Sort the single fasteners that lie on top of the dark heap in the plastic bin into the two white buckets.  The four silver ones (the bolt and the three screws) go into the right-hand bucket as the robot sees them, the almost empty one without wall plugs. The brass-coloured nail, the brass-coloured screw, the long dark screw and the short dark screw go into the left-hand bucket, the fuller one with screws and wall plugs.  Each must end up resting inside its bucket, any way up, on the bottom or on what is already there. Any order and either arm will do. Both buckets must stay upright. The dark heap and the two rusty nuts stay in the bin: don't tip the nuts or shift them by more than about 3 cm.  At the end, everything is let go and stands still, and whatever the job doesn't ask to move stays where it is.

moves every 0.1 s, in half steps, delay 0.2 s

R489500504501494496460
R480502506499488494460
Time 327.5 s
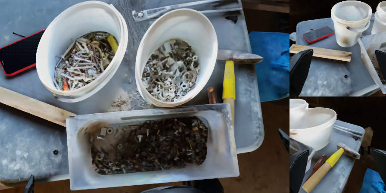C580 R573665272447526580584502555082e575668199 L441670246524528593597495476082e464678187

R461504509499478485460
R448506512500470482478
R439506512501466480490
R439508512501464480500
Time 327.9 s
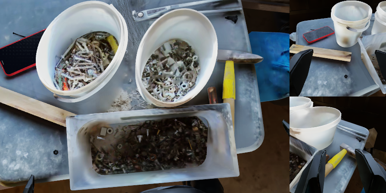C580 R567665274440529575578498563029e577668201 L441670246524528593597495476082e464678187

R438510508501466478500
R438510508501466478500e529482525
R441510506503466478500e528480527
R441510506503464480500
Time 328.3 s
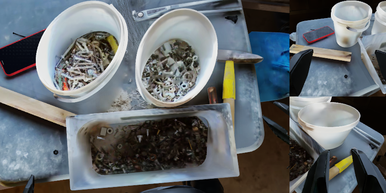C580 R557667275430537561562489577027e581666206 L441670246524528593597495476082e464678187

R441510505504466482500
R444512503505468481500
R445512499505468479500
R445512497505468479500
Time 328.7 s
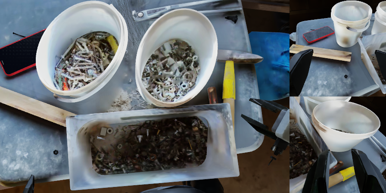C580 R547668276423544547543482588027e586664212 L441670246524528593597495476082e464678187

R448514496505468479500
R450516496507468481500
R452516495507468481500
R452514493507468481500
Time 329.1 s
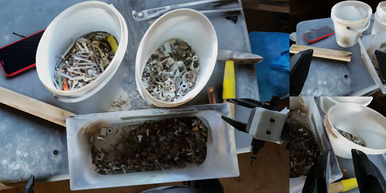C580 R538670276421552533523475594027e588662220 L441670246524528593597495476082e464678187

R453516491507468479500
R449518488509466478500
R450522484510464476500e503472558
R451522482512462476500e498472559
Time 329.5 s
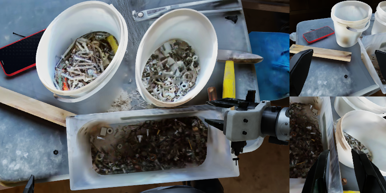C580 R529673274422560519500469595027e589659229 L441670246524528593597495476082e464678187

R455524481511462478500
R455522481511464480500
R461526481511464478500
R465526481514466477500
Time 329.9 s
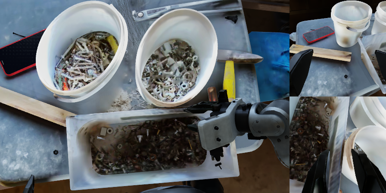C580 R520676271427568506474464590027e587656239 L441670246524528593597495476082e464678187

R469530482514466477500
R469528482515466479500
R473530485515466479500
R474532490515466479500
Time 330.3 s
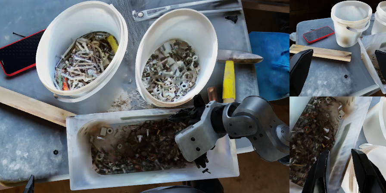C580 R514679267435576498454463581027e584655247 L441670246524528593597495476082e464678187

R475534494518466477500
R477536494518468477500
R478536497518468477500
R479538501518468477500
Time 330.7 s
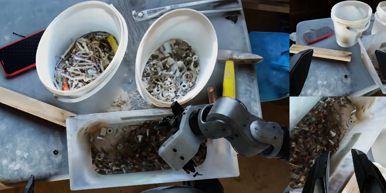C580 R509686264447584490432464564027e576655255 L441670246524528593597495476082e464678187

R481538504520468478500e458484537
R482538506520468478500e457480535
R483538504520468478500
R481538504520468478500
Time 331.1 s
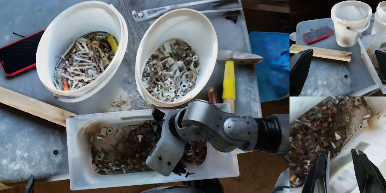C580 R505692263461591489416469545027e569654260 L441670246524528593597495476082e464678187

R484536506520468476500
R485534511520468476500
R491520512516478483500e462476520
R491518512516480485500e465472518
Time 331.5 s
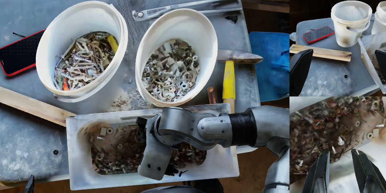C580 R502699262476596490406479525027e561653265 L441670246524528593597495476082e464678187

R491516510513482487500
R491514504509486488500
R492510508511488490500
R491506510513486491500
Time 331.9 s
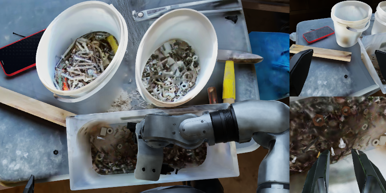C580 R501704262485599494402486513027e554650267 L441670246524528593597495476082e464678187

R489506514513484491500e469476511
R489504514512486493500e469474511
R491504510510488492500
R491508502508488492500
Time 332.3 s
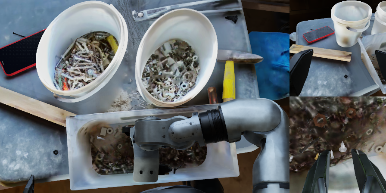C580 R500706263492600499400492504027e550650268 L441670246524528593597495476082e464678187

R490500506507492496500
R493496511507496498500
R494490515
R492490515
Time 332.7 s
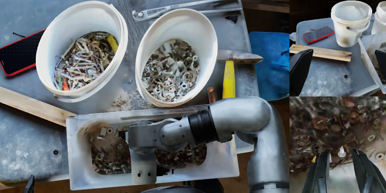C580 R500708262496600499400496499027e547648268 L441670246524528593597495476082e464678187

R491490512
R489490510
R489490510
R491490510
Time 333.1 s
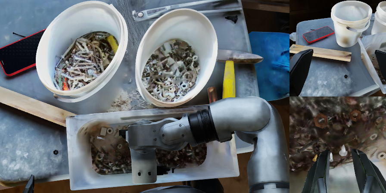C580 R500708262497600499400497499027e547648268 L441670246524528593597495476082e464678187

R491488512
R491488512
R491488512
R491490512
R491490512
R491490512
R491490510
R491490510
R492492508
R492492508
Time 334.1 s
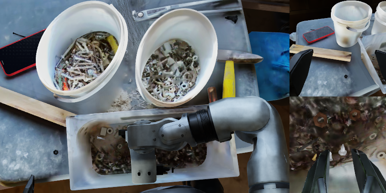C580 R500708262497600500400497499027e546648268 L441670246524528593597495476082e464678187

R492492508
R492492508
R492492508
R492492506
R495492505
R495496503
R497496503
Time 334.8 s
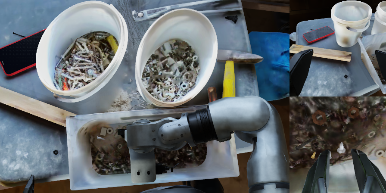C580 R500707263496600501400496499027e546648268 L441670246524528593597495476082e464678187

R497496503
R495500505
R494506507
R494510509
R494510507
R497512503
R500514502
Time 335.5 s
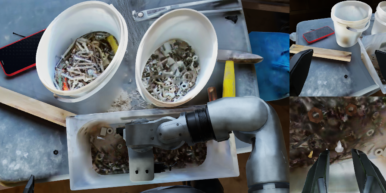C580 R499708264496600501400496499027e545648268 L441670246524528593597495476082e464678187

R502516500e496496501
R500516500e496496501
R504514499
R505512497
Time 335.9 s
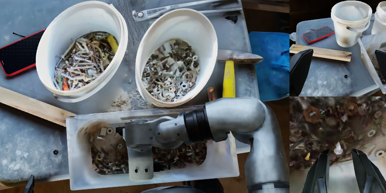C580 R499710264496600502400496498027e545648268 L441670246524528593597495476082e464678187

R505510495
R507510496
R507512498
R507514496
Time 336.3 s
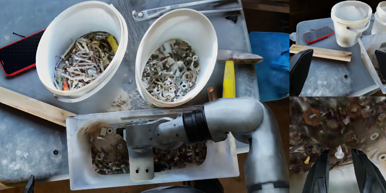C580 R499712264496600502400496498027e544648268 L441670246524528593597495476082e464678187

R500500500
hold
R500498498
hold
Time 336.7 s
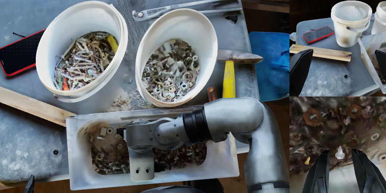C580 R499712264496600502400496498027e544648268 L441670246524528593597495476082e464678187

R500500500500500500473
R500500500500500500473
R500500500500500500486
R500500500500500500493
R500500500500500500493
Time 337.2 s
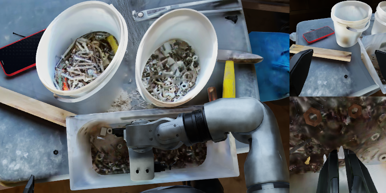C580 R499712264496600502400496498007e545648268 L441670246524528593597495476082e464678187

R500500500500500500493
R501480504497504503493
R502458507495506505493
R505416512489510512493
R507386514486514517493
R512372519485518521493
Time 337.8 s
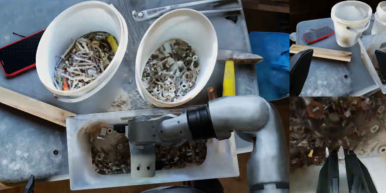C580 R500706266493600501400493502007e548645269 L441670246524528593597495476082e464678187

R510370517485518521493
R516378535489522522493
R521384550492526523493
R520418562495528519493e540454487
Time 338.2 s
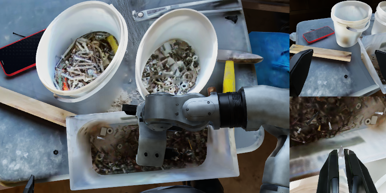C580 R504684272483598496403483516007e558635269 L441670246524528593597495476082e464678187

R516448570498528516493e523466489
R511488573497528512493
R512514577496530509493
R510524580498530510493
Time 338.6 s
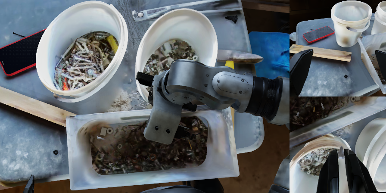C580 R507674283473596499408475531007e563630268 L441670246524528593597495476082e464678187

R510532578500528508493
R509538576502528507493
R510546572501528506493
R510552570501528506493
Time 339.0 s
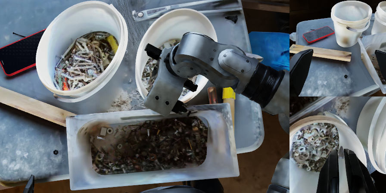C580 R508680295468595501416471546007e561633268 L441670246524528593597495476082e464678187

R514554563503528505493
R515554557503526505493
R518552545503522503493
R517550539503518503493
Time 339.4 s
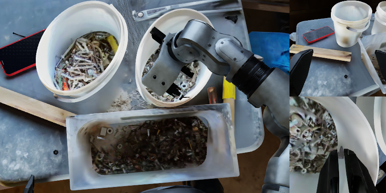C580 R509690305466594506425469559007e557639269 L441670246524528593597495476082e464678187

R520548529504516501493
R518544521502514500493
R519538515502512500493
R516530512502510500493
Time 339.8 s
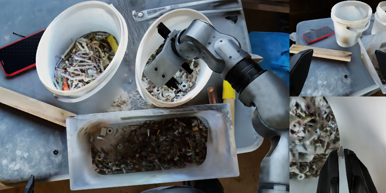C580 R511699310465593510432467565007e554643269 L441670246524528593597495476082e464678187

R514524510502508500493
R508520508
R509518506
R509516506500504498494
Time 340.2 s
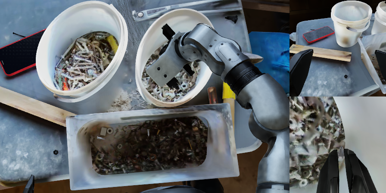C580 R512703311464593512435466568007e553646269 L441670246524528593597495476082e464678187

R511514507
R509514506500504498494
R511514505
R509510504
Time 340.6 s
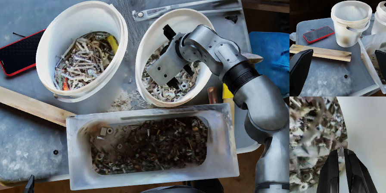C580 R513706312465593513436466569007e552647268 L441670246524528593597495476082e464678187

R507504504
R506502501
R506500501
R506500501
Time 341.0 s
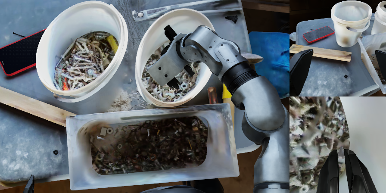C580 R513707312465593513437466570007e551648268 L441670246524528593597495476082e464678187

R505500503
R507502504
R507502504
R505500503
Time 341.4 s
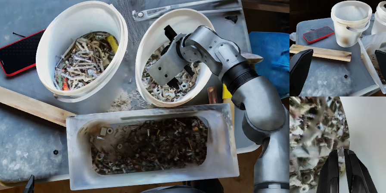C580 R513707312465593513437466570007e551648268 L441670246524528593597495476082e464678187

R504500501
R504500501
R505500503
R505500503
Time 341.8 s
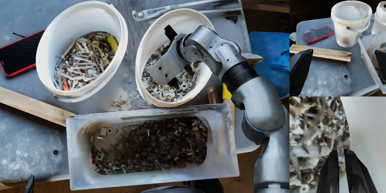C580 R513707312465593513437466570007e551648268 L441670246524528593597495476082e464678187

R506500501
R506500501
R507500504
R505500503
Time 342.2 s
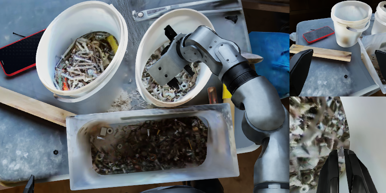C580 R514707312465593513437466570007e551648268 L441670246524528593597495476082e464678187

R505500503
R506500501
R504500501
R506500501
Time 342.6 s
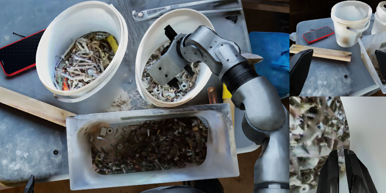C580 R514707312465593513437466570007e551648268 L441670246524528593597495476082e464678187

R505500503
R506500501
R506500501
R505500503
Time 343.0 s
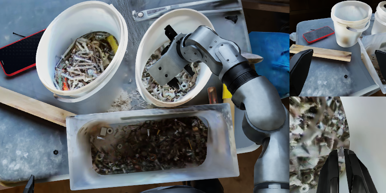C580 R513707312465593513437466570007e551648268 L441670246524528593597495476082e464678187

R505500503
R505500503
R506500501
R505500503
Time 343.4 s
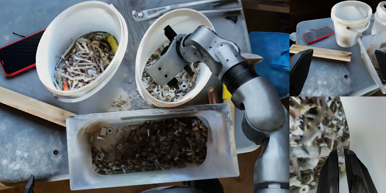C580 R513707312465593513437466570007e551648268 L441670246524528593597495476082e464678187

R507500504502502499517
R505498503502502499516
R499484496500496498513
R489472487499488498500
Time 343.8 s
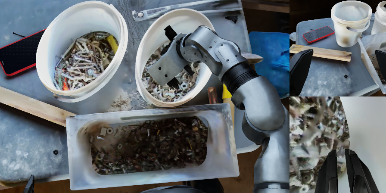C580 R514707312465593514438466570021e552648268 L441670246524528593597495476082e464678187

R485446478497478495500
R476426472499470494500
R480410454499464494500
R484404439498458493500
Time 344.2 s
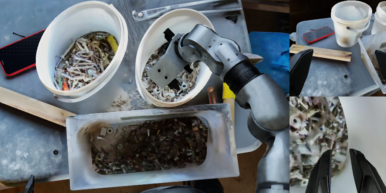C580 R512702309467594510430468564022e554645269 L441670246524528593597495476082e464678187

R494406422498456493500
R498410413497454495500
R508422407499454496500
R509430403499454496500
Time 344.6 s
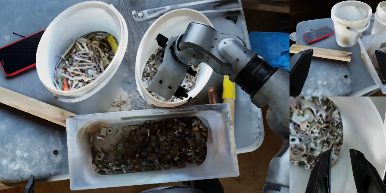C580 R512684298471596501414474543022e561635268 L441670246524528593597495476082e464678187

R512448406499456496500
R513464411499460494500
R517490422499466494500
R517508430500468492500
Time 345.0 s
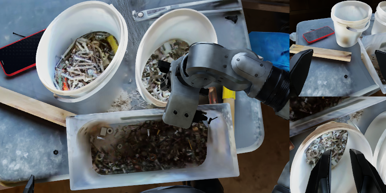C580 R514676285475597495405477523022e567630266 L441670246524528593597495476082e464678187

R520536441498472489500
R525556448499472485500
R527562457499474485500e500510500
R525566465501476486500e497512503
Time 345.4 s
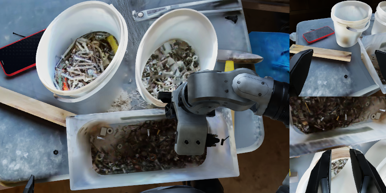C580 R517678273482598490402482504022e570629265 L441670246524528593597495476082e464678187

R528574470502476484500
R527570474501480486500
R523558481501484488500
R520546484502488490500
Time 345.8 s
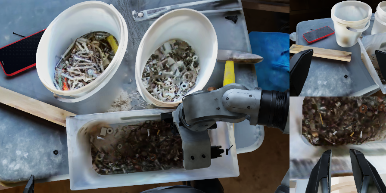C580 R522691266493599489401492488022e569633265 L441670246524528593597495476082e464678187

R518546486502488490500
R520544486502488490500
R517540488500490492500
R517534490501492494500
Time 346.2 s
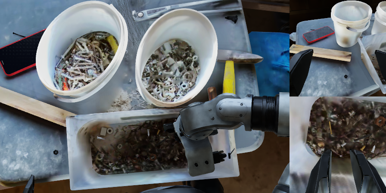C580 R525699263499599490402497481022e569637265 L441670246524528593597495476082e464678187

R514528491499494494500
R512522493501494496500
R508518494
R510518494499496496500
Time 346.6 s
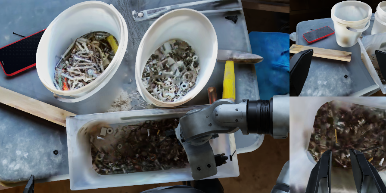C580 R527704262503599490403500476022e568639266 L441670246524528593597495476082e464678187

R508518492
R510518492499496496500
R510516494
R507510498
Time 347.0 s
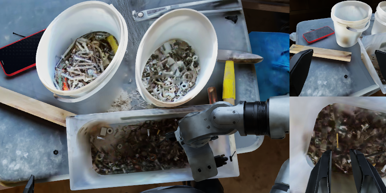C580 R527706261504599490403502474022e567640266 L441670246524528593597495476082e464678187

R505506497
R505504497
R503504497
R503504497
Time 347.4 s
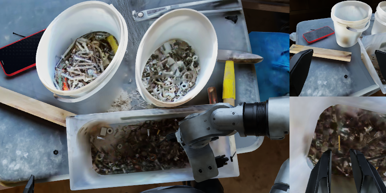C580 R528707261505599490404502474022e567641266 L441670246524528593597495476082e464678187

R505504497
R505504497
R505502497
R505504497
R505504497
R505502497
R505502497
R505504495
R505502495
R505502495
R505502497
R505502497
R505502497
R505502497
R505502497
R505502497
R503502497
R503502497
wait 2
R500506498
R501512496
R500516498
R502516500
R500514500
R500512500
R500512502
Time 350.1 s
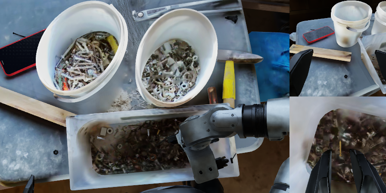C580 R529710260505599490404502474022e567643265 L441670246524528593597495476082e464678187

R502512500
R502512499
R503510497
R503512497
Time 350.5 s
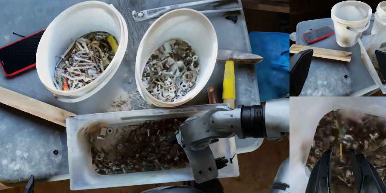C580 R529712260505599490404502474022e567644265 L441670246524528593597495476082e464678187

R500500500
hold
R500498498
hold
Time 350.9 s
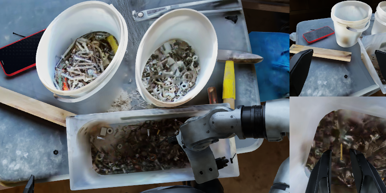C580 R529712260505599491404502473022e567644265 L441670246524528593597495476082e464678187

R500500500500500500477
R500500500500500500477
R500500500500500500489
hold
hold
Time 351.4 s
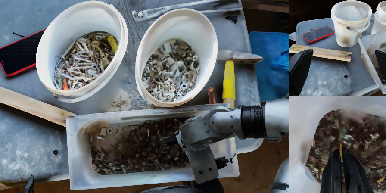C580 R529712260505599491404502473002e567643265 L441670246524528593597495476082e464678187

hold
R494484501499504504499
R485470501500506508498
R457438506500512518499
R432418510502516527499
R410408514501520531499
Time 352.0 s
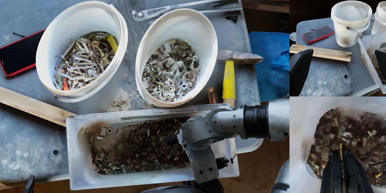C580 R528709260502600491403500475002e568642265 L441670246524528593597495476082e464678187

R400410515500522533499
R388414521500524535499
R383416524502524535498
R397430529501522529499
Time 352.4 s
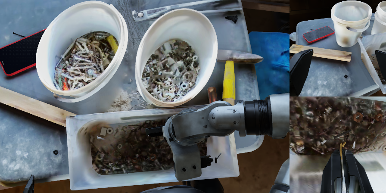C580 R511693263482598494403481487002e565637267 L441670246524528593597495476082e464678187

R410442532502522525499e456502512
R429454528502518519499e463504508
R431456533502518519499
R429458539502520517499
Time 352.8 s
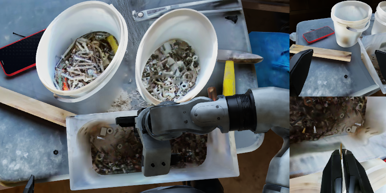C580 R495683267467594497406467496002e557636269 L441670246524528593597495476082e464678187

R429458539502520517499
R432460545504522517499
R436462555505524515499
R435462558505524515499
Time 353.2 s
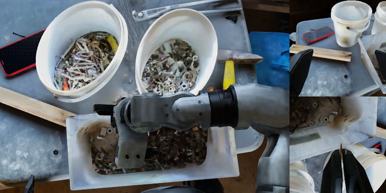C580 R485679271461592501408461503002e550636270 L441670246524528593597495476082e464678187

R444466563507524514499
R454468565507524514499
R459472570507526512499
R459474577507528512499
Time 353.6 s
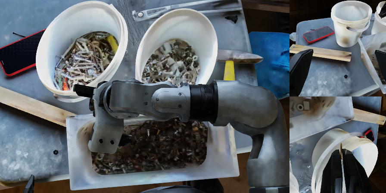C580 R475675280456589508412455514002e542635270 L441670246524528593597495476082e464678187

R461488579506532510499
R466498582506536508499
R476516576505536505499
R485528571503538503499
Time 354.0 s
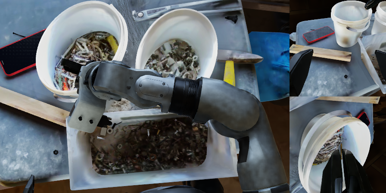C580 R467674292453586519419450529002e534635268 L441670246524528593597495476082e464678187

R494540558500536500499
R501544548500532498499
R506532536502522499499
R510528525503516497499
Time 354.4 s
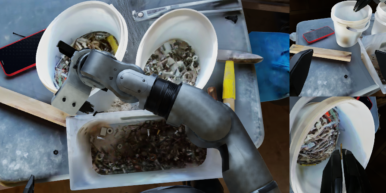C580 R465681301457586526426450545002e525638264 L441670246524528593597495476082e464678187

R510526517503514497499
R507526512501512496499
R507520512502510499499
R507516512502508499499
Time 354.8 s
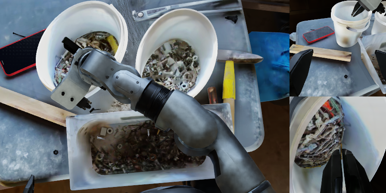C580 R465687303460587529430451552002e522640262 L441670246524528593597495476082e464678187

R507510512502506499499
R506510510503506497499
R506510510503506497499
R504510507503506497499
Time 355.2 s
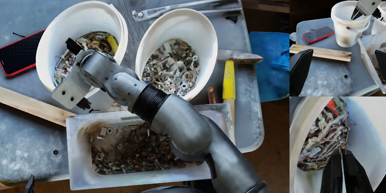C580 R466690304462588530432452555002e519641260 L441670246524528593597495476082e464678187

R504506507
R504498509
R502494509
R498492508
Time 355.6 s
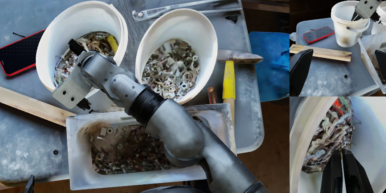C580 R467692304464588530433453558002e518642258 L441670246524528593597495476082e464678187

R498492508
R499492506
R497492505
R499494506
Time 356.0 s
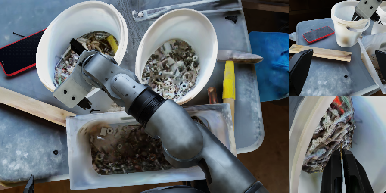C580 R467692304464588531433453558002e517642258 L441670246524528593597495476082e464678187

R501494506e507500506
R501494506e508500508
R501496504
hold
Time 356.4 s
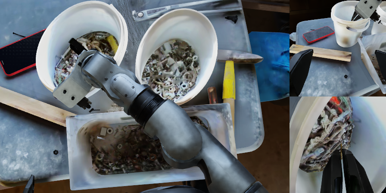C580 R467691304464588532433452557002e517642258 L441670246524528593597495476082e464678187

hold
hold
hold
hold
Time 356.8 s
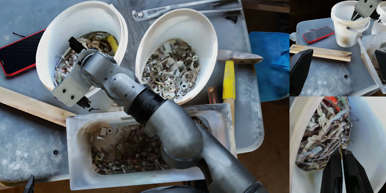C580 R467691305464588532433452557002e517642258 L441670246524528593597495476082e464678187

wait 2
R500498500500500500519
R500498500500500500519
R498476493498492500514
R495456488498486500500
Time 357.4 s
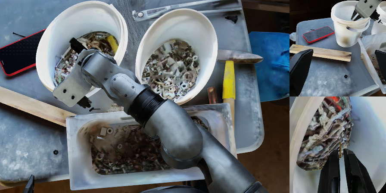C580 R467692305464588532433452557018e518641259 L441670246524528593597495476082e464678187

R495432476499478498500
R493422461499472496500
R499428444496468493500
R503434437495468495500
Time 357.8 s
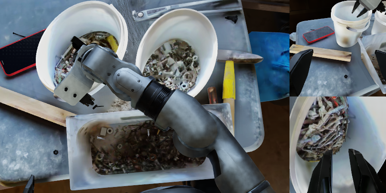C580 R469683303465589528426455550019e524639263 L441670246524528593597495476082e464678187

R510452431495468495500
R514462425495468495500
R521484421493468494500
R528500418491470494500
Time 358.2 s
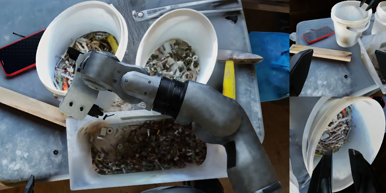C580 R472675293467592521415461535019e531636267 L441670246524528593597495476082e464678187

R532512419492470492500
R533518423494472492500
R535524430494476490500
R536526437494478490500e528494505
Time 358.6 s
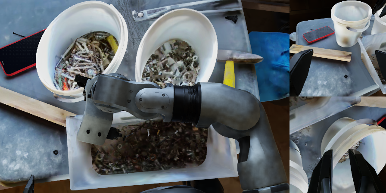C580 R478678281471595512407469521019e538636269 L441670246524528593597495476082e464678187

R539532448496480489500e524490504
R544540455495482488500
R544550461497484487500
R546554472497486487500
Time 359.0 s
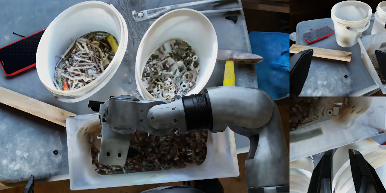C580 R486685272479597508403478510019e543637270 L441670246524528593597495476082e464678187

R543552482501488488500
R537544490502490490500
R530540493502492490500e508502500
R527536498504494493500e504500501
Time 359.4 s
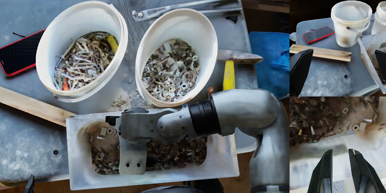C580 R495696267489599505401488503019e546640270 L441670246524528593597495476082e464678187

R525532500502494492500
R519526498501496494500
R512522501
R508518502502498499500
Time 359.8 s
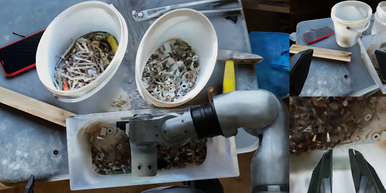C580 R501702267495600506400495499019e547641270 L441670246524528593597495476082e464678187

R504512501
R501508502502500500500
R500508500500500500500
R502506500
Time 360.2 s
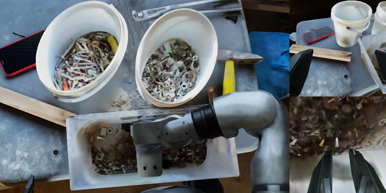C580 R504706267498600507400498497019e547642270 L441670246524528593597495476082e464678187

R500508500500500500500
R500506500
R496502501
R493496502
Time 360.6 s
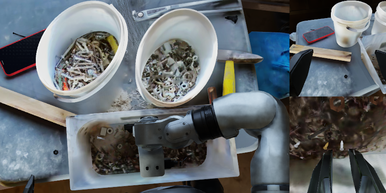C580 R505708267500600507400501497019e547643270 L441670246524528593597495476082e464678187

R491494502
R491494502
R491494502
R491494502
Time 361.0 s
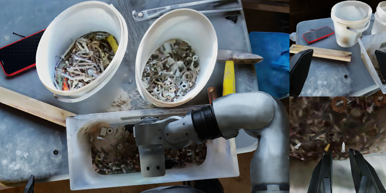C580 R505708267501600507400501497019e547643270 L441670246524528593597495476082e464678187

R491494502
R492494500
R494498501
hold
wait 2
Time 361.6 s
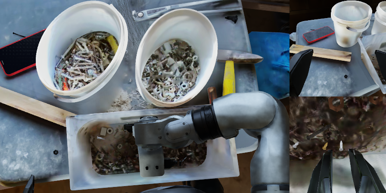C580 R504708267499600507400499497019e547643270 L441670246524528593597495476082e464678187

R498504500
R498508501
R498512501
R498516501
R500514500
R500512500
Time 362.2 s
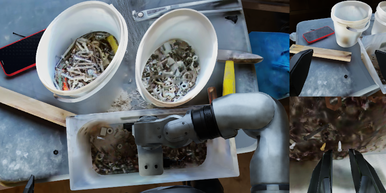C580 R504709267498600507400498498019e547644269 L441670246524528593597495476082e464678187

R500512498
R503512497
R505512497
R505510497
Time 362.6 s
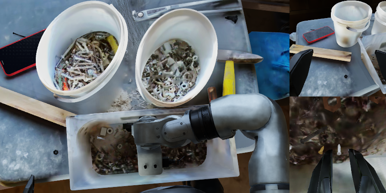C580 R504711267498600507400499498019e547645269 L441670246524528593597495476082e464678187

R507512496
R500500500
hold
R500498498
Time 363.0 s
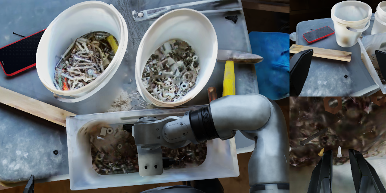C580 R504712267498600508400498497020e547645269 L441670246524528593597495476082e464678187

hold
R500498498500500500480
R500500500500500500480
R500500498500500500491
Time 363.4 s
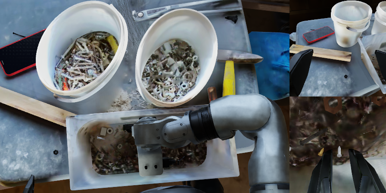C580 R504712267498600508400499497009e547645269 L441670246524528593597495476082e464678187

hold
hold
hold
hold
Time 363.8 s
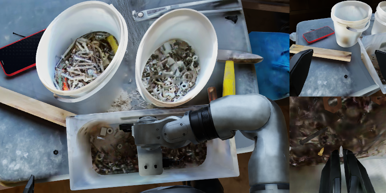C580 R504712268498600508400498497004e547645269 L441670246524528593597495476082e464678187

hold
hold
hold
R500482500498502501497
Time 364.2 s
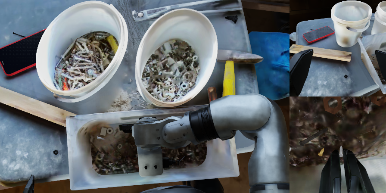C580 R504712267498600508400498497004e547645269 L441670246524528593597495476082e464678187

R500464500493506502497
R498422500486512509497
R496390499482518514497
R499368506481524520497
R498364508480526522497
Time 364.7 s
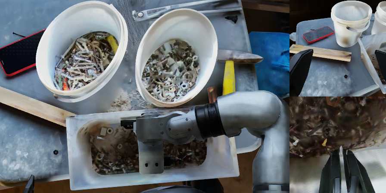C580 R505701269495600503400495505004e551640270 L441670246524528593597495476082e464678187

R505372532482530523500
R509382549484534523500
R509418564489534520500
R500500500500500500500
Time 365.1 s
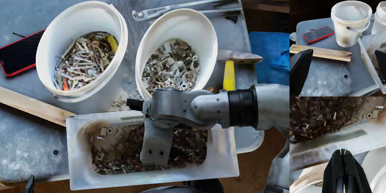C580 R507680274484599496404486523000e559631269 L441670246524528593597495476082e464678187

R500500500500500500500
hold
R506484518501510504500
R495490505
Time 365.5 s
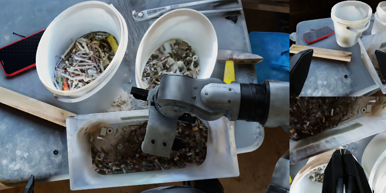C580 R508678276483598496405485527000e561630268 L441670246524528593597495476082e464678187

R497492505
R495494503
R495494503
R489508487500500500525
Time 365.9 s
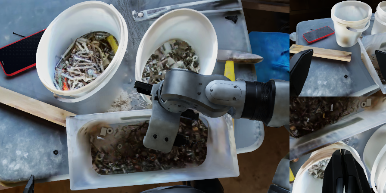C580 R508677276482598496405484528000e561630268 L441670246524528593597495476082e464678187

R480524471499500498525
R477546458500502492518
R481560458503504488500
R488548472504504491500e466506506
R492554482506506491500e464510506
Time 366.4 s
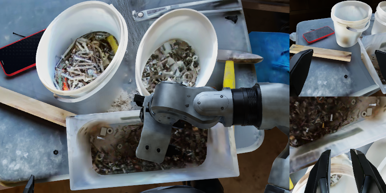C580 R505682270485599494405487527024e558631269 L441670246524528593597495476082e464678187

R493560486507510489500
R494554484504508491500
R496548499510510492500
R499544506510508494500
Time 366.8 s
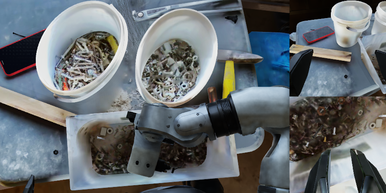C580 R503693264492600496405494530024e551634270 L441670246524528593597495476082e464678187

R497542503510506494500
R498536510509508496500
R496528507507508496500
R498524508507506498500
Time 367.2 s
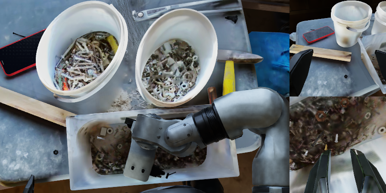C580 R502700264496600501405496532024e547638270 L441670246524528593597495476082e464678187

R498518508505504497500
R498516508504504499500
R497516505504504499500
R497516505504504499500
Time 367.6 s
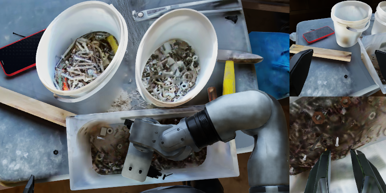C580 R502703264498600503406498534024e544640270 L441670246524528593597495476082e464678187

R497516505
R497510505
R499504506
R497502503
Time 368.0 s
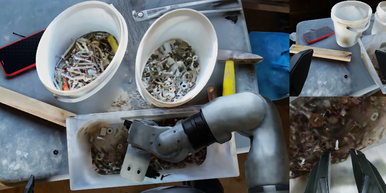C580 R502706264500600504407498536024e543642270 L441670246524528593597495476082e464678187

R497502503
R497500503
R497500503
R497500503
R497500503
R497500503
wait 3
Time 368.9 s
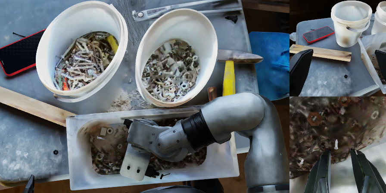C580 R502706265499600505407498536024e543642269 L441670246524528593597495476082e464678187

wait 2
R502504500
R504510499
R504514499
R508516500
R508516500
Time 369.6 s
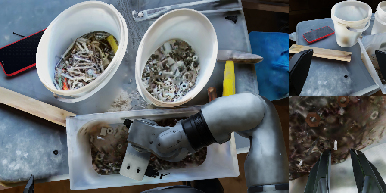C580 R502707265499600505407497536024e543643269 L441670246524528593597495476082e464678187

R506512499
R504512501
R502512500
R502514500
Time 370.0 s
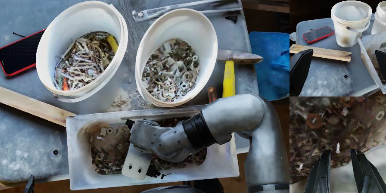C580 R503709265499600505407497537024e543644269 L441670246524528593597495476082e464678187

R502514499
R504514499
R505512497
R507510498
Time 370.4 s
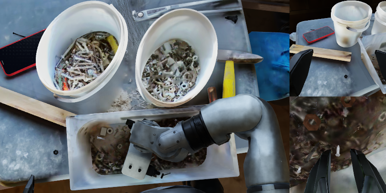C580 R503712265499600505407497537024e543645269 L441670246524528593597495476082e464678187

R500500500
hold
hold
hold
R500500498500500500475
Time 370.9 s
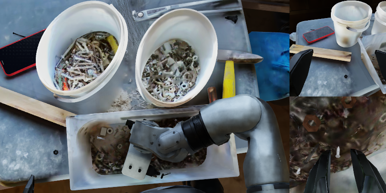C580 R503712265499600505407497537024e543645269 L441670246524528593597495476082e464678187

R500500498500500500475
R502500499500500500488
R502500500500500500495
R502500500500500500495
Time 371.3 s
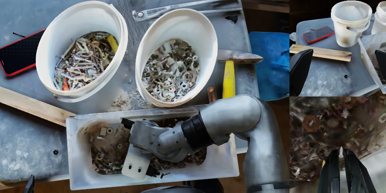C580 R503712265499600505407497536006e543645269 L441670246524528593597495476082e464678187

R502500499500500500495
hold
R504478501496504501495
R506456501493506502495
R505414505488512507495
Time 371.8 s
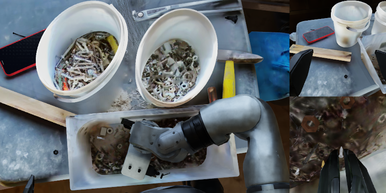C580 R503711265498600505407496536006e544644269 L441670246524528593597495476082e464678187

R505384505486514509495
R509368514487518513495
R511368521486518515495
R518380545490526518495
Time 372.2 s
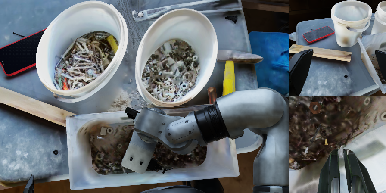C580 R504694268494600501411494546006e551636270 L441670246524528593597495476082e464678187

R518388562491530520495
R515426574495532519495
R513458575498528516495
R510494572499524512495
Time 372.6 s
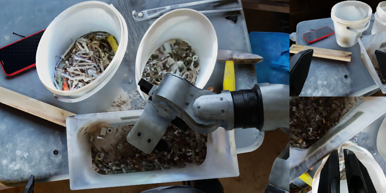C580 R508676278484599498421488561006e559629269 L441670246524528593597495476082e464678187

R511512573499526512495e504502499
R509528574499526512495e498510501
R510542570498526510495
R509546568498524510495
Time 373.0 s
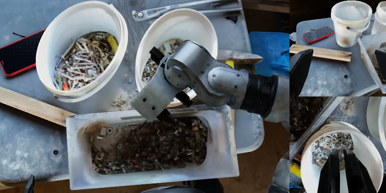C580 R510677290477597501432483571006e561630268 L441670246524528593597495476082e464678187

R511550564500524508495
R513554565502526509495
R515552559504524507495
R518554554504522507495
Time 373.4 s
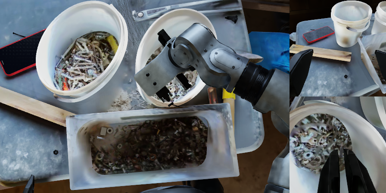C580 R511687300472596502443482580006e559635269 L441670246524528593597495476082e464678187

R520552546505520505495
R516540535503516503495
R516534527503512503495
R516532520503510503495
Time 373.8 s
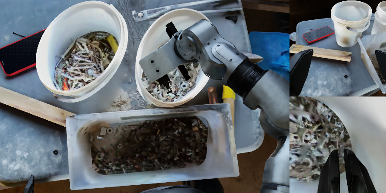C580 R513697307469595507454479586006e556641269 L441670246524528593597495476082e464678187

R517532514504510501495
R513524513504508501495
R512520511502506500495
R510516509
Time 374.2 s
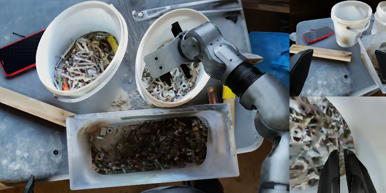C580 R515702310468594510459477588006e555644269 L441670246524528593597495476082e464678187

R508514508502504500495
R508512508
R509512506
R509512506500504500495
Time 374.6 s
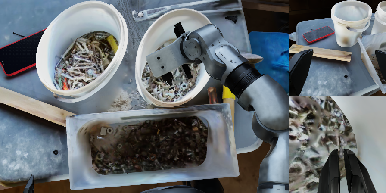C580 R516705311467594511461476589006e555646268 L441670246524528593597495476082e464678187

R507510506
R505504505
R505500503
R505498503
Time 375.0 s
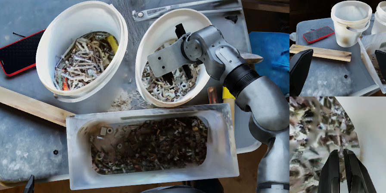C580 R516707311467594511463477590006e554647268 L441670246524528593597495476082e464678187

R503498503
R505498503
R503498503
R503498503
R505498503
R503498503
R503498503
R503498503
R503498503
R503498503
R503498503
R503498503
R503498503
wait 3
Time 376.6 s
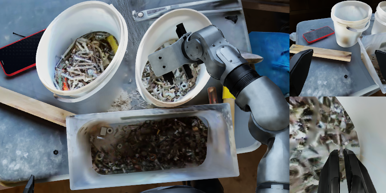C580 R517708311468594511463477590006e554647268 L441670246524528593597495476082e464678187

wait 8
R500498500502500500517
R500498500502500500517
R490480489498498500513
R480466479494496499500
R469438466490492498500
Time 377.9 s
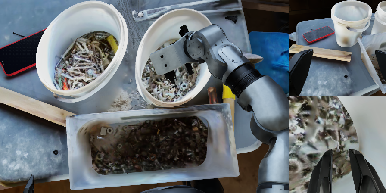C580 R518706312468594512463476590021e555646268 L441670246524528593597495476082e464678187

R460420453490492498500
R458408443490490498500
R460410433492490498500
R461410421492490498500
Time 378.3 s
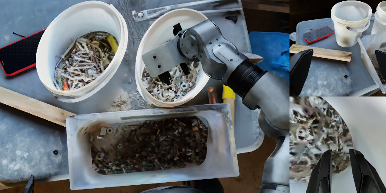C580 R513693306471595508458480589021e557639269 L441670246524528593597495476082e464678187

R464410411493490496500
R468430412495492497500
R472452417495492497500
R476478420497492495500
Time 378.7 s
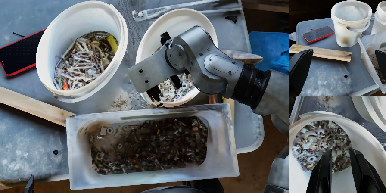C580 R507677294473596504452483586021e558630269 L441670246524528593597495476082e464678187

R478492421498492493500
R482514422500492492500
R486528429500492490500
R494544437500492490500e471532508
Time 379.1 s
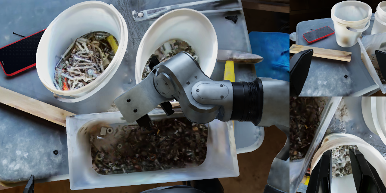C580 R504675282477597502448486584021e556627269 L441670246524528593597495476082e464678187

R501554443501494488500e470540507
R509562453505496487500
R511564462509496488500
R520574468510496486500
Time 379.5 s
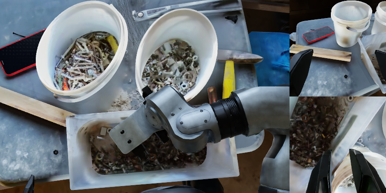C580 R503684270485599501443491581021e551632270 L441670246524528593597495476082e464678187

R521572474509496488500
R516552485506498491500
R515544487506498493500
R513540489508498494500
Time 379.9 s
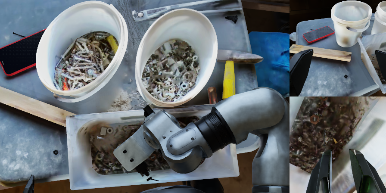C580 R507696265494600505440493580021e547639270 L441670246524528593597495476082e464678187

R512540484506498493500
R509534488505498495500
R509528490
R506522491504500499500
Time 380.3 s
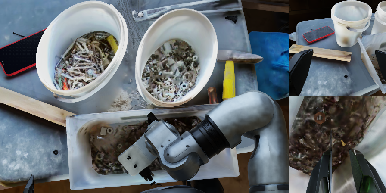C580 R510702263498600508439493579021e545643269 L441670246524528593597495476082e464678187

R504518491
R502516490502498499500
R502516490e492508498
R500516490500498498500
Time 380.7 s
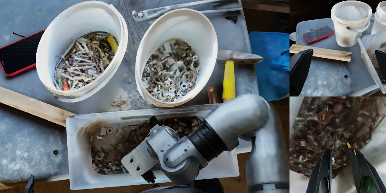C580 R511705263500599510440492579021e544646269 L441670246524528593597495476082e464678187

R506518485
R503512488
R502508490
R500506490
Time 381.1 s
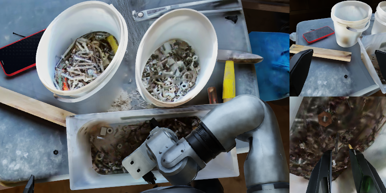C580 R511707262501599512439491579021e544646269 L441670246524528593597495476082e464678187

R500506490
R500506490
R500504490
R498504489
R498504489
R498504489
R498504489
R498504489
R500504492
R499502496
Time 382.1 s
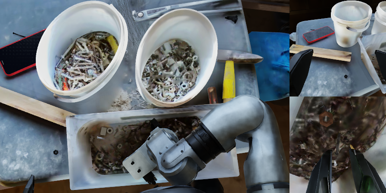C580 R512707262501599511439492579021e544647268 L441670246524528593597495476082e464678187

hold
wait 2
R499506498
R499510498
R500514500
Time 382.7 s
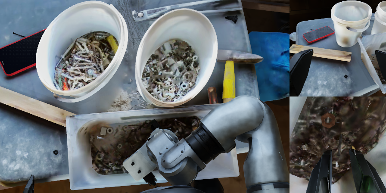C580 R512708261501599511439492579021e544647268 L441670246524528593597495476082e464678187

R500516502
R500516502
R497514503
R497512503
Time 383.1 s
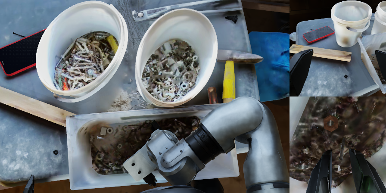C580 R512710261502600510439493579021e544649268 L441670246524528593597495476082e464678187

R500510502
R502510500
R502510499
R500500500500500500500
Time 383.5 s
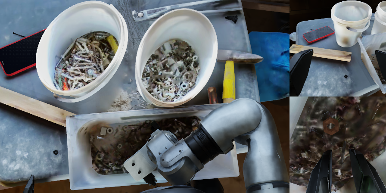C580 R512712261502599510440493579021e544650268 L441670246524528593597495476082e464678187

hold
R500498498
hold
R500500500500500500478
R500502500500500500478
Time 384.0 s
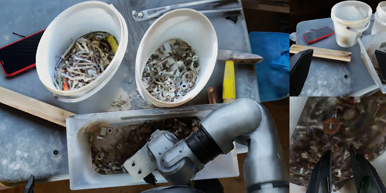C580 R512711261502599510440493579022e544650268 L441670246524528593597495476082e464678187

R500502500500500500490
hold
hold
hold
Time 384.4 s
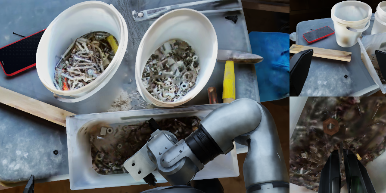C580 R512711261502599510440493579005e543648268 L441670246524528593597495476082e464678187

R489482502496496499496
R480464506495494497496
R447434508492488498496
R420416508490486500496
R401412509493488504496
R399416511494492507496
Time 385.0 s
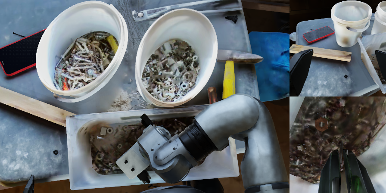C580 R504702263502600508434495575005e538641268 L441670246524528593597495476082e464678187

R393418516499494512496
R391416525503494515496
R393416536506496518496
R395416551511498521496
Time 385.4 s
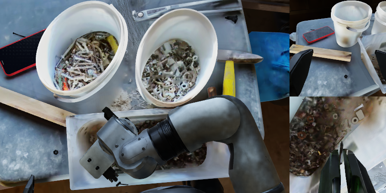C580 R487688264498600507430494571005e527630265 L441670246524528593597495476082e464678187

R417428563513500522496
R436442571515502522496
R455454567514504520496
R466462574516504518496
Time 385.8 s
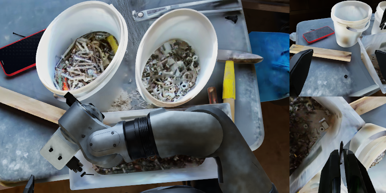C580 R472677273487598512430483570005e521625261 L441670246524528593597495476082e464678187

R476468583518504519496
R480472586519504517496
R488494586517504516496
R493512589517504514496
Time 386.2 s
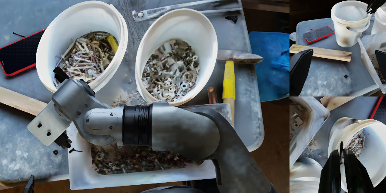C580 R467673284477596519434471569005e520626261 L441670246524528593597495476082e464678187

R499526590517504514496
R502536579518502512496
R507540565516504510496
R509530547513502505496
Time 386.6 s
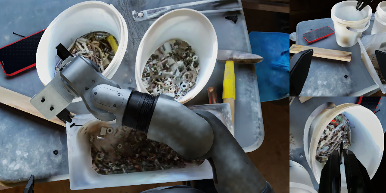C580 R465678297469592525438461568005e519631260 L441670246524528593597495476082e464678187

R508526535512502503496
R511524529510502502496
R511524523510500502496
R509518521508500502496
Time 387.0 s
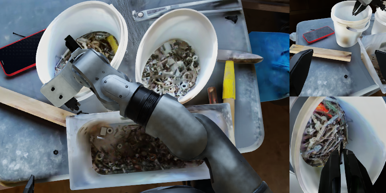C580 R466686302466590529441456567005e518637260 L441670246524528593597495476082e464678187

R507512520508500500496
R506510516506500499496
R508506518508500500496
R508506516506500499496
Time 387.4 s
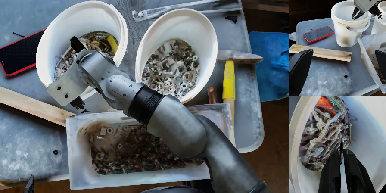C580 R467690303465589530441454567005e519639260 L441670246524528593597495476082e464678187

R508506516506500499496
R506506516506500499496
R506502516507502498496
R505498514507500498496
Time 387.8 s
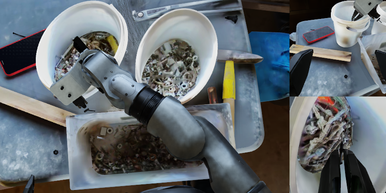C580 R468692304464588531442453566005e518641259 L441670246524528593597495476082e464678187

R505494512507500498496
R507492512
R505492512
R504494509
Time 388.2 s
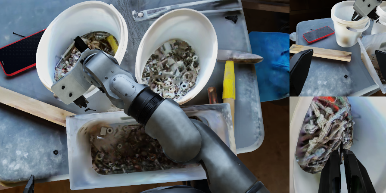C580 R468692305464588531442453566005e518642258 L441670246524528593597495476082e464678187

R504494509
R506494510
R504494509
R504494509
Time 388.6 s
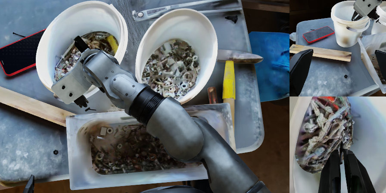C580 R468692305464588532442453566005e518641259 L441670246524528593597495476082e464678187

R504494509
R504494511
R504494509
R505494512
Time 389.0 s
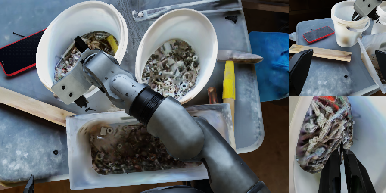C580 R468692304464588531442453566005e518641259 L441670246524528593597495476082e464678187

R507492512
R504494509
R504494507
R504494509
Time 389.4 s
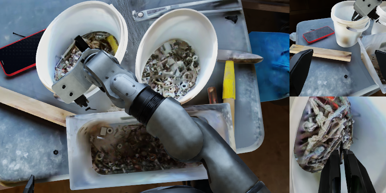C580 R468692305464588532442452566005e518642259 L441670246524528593597495476082e464678187

R504494509
R502494509
R505494512
R504494509
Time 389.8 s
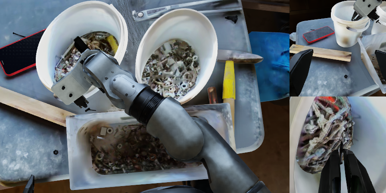C580 R468692305464588532442453566005e518642259 L441670246524528593597495476082e464678187

R504492509
R504494509
R504494509
R504492509
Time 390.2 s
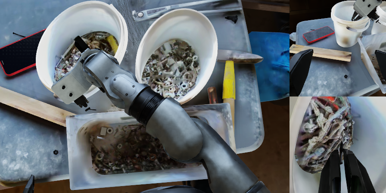C580 R468692305464588531442453566005e518642259 L441670246524528593597495476082e464678187

R504492509
R504492509
R506492510504502499517
R504490509504500499517
R497478495499498498513e506486508
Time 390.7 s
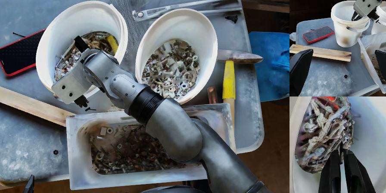C580 R468692305464588532442453566007e518641259 L441670246524528593597495476082e464678187

R488468481494496499500
R485432459486494499500
R484404445482492498500
R488410429480490497500
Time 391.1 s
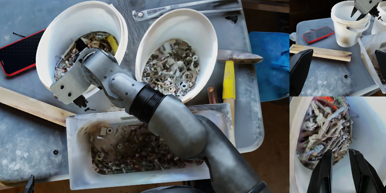C580 R468687303465589529440455566020e520637261 L441670246524528593597495476082e464678187

R490434420479490495500
R500468414479492495500
R502486412479490493500
R508510414481492493500
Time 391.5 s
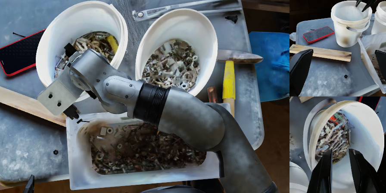C580 R467675291467593517435465567020e524630264 L441670246524528593597495476082e464678187

R510520416483492494500
R510526422482494496500
R513536429484494496500
R513544435484496496500
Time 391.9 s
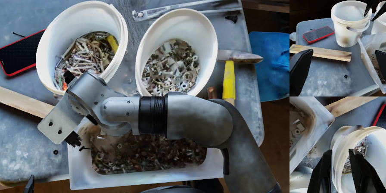C580 R469679277472596506430475567020e526629265 L441670246524528593597495476082e464678187

R515546438486496497500
R515552446489498495500e504544501
R512558449490496498500e502550499
R506552465494498501500
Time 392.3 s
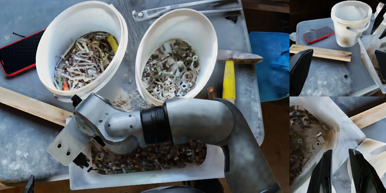C580 R472688266475597496428484567020e527635265 L441670246524528593597495476082e464678187

R502542476
R503542478500500502500
R503538478
R500532482500500502500
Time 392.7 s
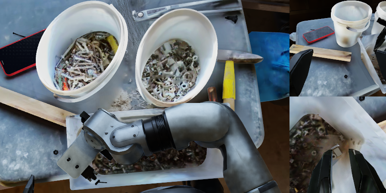C580 R474698260476597492427488568020e528642265 L441670246524528593597495476082e464678187

R499526485
R497520487
R498516491500500502500
R496512491
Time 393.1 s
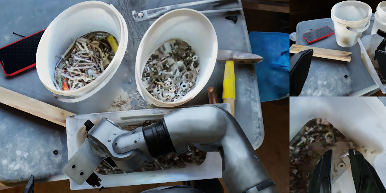C580 R475704257476597492428488568020e528646264 L441670246524528593597495476082e464678187

R498510493
R496510493
R496510493
R496508493
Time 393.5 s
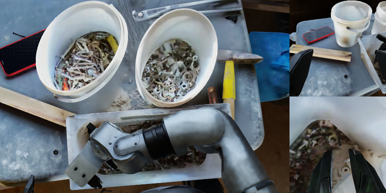C580 R476706256477597491428489568020e528648264 L441670246524528593597495476082e464678187

R495504497
R494500499
R494498499
R494496499
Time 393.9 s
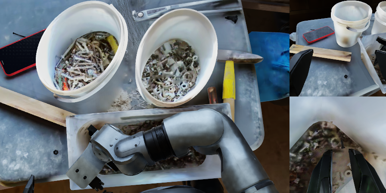C580 R476708255477597491428489568020e528649263 L441670246524528593597495476082e464678187

R495496497
R494496499
R495496497
R495496497
R495496497
R495496497
R495496497
R494496499
R494498499
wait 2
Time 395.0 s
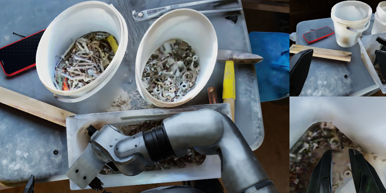C580 R476707255476597491428488568020e528649263 L441670246524528593597495476082e464678187

hold
hold
R498504501
R496508501
R496512501
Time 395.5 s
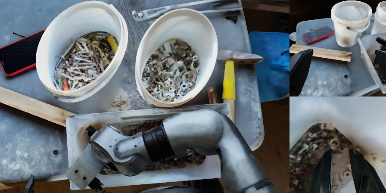C580 R475708255476597491428488568020e527649263 L441670246524528593597495476082e464678187

R498516501
R500516502
R500514502
R500512500
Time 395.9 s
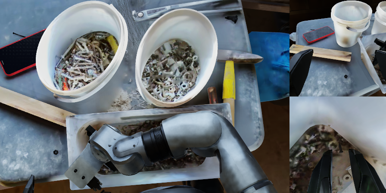C580 R475710255476597491428488568020e527650262 L441670246524528593597495476082e464678187

R500500500
R500500500500500500500
hold
hold
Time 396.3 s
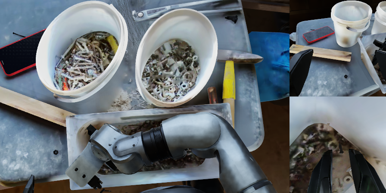C580 R475711256476597491428488569020e527651262 L441670246524528593597495476082e464678187

R500500500500500500479
R498502500500500500479
R500502498500500500491
hold
hold
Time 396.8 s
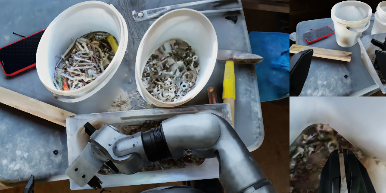C580 R474711256475597491428488569005e527651262 L441670246524528593597495476082e464678187

hold
hold
R501480506498498500496
R500458516499494498496
R494418527500492500496
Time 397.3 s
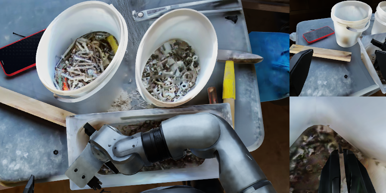C580 R475711256476597491428488568005e527649263 L441670246524528593597495476082e464678187

R491392531500490502496
R480382540502492507496
R470384546504492509496
R460394563509498513496
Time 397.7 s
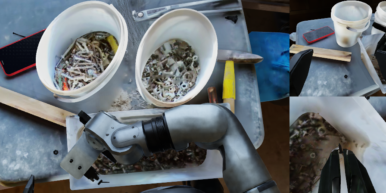C580 R473694263475597493425485564005e527640265 L441670246524528593597495476082e464678187

R457402584515506514496
R467428587517510514496
R477448587518510512496
R490464584518510510496
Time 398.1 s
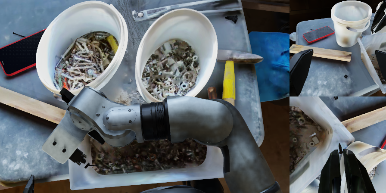C580 R467680272470595499425477562005e526632265 L441670246524528593597495476082e464678187

R493468589520512511496
R495480589520512511496
R497492592522514509496
R501510582521512507496
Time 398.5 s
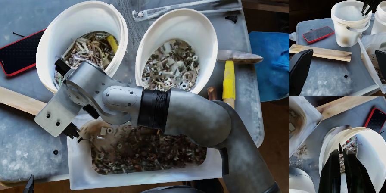C580 R465674287463592511431465564005e524631264 L441670246524528593597495476082e464678187

R509524576520512503496
R513534565518512500496
R513536557518512500496
R518538545515512497496
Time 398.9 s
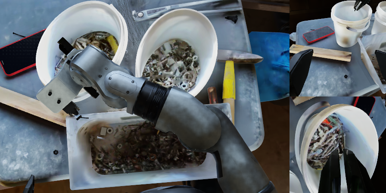C580 R464678298461589522437457564005e522634262 L441670246524528593597495476082e464678187

R518536535511508496496
R518532527509506496496
R517524525509506496496
R513518522509506496496
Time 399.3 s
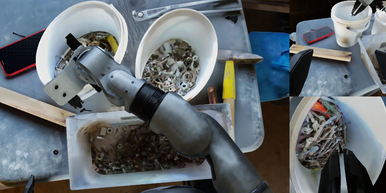C580 R466685303462588527439454565005e519638261 L441670246524528593597495476082e464678187

R512514517507504498496
R514512518507504498496
R512510517507504498496
R511508515507502496496
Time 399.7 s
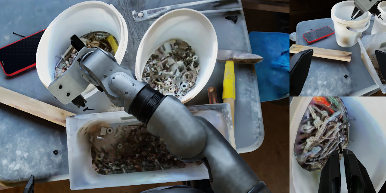C580 R468690305463588530441453566005e518640259 L441670246524528593597495476082e464678187

R511510515505502495496
R512508517505502495496
R509502514
R509498514505502497496
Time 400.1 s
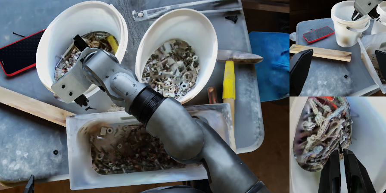C580 R468692305464588531441453565005e518641258 L441670246524528593597495476082e464678187

R507496512
R506496510
R506496510
R506496510
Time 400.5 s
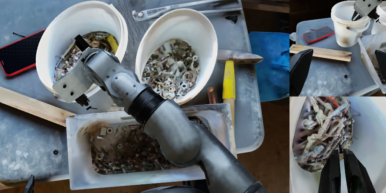C580 R468692305464588532441452565005e517642258 L441670246524528593597495476082e464678187

R506496510
R504496509
R504496509
R504496509
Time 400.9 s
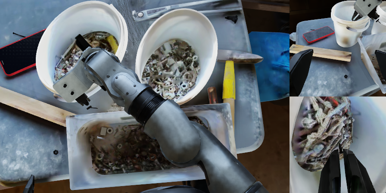C580 R469692306464588532441452565005e517642258 L441670246524528593597495476082e464678187

R502496507
R501496504
R499496504
R499496504
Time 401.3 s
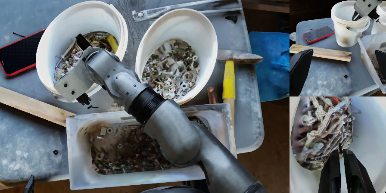C580 R469692306465588533441452565005e517642258 L441670246524528593597495476082e464678187

R499496504
R499496504
R499496504
R499496504
R499496504
R500498502
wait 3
R500498500500500500533
R500498500500500500533
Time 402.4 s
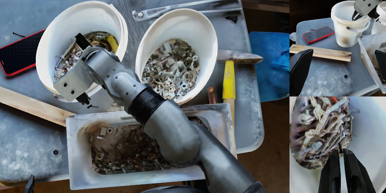C580 R469692306465588533441452565005e517642257 L441670246524528593597495476082e464678187

R498484493499496498524
R494470484497490495505
R488444462494482490500
R484424445493476488500
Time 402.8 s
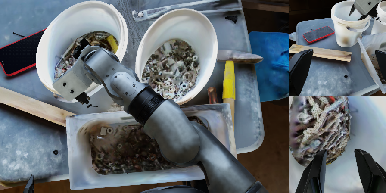C580 R469689306466588533439453563036e518639259 L441670246524528593597495476082e464678187

R485424416489470485500
R482440393486466482500
R496472394485470484500
R502496398485472484500
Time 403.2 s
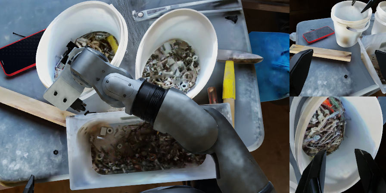C580 R467676297471592527425461553036e522631263 L441670246524528593597495476082e464678187

R504512404485474486500
R506520413489476487500
R511530420489478487500
R515542428490480489500
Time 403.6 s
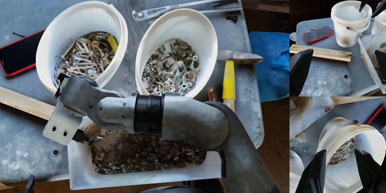C580 R468677281477596517413472541036e524628264 L441670246524528593597495476082e464678187

R519552430490482489500
R518560441492482492500
R520564451494484492500
R517562465495488495500
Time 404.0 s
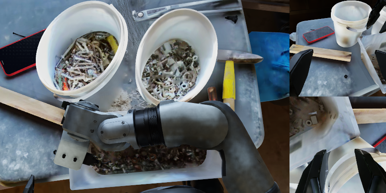C580 R472685270483598511407480532036e524631264 L441670246524528593597495476082e464678187

R514556475499490498500
R510552482500492500500
R508546485500492500500
R505540487500494500500
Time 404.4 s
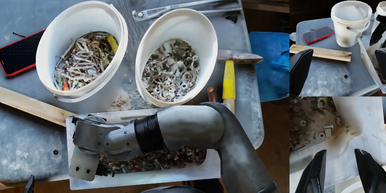C580 R475696266487599510405484526036e525636264 L441670246524528593597495476082e464678187

R503532488e504530499
R503526488498496501500e506528499
R500518490
R496512491
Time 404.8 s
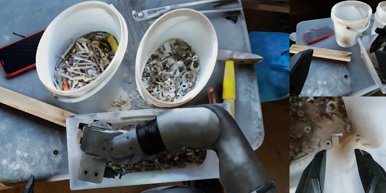C580 R477702265488599511404486523036e525639264 L441670246524528593597495476082e464678187

R496512489
R496512489497498503500
R498512491
R496514489
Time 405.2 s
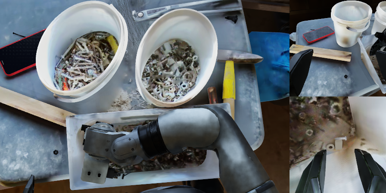C580 R478705265488599511403486522036e525642264 L441670246524528593597495476082e464678187

R495508488
R494504490
R494500490
R494498490
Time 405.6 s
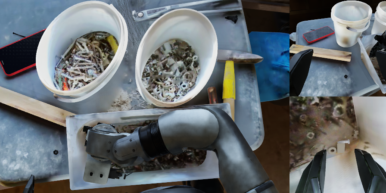C580 R478707265488599512403486521036e526643264 L441670246524528593597495476082e464678187

R494498490
R494498490
R494498492
R494498492
R493498494
R496498493
R496498493
R496498493
R495498495
R495498495
R495498495
R495498495
R495498495
R495498495
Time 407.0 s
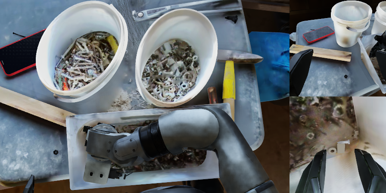C580 R478707264488599511403486521036e526643264 L441670246524528593597495476082e464678187

R497498497
hold
hold
hold
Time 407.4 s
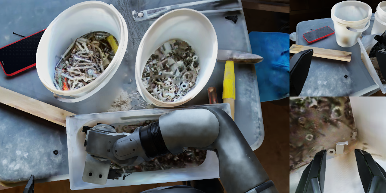C580 R478707264487599510404485522036e526644264 L441670246524528593597495476082e464678187

R499506498
R499510498
R498514500
R498516501
R498518500
R500514500
R502512500
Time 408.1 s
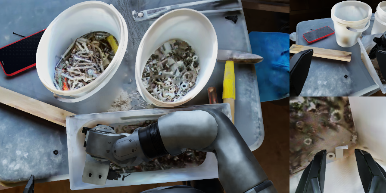C580 R477709263486599510404484522036e525645263 L441670246524528593597495476082e464678187

R502512500
R502512499
R503512497
R500500500
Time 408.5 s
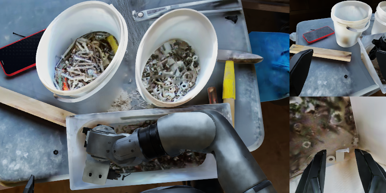C580 R477711264486599510404484522036e525646263 L441670246524528593597495476082e464678187

hold
R500498498
hold
R500502500500500500463
R498506501500500500463
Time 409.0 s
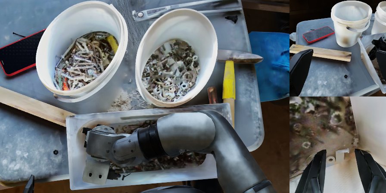C580 R477711264486599510404484522036e525646263 L441670246524528593597495476082e464678187

R498506501500500500477
R500504500500500500484
R502504499500500498484
R502504499500500498484
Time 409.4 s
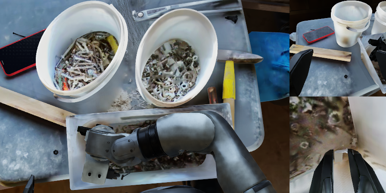C580 R476711264486598510404484522017e525646262 L441670246524528593597495476082e464678187

R502504499
R503504497
R503504497
R503504497
R503504497
R503504497
R510482500494500499490
R520460503490502500490
R536418503482506500490
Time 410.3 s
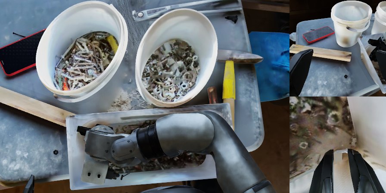C580 R477711264486598511404484522017e526644264 L441670246524528593597495476082e464678187

R546390497475508502490
R557380503472510504490
R561384504472510506490
R566392518476514507490
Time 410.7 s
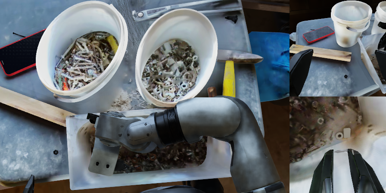C580 R486695268487599502406487531017e536637268 L441670246524528593597495476082e464678187

R571398531479518509490
R560420541487520509490
R547440546491518510490
R536454546493516511490
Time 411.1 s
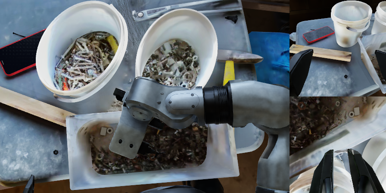C580 R500679275484598493411488544017e551629270 L441670246524528593597495476082e464678187

R533470561497522512490
R527486568497524512490
R518508570499524512490
R515520574499526514490e502510500
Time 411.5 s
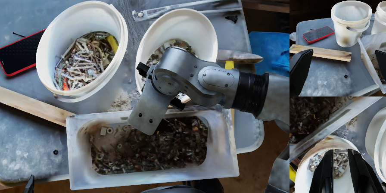C580 R506675284479597492417486554017e558628269 L441670246524528593597495476082e464678187

R510532572501526513490e495516503
R509544568499526512490
R503548558499522512490
R506550559502524511490
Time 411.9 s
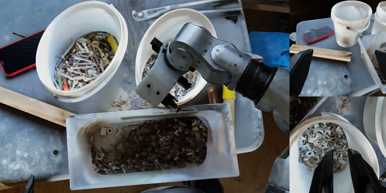C580 R508682295472596495426482565017e558632269 L441670246524528593597495476082e464678187

R506550551504522509490
R510550545504520509490
R510544537504516509490
R509540531504514507490
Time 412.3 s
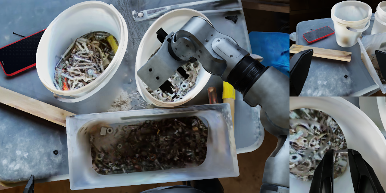C580 R509692303466594498436479574017e555638270 L441670246524528593597495476082e464678187

R511536523505514505490
R510532517503510505490
R511526513503508505490
R507520512503506503490
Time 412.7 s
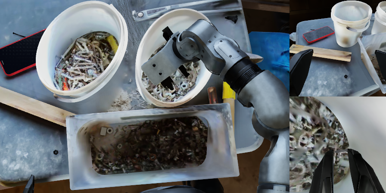C580 R511700306463593502443476579017e554643269 L441670246524528593597495476082e464678187

R508516510501506502490
R504512509
R504510507501504502490
R504508507
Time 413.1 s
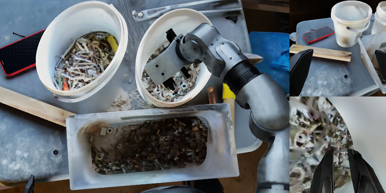C580 R512704307462593503445475580017e553646269 L441670246524528593597495476082e464678187

R506508508501504502490
R506508510502506500490
R502504507
R501500506
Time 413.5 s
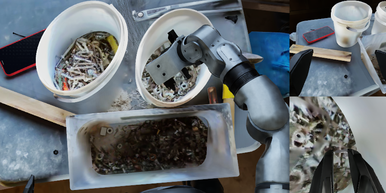C580 R513707308462592504447475581017e553647268 L441670246524528593597495476082e464678187

R501498504
R501498504
R503496505
R503496505
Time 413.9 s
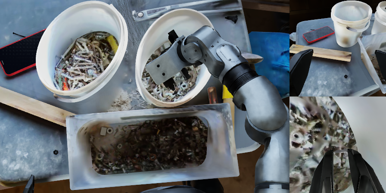C580 R513707308462592505448474581017e552648268 L441670246524528593597495476082e464678187

R501496502
R501496504
R503496505
R501496504
R501494504
R501494504
R501496504
R503494505
R503494505
R501494504
R501496504
R501496504
R499496504
R500496502
R501496502
R501494504
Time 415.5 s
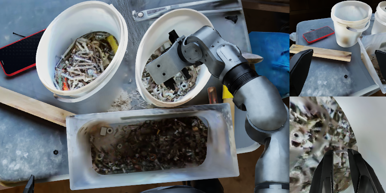C580 R513707308462592505448474582017e552648268 L441670246524528593597495476082e464678187

R501496504
R501496504
R501494504
R501494504
R499494504502500500514
R501494504502500500510
R501494504502500500508
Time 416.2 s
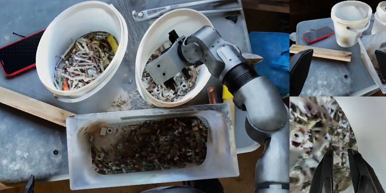C580 R513707308462592505448474582018e552648268 L441670246524528593597495476082e464678187

R501494504
R501496504
R501496504
R497476497501496496500
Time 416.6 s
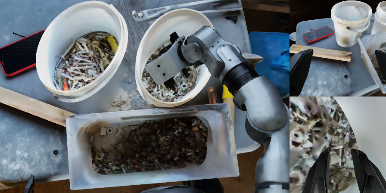C580 R513707308462592505448474581027e553647268 L441670246524528593597495476082e464678187

R488458489498490493500
R483432477498484489500
R476418472499482487500
R481408458501480488500
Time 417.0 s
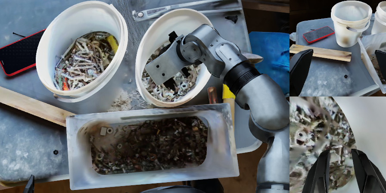C580 R512702306466594503443477579027e554644269 L441670246524528593597495476082e464678187

R480408446499478487500
R487410433501476488500
R483412424501474488500
R485422414503474486500
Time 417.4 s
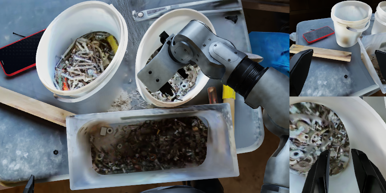C580 R510687299474597500431481570027e557634269 L441670246524528593597495476082e464678187

R483428406505474487500
R489458407505476487500
R492482412505476489500
R502518424505480489500
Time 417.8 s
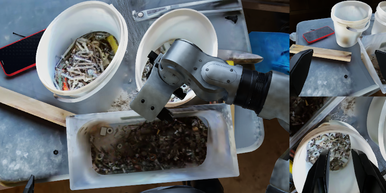C580 R508675284483599501419486557027e559626269 L441670246524528593597495476082e464678187

R509540434505482489500
R512552441507484487500
R518562459509486490500
R525568473509490490500
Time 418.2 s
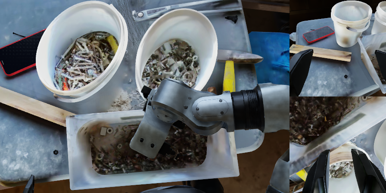C580 R508681272490600501412491546027e558625269 L441670246524528593597495476082e464678187

R528570484508492492500
R527562490508492492500
R526556494508494494500
R527550498508496494500
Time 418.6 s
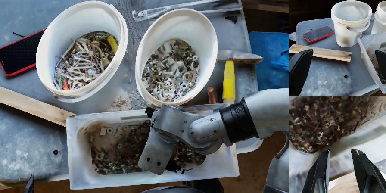C580 R513693267496600504409495541027e556629269 L441670246524528593597495476082e464678187

R525546500507498496500
R520538503507498496500
R516532502507498498500
R514524501505498497500
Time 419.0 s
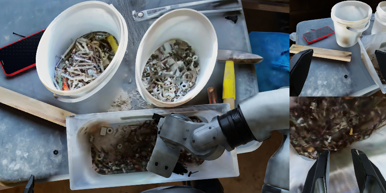C580 R517701267499600508408496539027e556633270 L441670246524528593597495476082e464678187

R514520501
R510516500
R508514500502498499500
R508514502
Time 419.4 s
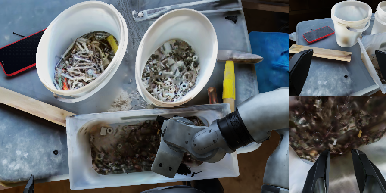C580 R519705267500600509408497538027e556635270 L441670246524528593597495476082e464678187

R508514502
R508514502502500499500
R506508501
R504504501
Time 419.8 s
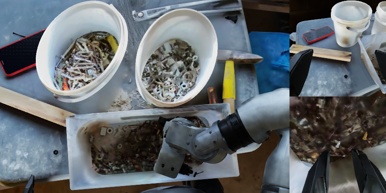C580 R520707267501599510407497538027e556636270 L441670246524528593597495476082e464678187

hold
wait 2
R502506500
R502510500
R501514502
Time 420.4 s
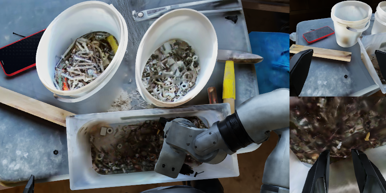C580 R520707267501599511407497537027e556637270 L441670246524528593597495476082e464678187

R501514502
R500516502
R500510502
R500508502
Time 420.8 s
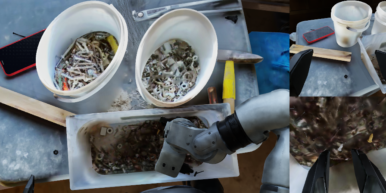C580 R521710267501599511408497538027e556638270 L441670246524528593597495476082e464678187

R500508500
R502510499
R503510495
R503510495
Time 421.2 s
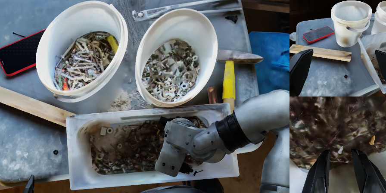C580 R521712268501599511408497538027e556639269 L441670246524528593597495476082e464678187

R500500500
hold
R500498498
hold
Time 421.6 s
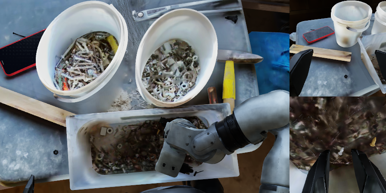C580 R521712268501599512407497537027e556640269 L441670246524528593597495476082e464678187

R500500500500502500495
R502500500500502500495
R500500500500500500490
R500500498500500500490
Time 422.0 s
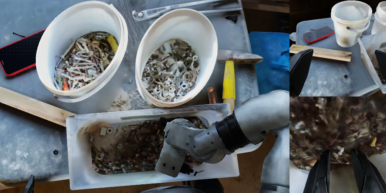C580 R521712268501599512407496538023e556640269 L441670246524528593597495476082e464678187

R500500498500500500490
R500500498500500500493
R501500496498500500494
R500500498498500500495
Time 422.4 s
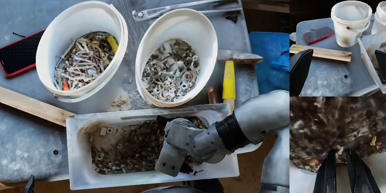C580 R521712268501599512407496538008e556640269 L441670246524528593597495476082e464678187

R498500500500500500495
R498500500500500500495
R500500500500500500495
R498500500500500500505
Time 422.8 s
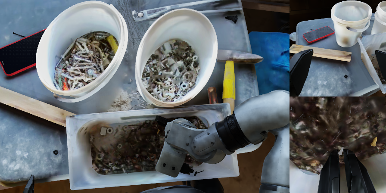C580 R521712268501599512407497538006e556640269 L441670246524528593597495476082e464678187

hold
R490476498496502501500
R482454496493502504500
R466414494488506507500
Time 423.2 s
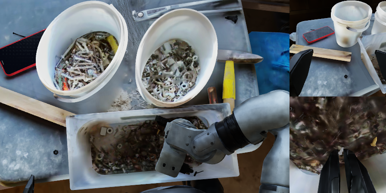C580 R521711268502599512407497538006e556638269 L441670246524528593597495476082e464678187

R461390491484508508500
R458376496483512512500
R460372503484514515500
R466378529486522517500
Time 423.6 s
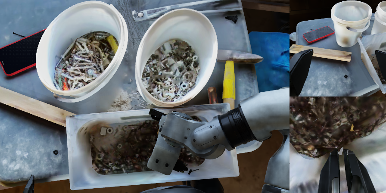C580 R515694269497600507410495543006e557631269 L441670246524528593597495476082e464678187

R472384555485528519500
R483418572488530518500
R489448573492526517500
R492484576494526515500
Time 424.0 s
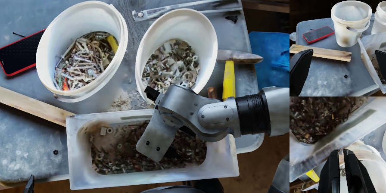C580 R511676276489599500418491556006e560624268 L441670246524528593597495476082e464678187

R496504579494528515500
R496520575495528513500
R495526573497526514500
R498536569497524514500
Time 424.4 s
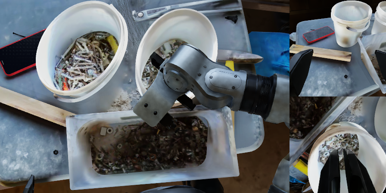C580 R511677288482598497428489569006e560627268 L441670246524528593597495476082e464678187

R500542568497524512500
R503546564499524512500
R504548561499524512500
R508546553501524513500
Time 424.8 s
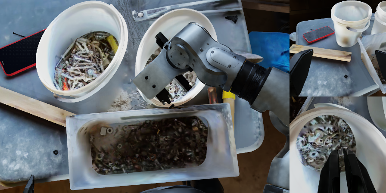C580 R511686298476597497439487578006e557633269 L441670246524528593597495476082e464678187

R508544545502520511500
R508536535502516509500
R506532528502514509500
R509528523502512507500
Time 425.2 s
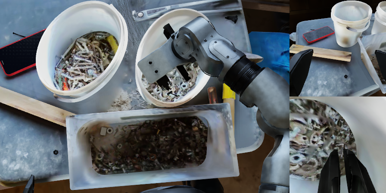C580 R513696305472596499450486585006e554640270 L441670246524528593597495476082e464678187

R506526516502510507500
R505520514503508505500
R504516511503506505500
R502512511503506505500
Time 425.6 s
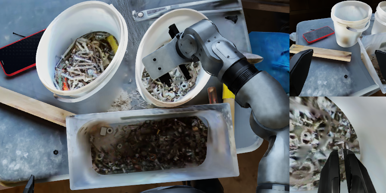C580 R514702307469595501455485588006e553644269 L441670246524528593597495476082e464678187

R502508509501504504500
R502506509
R500506508501504504500
R502506509
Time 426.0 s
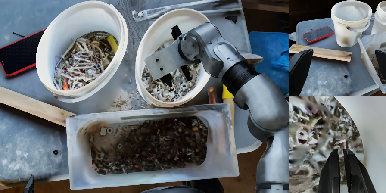C580 R515706308468595502457484589006e553646269 L441670246524528593597495476082e464678187

R501504506
R499498506
R499496506
R497494505
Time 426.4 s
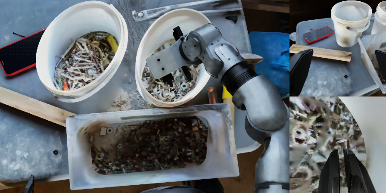C580 R516708308467595502459484590006e552647268 L441670246524528593597495476082e464678187

R497494505
R497494505
R497494505
R497492503
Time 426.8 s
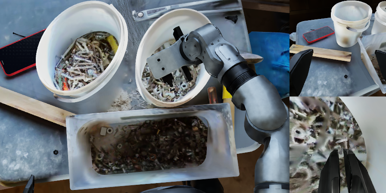C580 R516708308467595502459483590006e552647268 L441670246524528593597495476082e464678187

R499492504
R499492504
R497494505
R497494505
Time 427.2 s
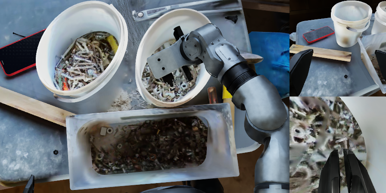C580 R516708308468595503459483590005e552647268 L441670246524528593597495476082e464678187

R499494506
R499492506
R499492504
R499492504
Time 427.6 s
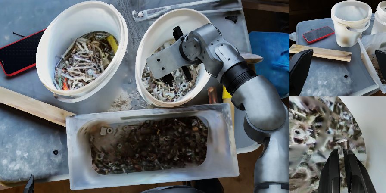C580 R516708308467594502459483590005e552647268 L441670246524528593597495476082e464678187

R499494504
R497494503
R497494505
R497492505
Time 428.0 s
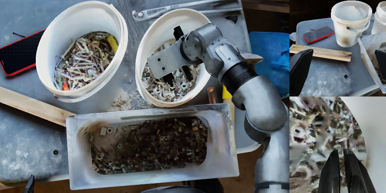C580 R516708308467595503459483590005e552647268 L441670246524528593597495476082e464678187

R497492505
R499492504
R499492504
R499492506
R499492506
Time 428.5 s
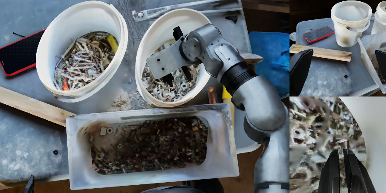C580 R516708308467595503459483590005e552647268 L441670246524528593597495476082e464678187

R499492506
R497492503
R497492503
R499492506501502502521
R499490506501502502521
R490474498500494498513
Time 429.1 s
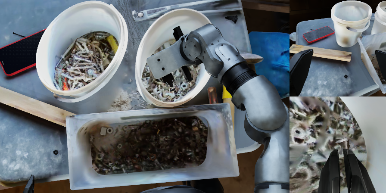C580 R516708308467595502459483590012e552647268 L441670246524528593597495476082e464678187

R484460490499488496500
R475432477500478492500
R470414470502474490500
R467398455503470488500
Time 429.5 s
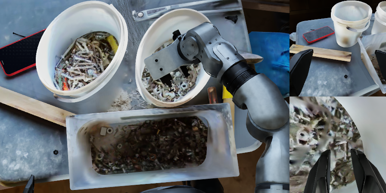C580 R514703306470595500453485587025e553643269 L441670246524528593597495476082e464678187

R469396441503468486500
R472398428505466487500
R474404418505466489500
R478426421504470491500
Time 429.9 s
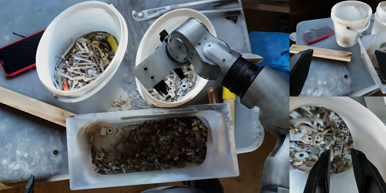C580 R510685299479598499436487576025e555633270 L441670246524528593597495476082e464678187

R480444427504474493500
R480468427504474493500
R481480426504474493500
R485508426504474491500
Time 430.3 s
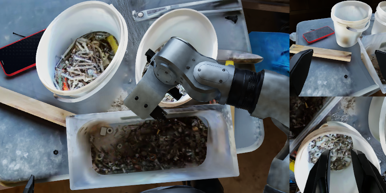C580 R507676286486599500423489563025e556626269 L441670246524528593597495476082e464678187

R490532430507472489500
R499554442507474489500
R504562456511478490500e476512505
R508564467509482490500e476516505
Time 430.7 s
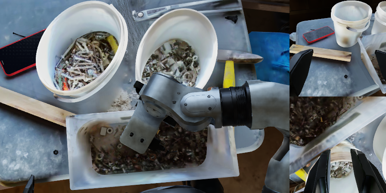C580 R505679274491600500414493550025e553625269 L441670246524528593597495476082e464678187

R512568476511484490500
R511568486510486492500
R510552492507490496500
R509544498507492498500
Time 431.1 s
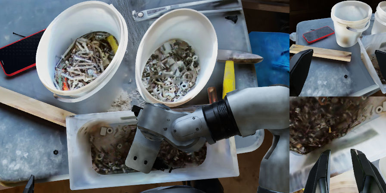C580 R507693268498600504408497539025e549629270 L441670246524528593597495476082e464678187

R508538502507494498500
R506538501507494498500
R505532503507496498500
R505526505506496499500
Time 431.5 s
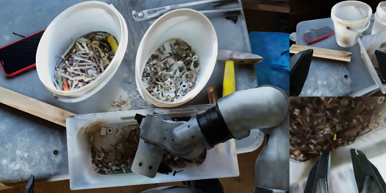C580 R508700266500600507406497534025e548633270 L441670246524528593597495476082e464678187

R505520505506498499500
R503516505
R501514502502498499500
R501514502
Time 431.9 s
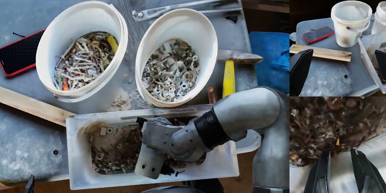C580 R509704267500600510405497532025e547635270 L441670246524528593597495476082e464678187

R501514502502496499500
R501512502
R500508502
hold
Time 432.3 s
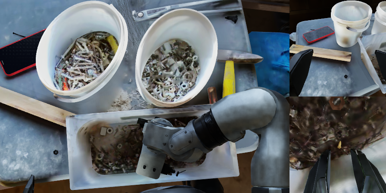C580 R510707267501599511405498531025e546637270 L441670246524528593597495476082e464678187

hold
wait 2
R500504502
R500510502
R500514502
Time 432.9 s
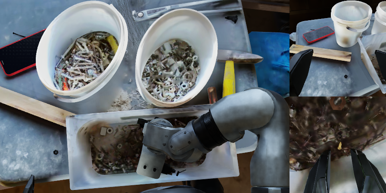C580 R510708267501599511405497531025e546637270 L441670246524528593597495476082e464678187

R500514502
R499512504
R499512504
R500512502
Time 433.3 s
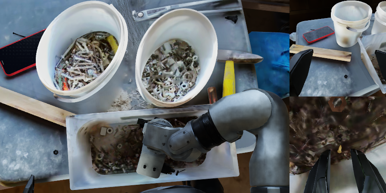C580 R510710267501599511405497531025e546639270 L441670246524528593597495476082e464678187

R502510500
R502508499
R505508497
R500500500
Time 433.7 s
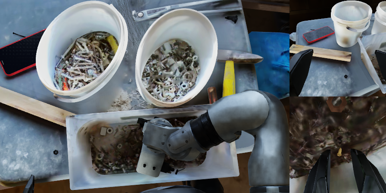C580 R510712268501599511405497531025e545640270 L441670246524528593597495476082e464678187

hold
R500498500
hold
R500498500500500500475
R500500500500500500475
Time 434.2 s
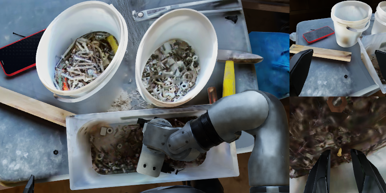C580 R510712268501599512405497531025e545640270 L441670246524528593597495476082e464678187

R500500500500502500487
hold
hold
hold
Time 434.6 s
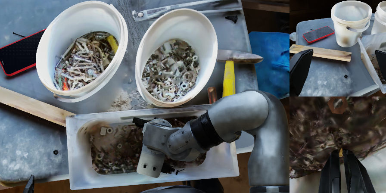C580 R510712267501599511405498530005e545640270 L441670246524528593597495476082e464678187

R490478500500502502496
R480458497497502505496
R448426494495502513496
R427410487492500517496
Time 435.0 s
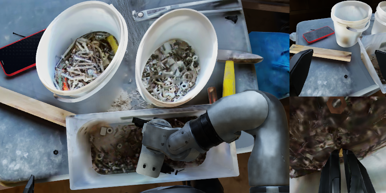C580 R508709268499599512405496531005e544638270 L441670246524528593597495476082e464678187

R404402487493502521496
R397402492494504523496
R393406509496510526496
R392408523497512528496
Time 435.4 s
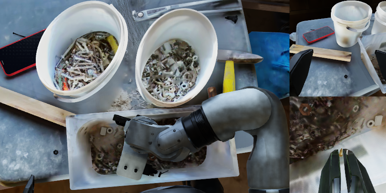C580 R494694266489599509406487532005e540632270 L441670246524528593597495476082e464678187

R400418540502516527496
R408424550504516526496
R429438557505518522496
R445450559506516520496
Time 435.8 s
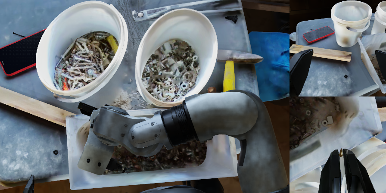C580 R477681272475596512412473538005e533629268 L441670246524528593597495476082e464678187

R461460569506516518496e485506494
R465464578508516518496
R473470572509514514496
R478484573509516514496
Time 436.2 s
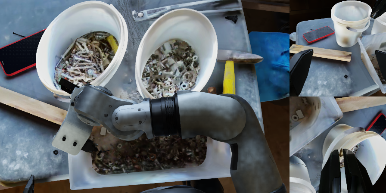C580 R469675282467593517419463546005e529629266 L441670246524528593597495476082e464678187

R479496577509518514496
R482512576509520514496
R490526569508520510496
R497534555506516508496
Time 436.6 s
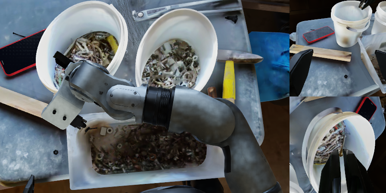C580 R465675293463590523426456551005e526631265 L441670246524528593597495476082e464678187

R501538546505514505496
R506538534503512503496
R507534522504510501496
R510528519504508501496
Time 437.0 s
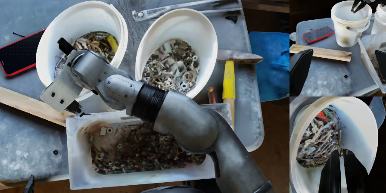C580 R463682300461587528434452558004e521636262 L441670246524528593597495476082e464678187

R509522514504506499496
R505518512
R504514509
R506512510504502499496
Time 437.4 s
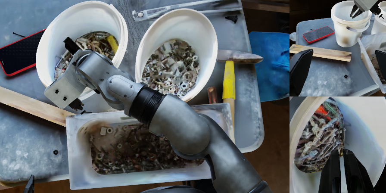C580 R464688302461587530438451561004e519640260 L441670246524528593597495476082e464678187

R506510510
R504510507
R504510507502502499496
R506506508
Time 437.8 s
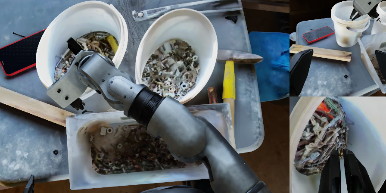C580 R465690303461587531439450562004e518641259 L441670246524528593597495476082e464678187

R504502507
R502498507
R502496507
R503494505
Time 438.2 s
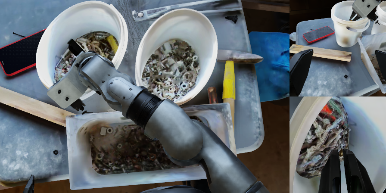C580 R465692303462587531440451563004e517642258 L441670246524528593597495476082e464678187

R501494504
R499492504
R499494504
R501494504
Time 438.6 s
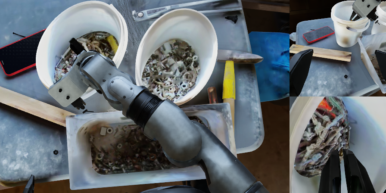C580 R465692304462587532440451563004e517642258 L441670246524528593597495476082e464678187

R501492504
R501492504
R501492506
R501492504
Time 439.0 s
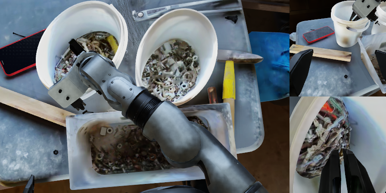C580 R465692303462587531440451563004e517642257 L441670246524528593597495476082e464678187

R501494504
R501494504
R502494507
R502492507
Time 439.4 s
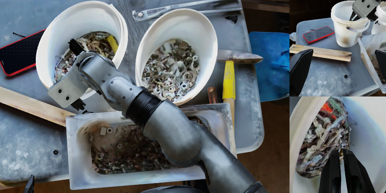C580 R465692303461587531440451563004e517642258 L441670246524528593597495476082e464678187

R502494507
R501494504
R501494504
R501492504
R501492504
R501494504
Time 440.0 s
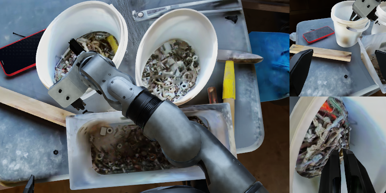C580 R465692303462587531440451563004e517642258 L441670246524528593597495476082e464678187

R501494504
R503494505
R501494504
R501494504
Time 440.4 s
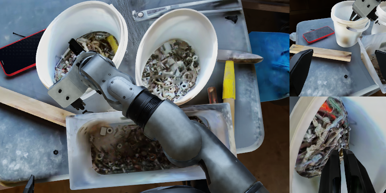C580 R465692303461587532440450563004e517642258 L441670246524528593597495476082e464678187

R501496504
R501496504
R501494504
R501494504
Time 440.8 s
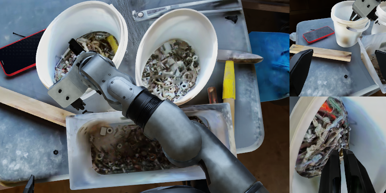C580 R465692303461587531440451563004e517642258 L441670246524528593597495476082e464678187

R501492504
R501492504
R501492504504498499521
R501492504504498499521
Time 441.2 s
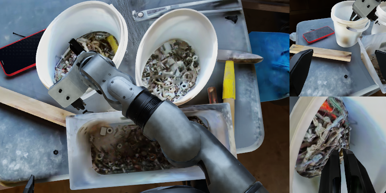C580 R465692303461587531440451563004e517642258 L441670246524528593597495476082e464678187

R500474510504500501515
R496456516505500505500e513480515
R493412519506500508500
R490382518508498508500
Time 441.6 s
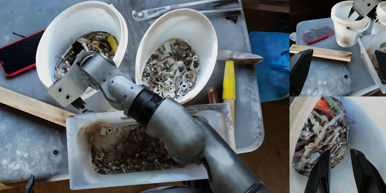C580 R465690304461586533441449563023e519641259 L441670246524528593597495476082e464678187

R488410505505498505500
R493460496
R499492498
R500492502
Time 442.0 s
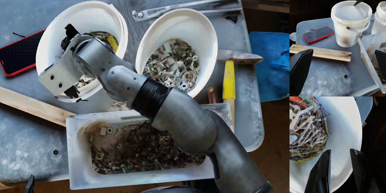C580 R464675307458583536443445561023e521634262 L441670246524528593597495476082e464678187

R500492502
R498492500
R498492500
R498492500
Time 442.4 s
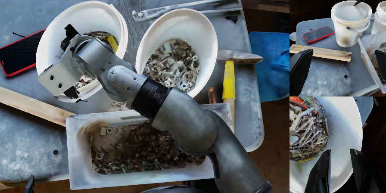C580 R464675307458583536443445561023e521634262 L441670246524528593597495476082e464678187

R498492500
R498492500
R498492500
R498492500
R498492500
R498492500
R498492500
R500492500
R500492500
R500492502
R500494502
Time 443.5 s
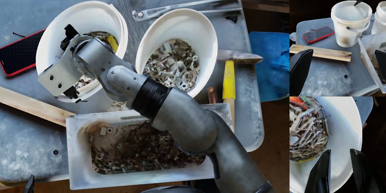C580 R464675307457583536443445561023e521634262 L441670246524528593597495476082e464678187

R500494502
R500494502
R500494500
R500494500
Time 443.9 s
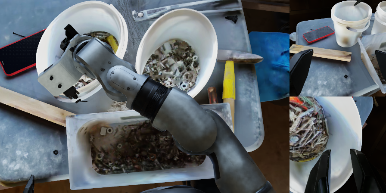C580 R464675307458583536443445561023e521634262 L441670246524528593597495476082e464678187

R498494500
R500496502
R500494502
R500494502
R498494500
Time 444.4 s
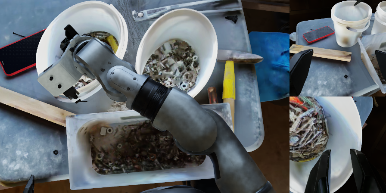C580 R464675307458583536443445561023e521634262 L441670246524528593597495476082e464678187

R498494500
R498494500
R498494500
R498494500
R500496500
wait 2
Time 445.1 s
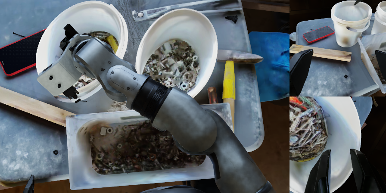C580 R464674307457583536443445561023e521634262 L441670246524528593597495476082e464678187

hold
hold
hold
hold
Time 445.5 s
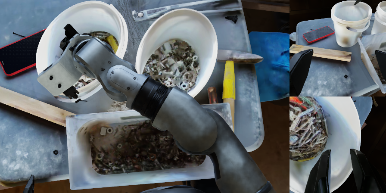C580 R464674307457583536443445560023e521633262 L441670246524528593597495476082e464678187

done
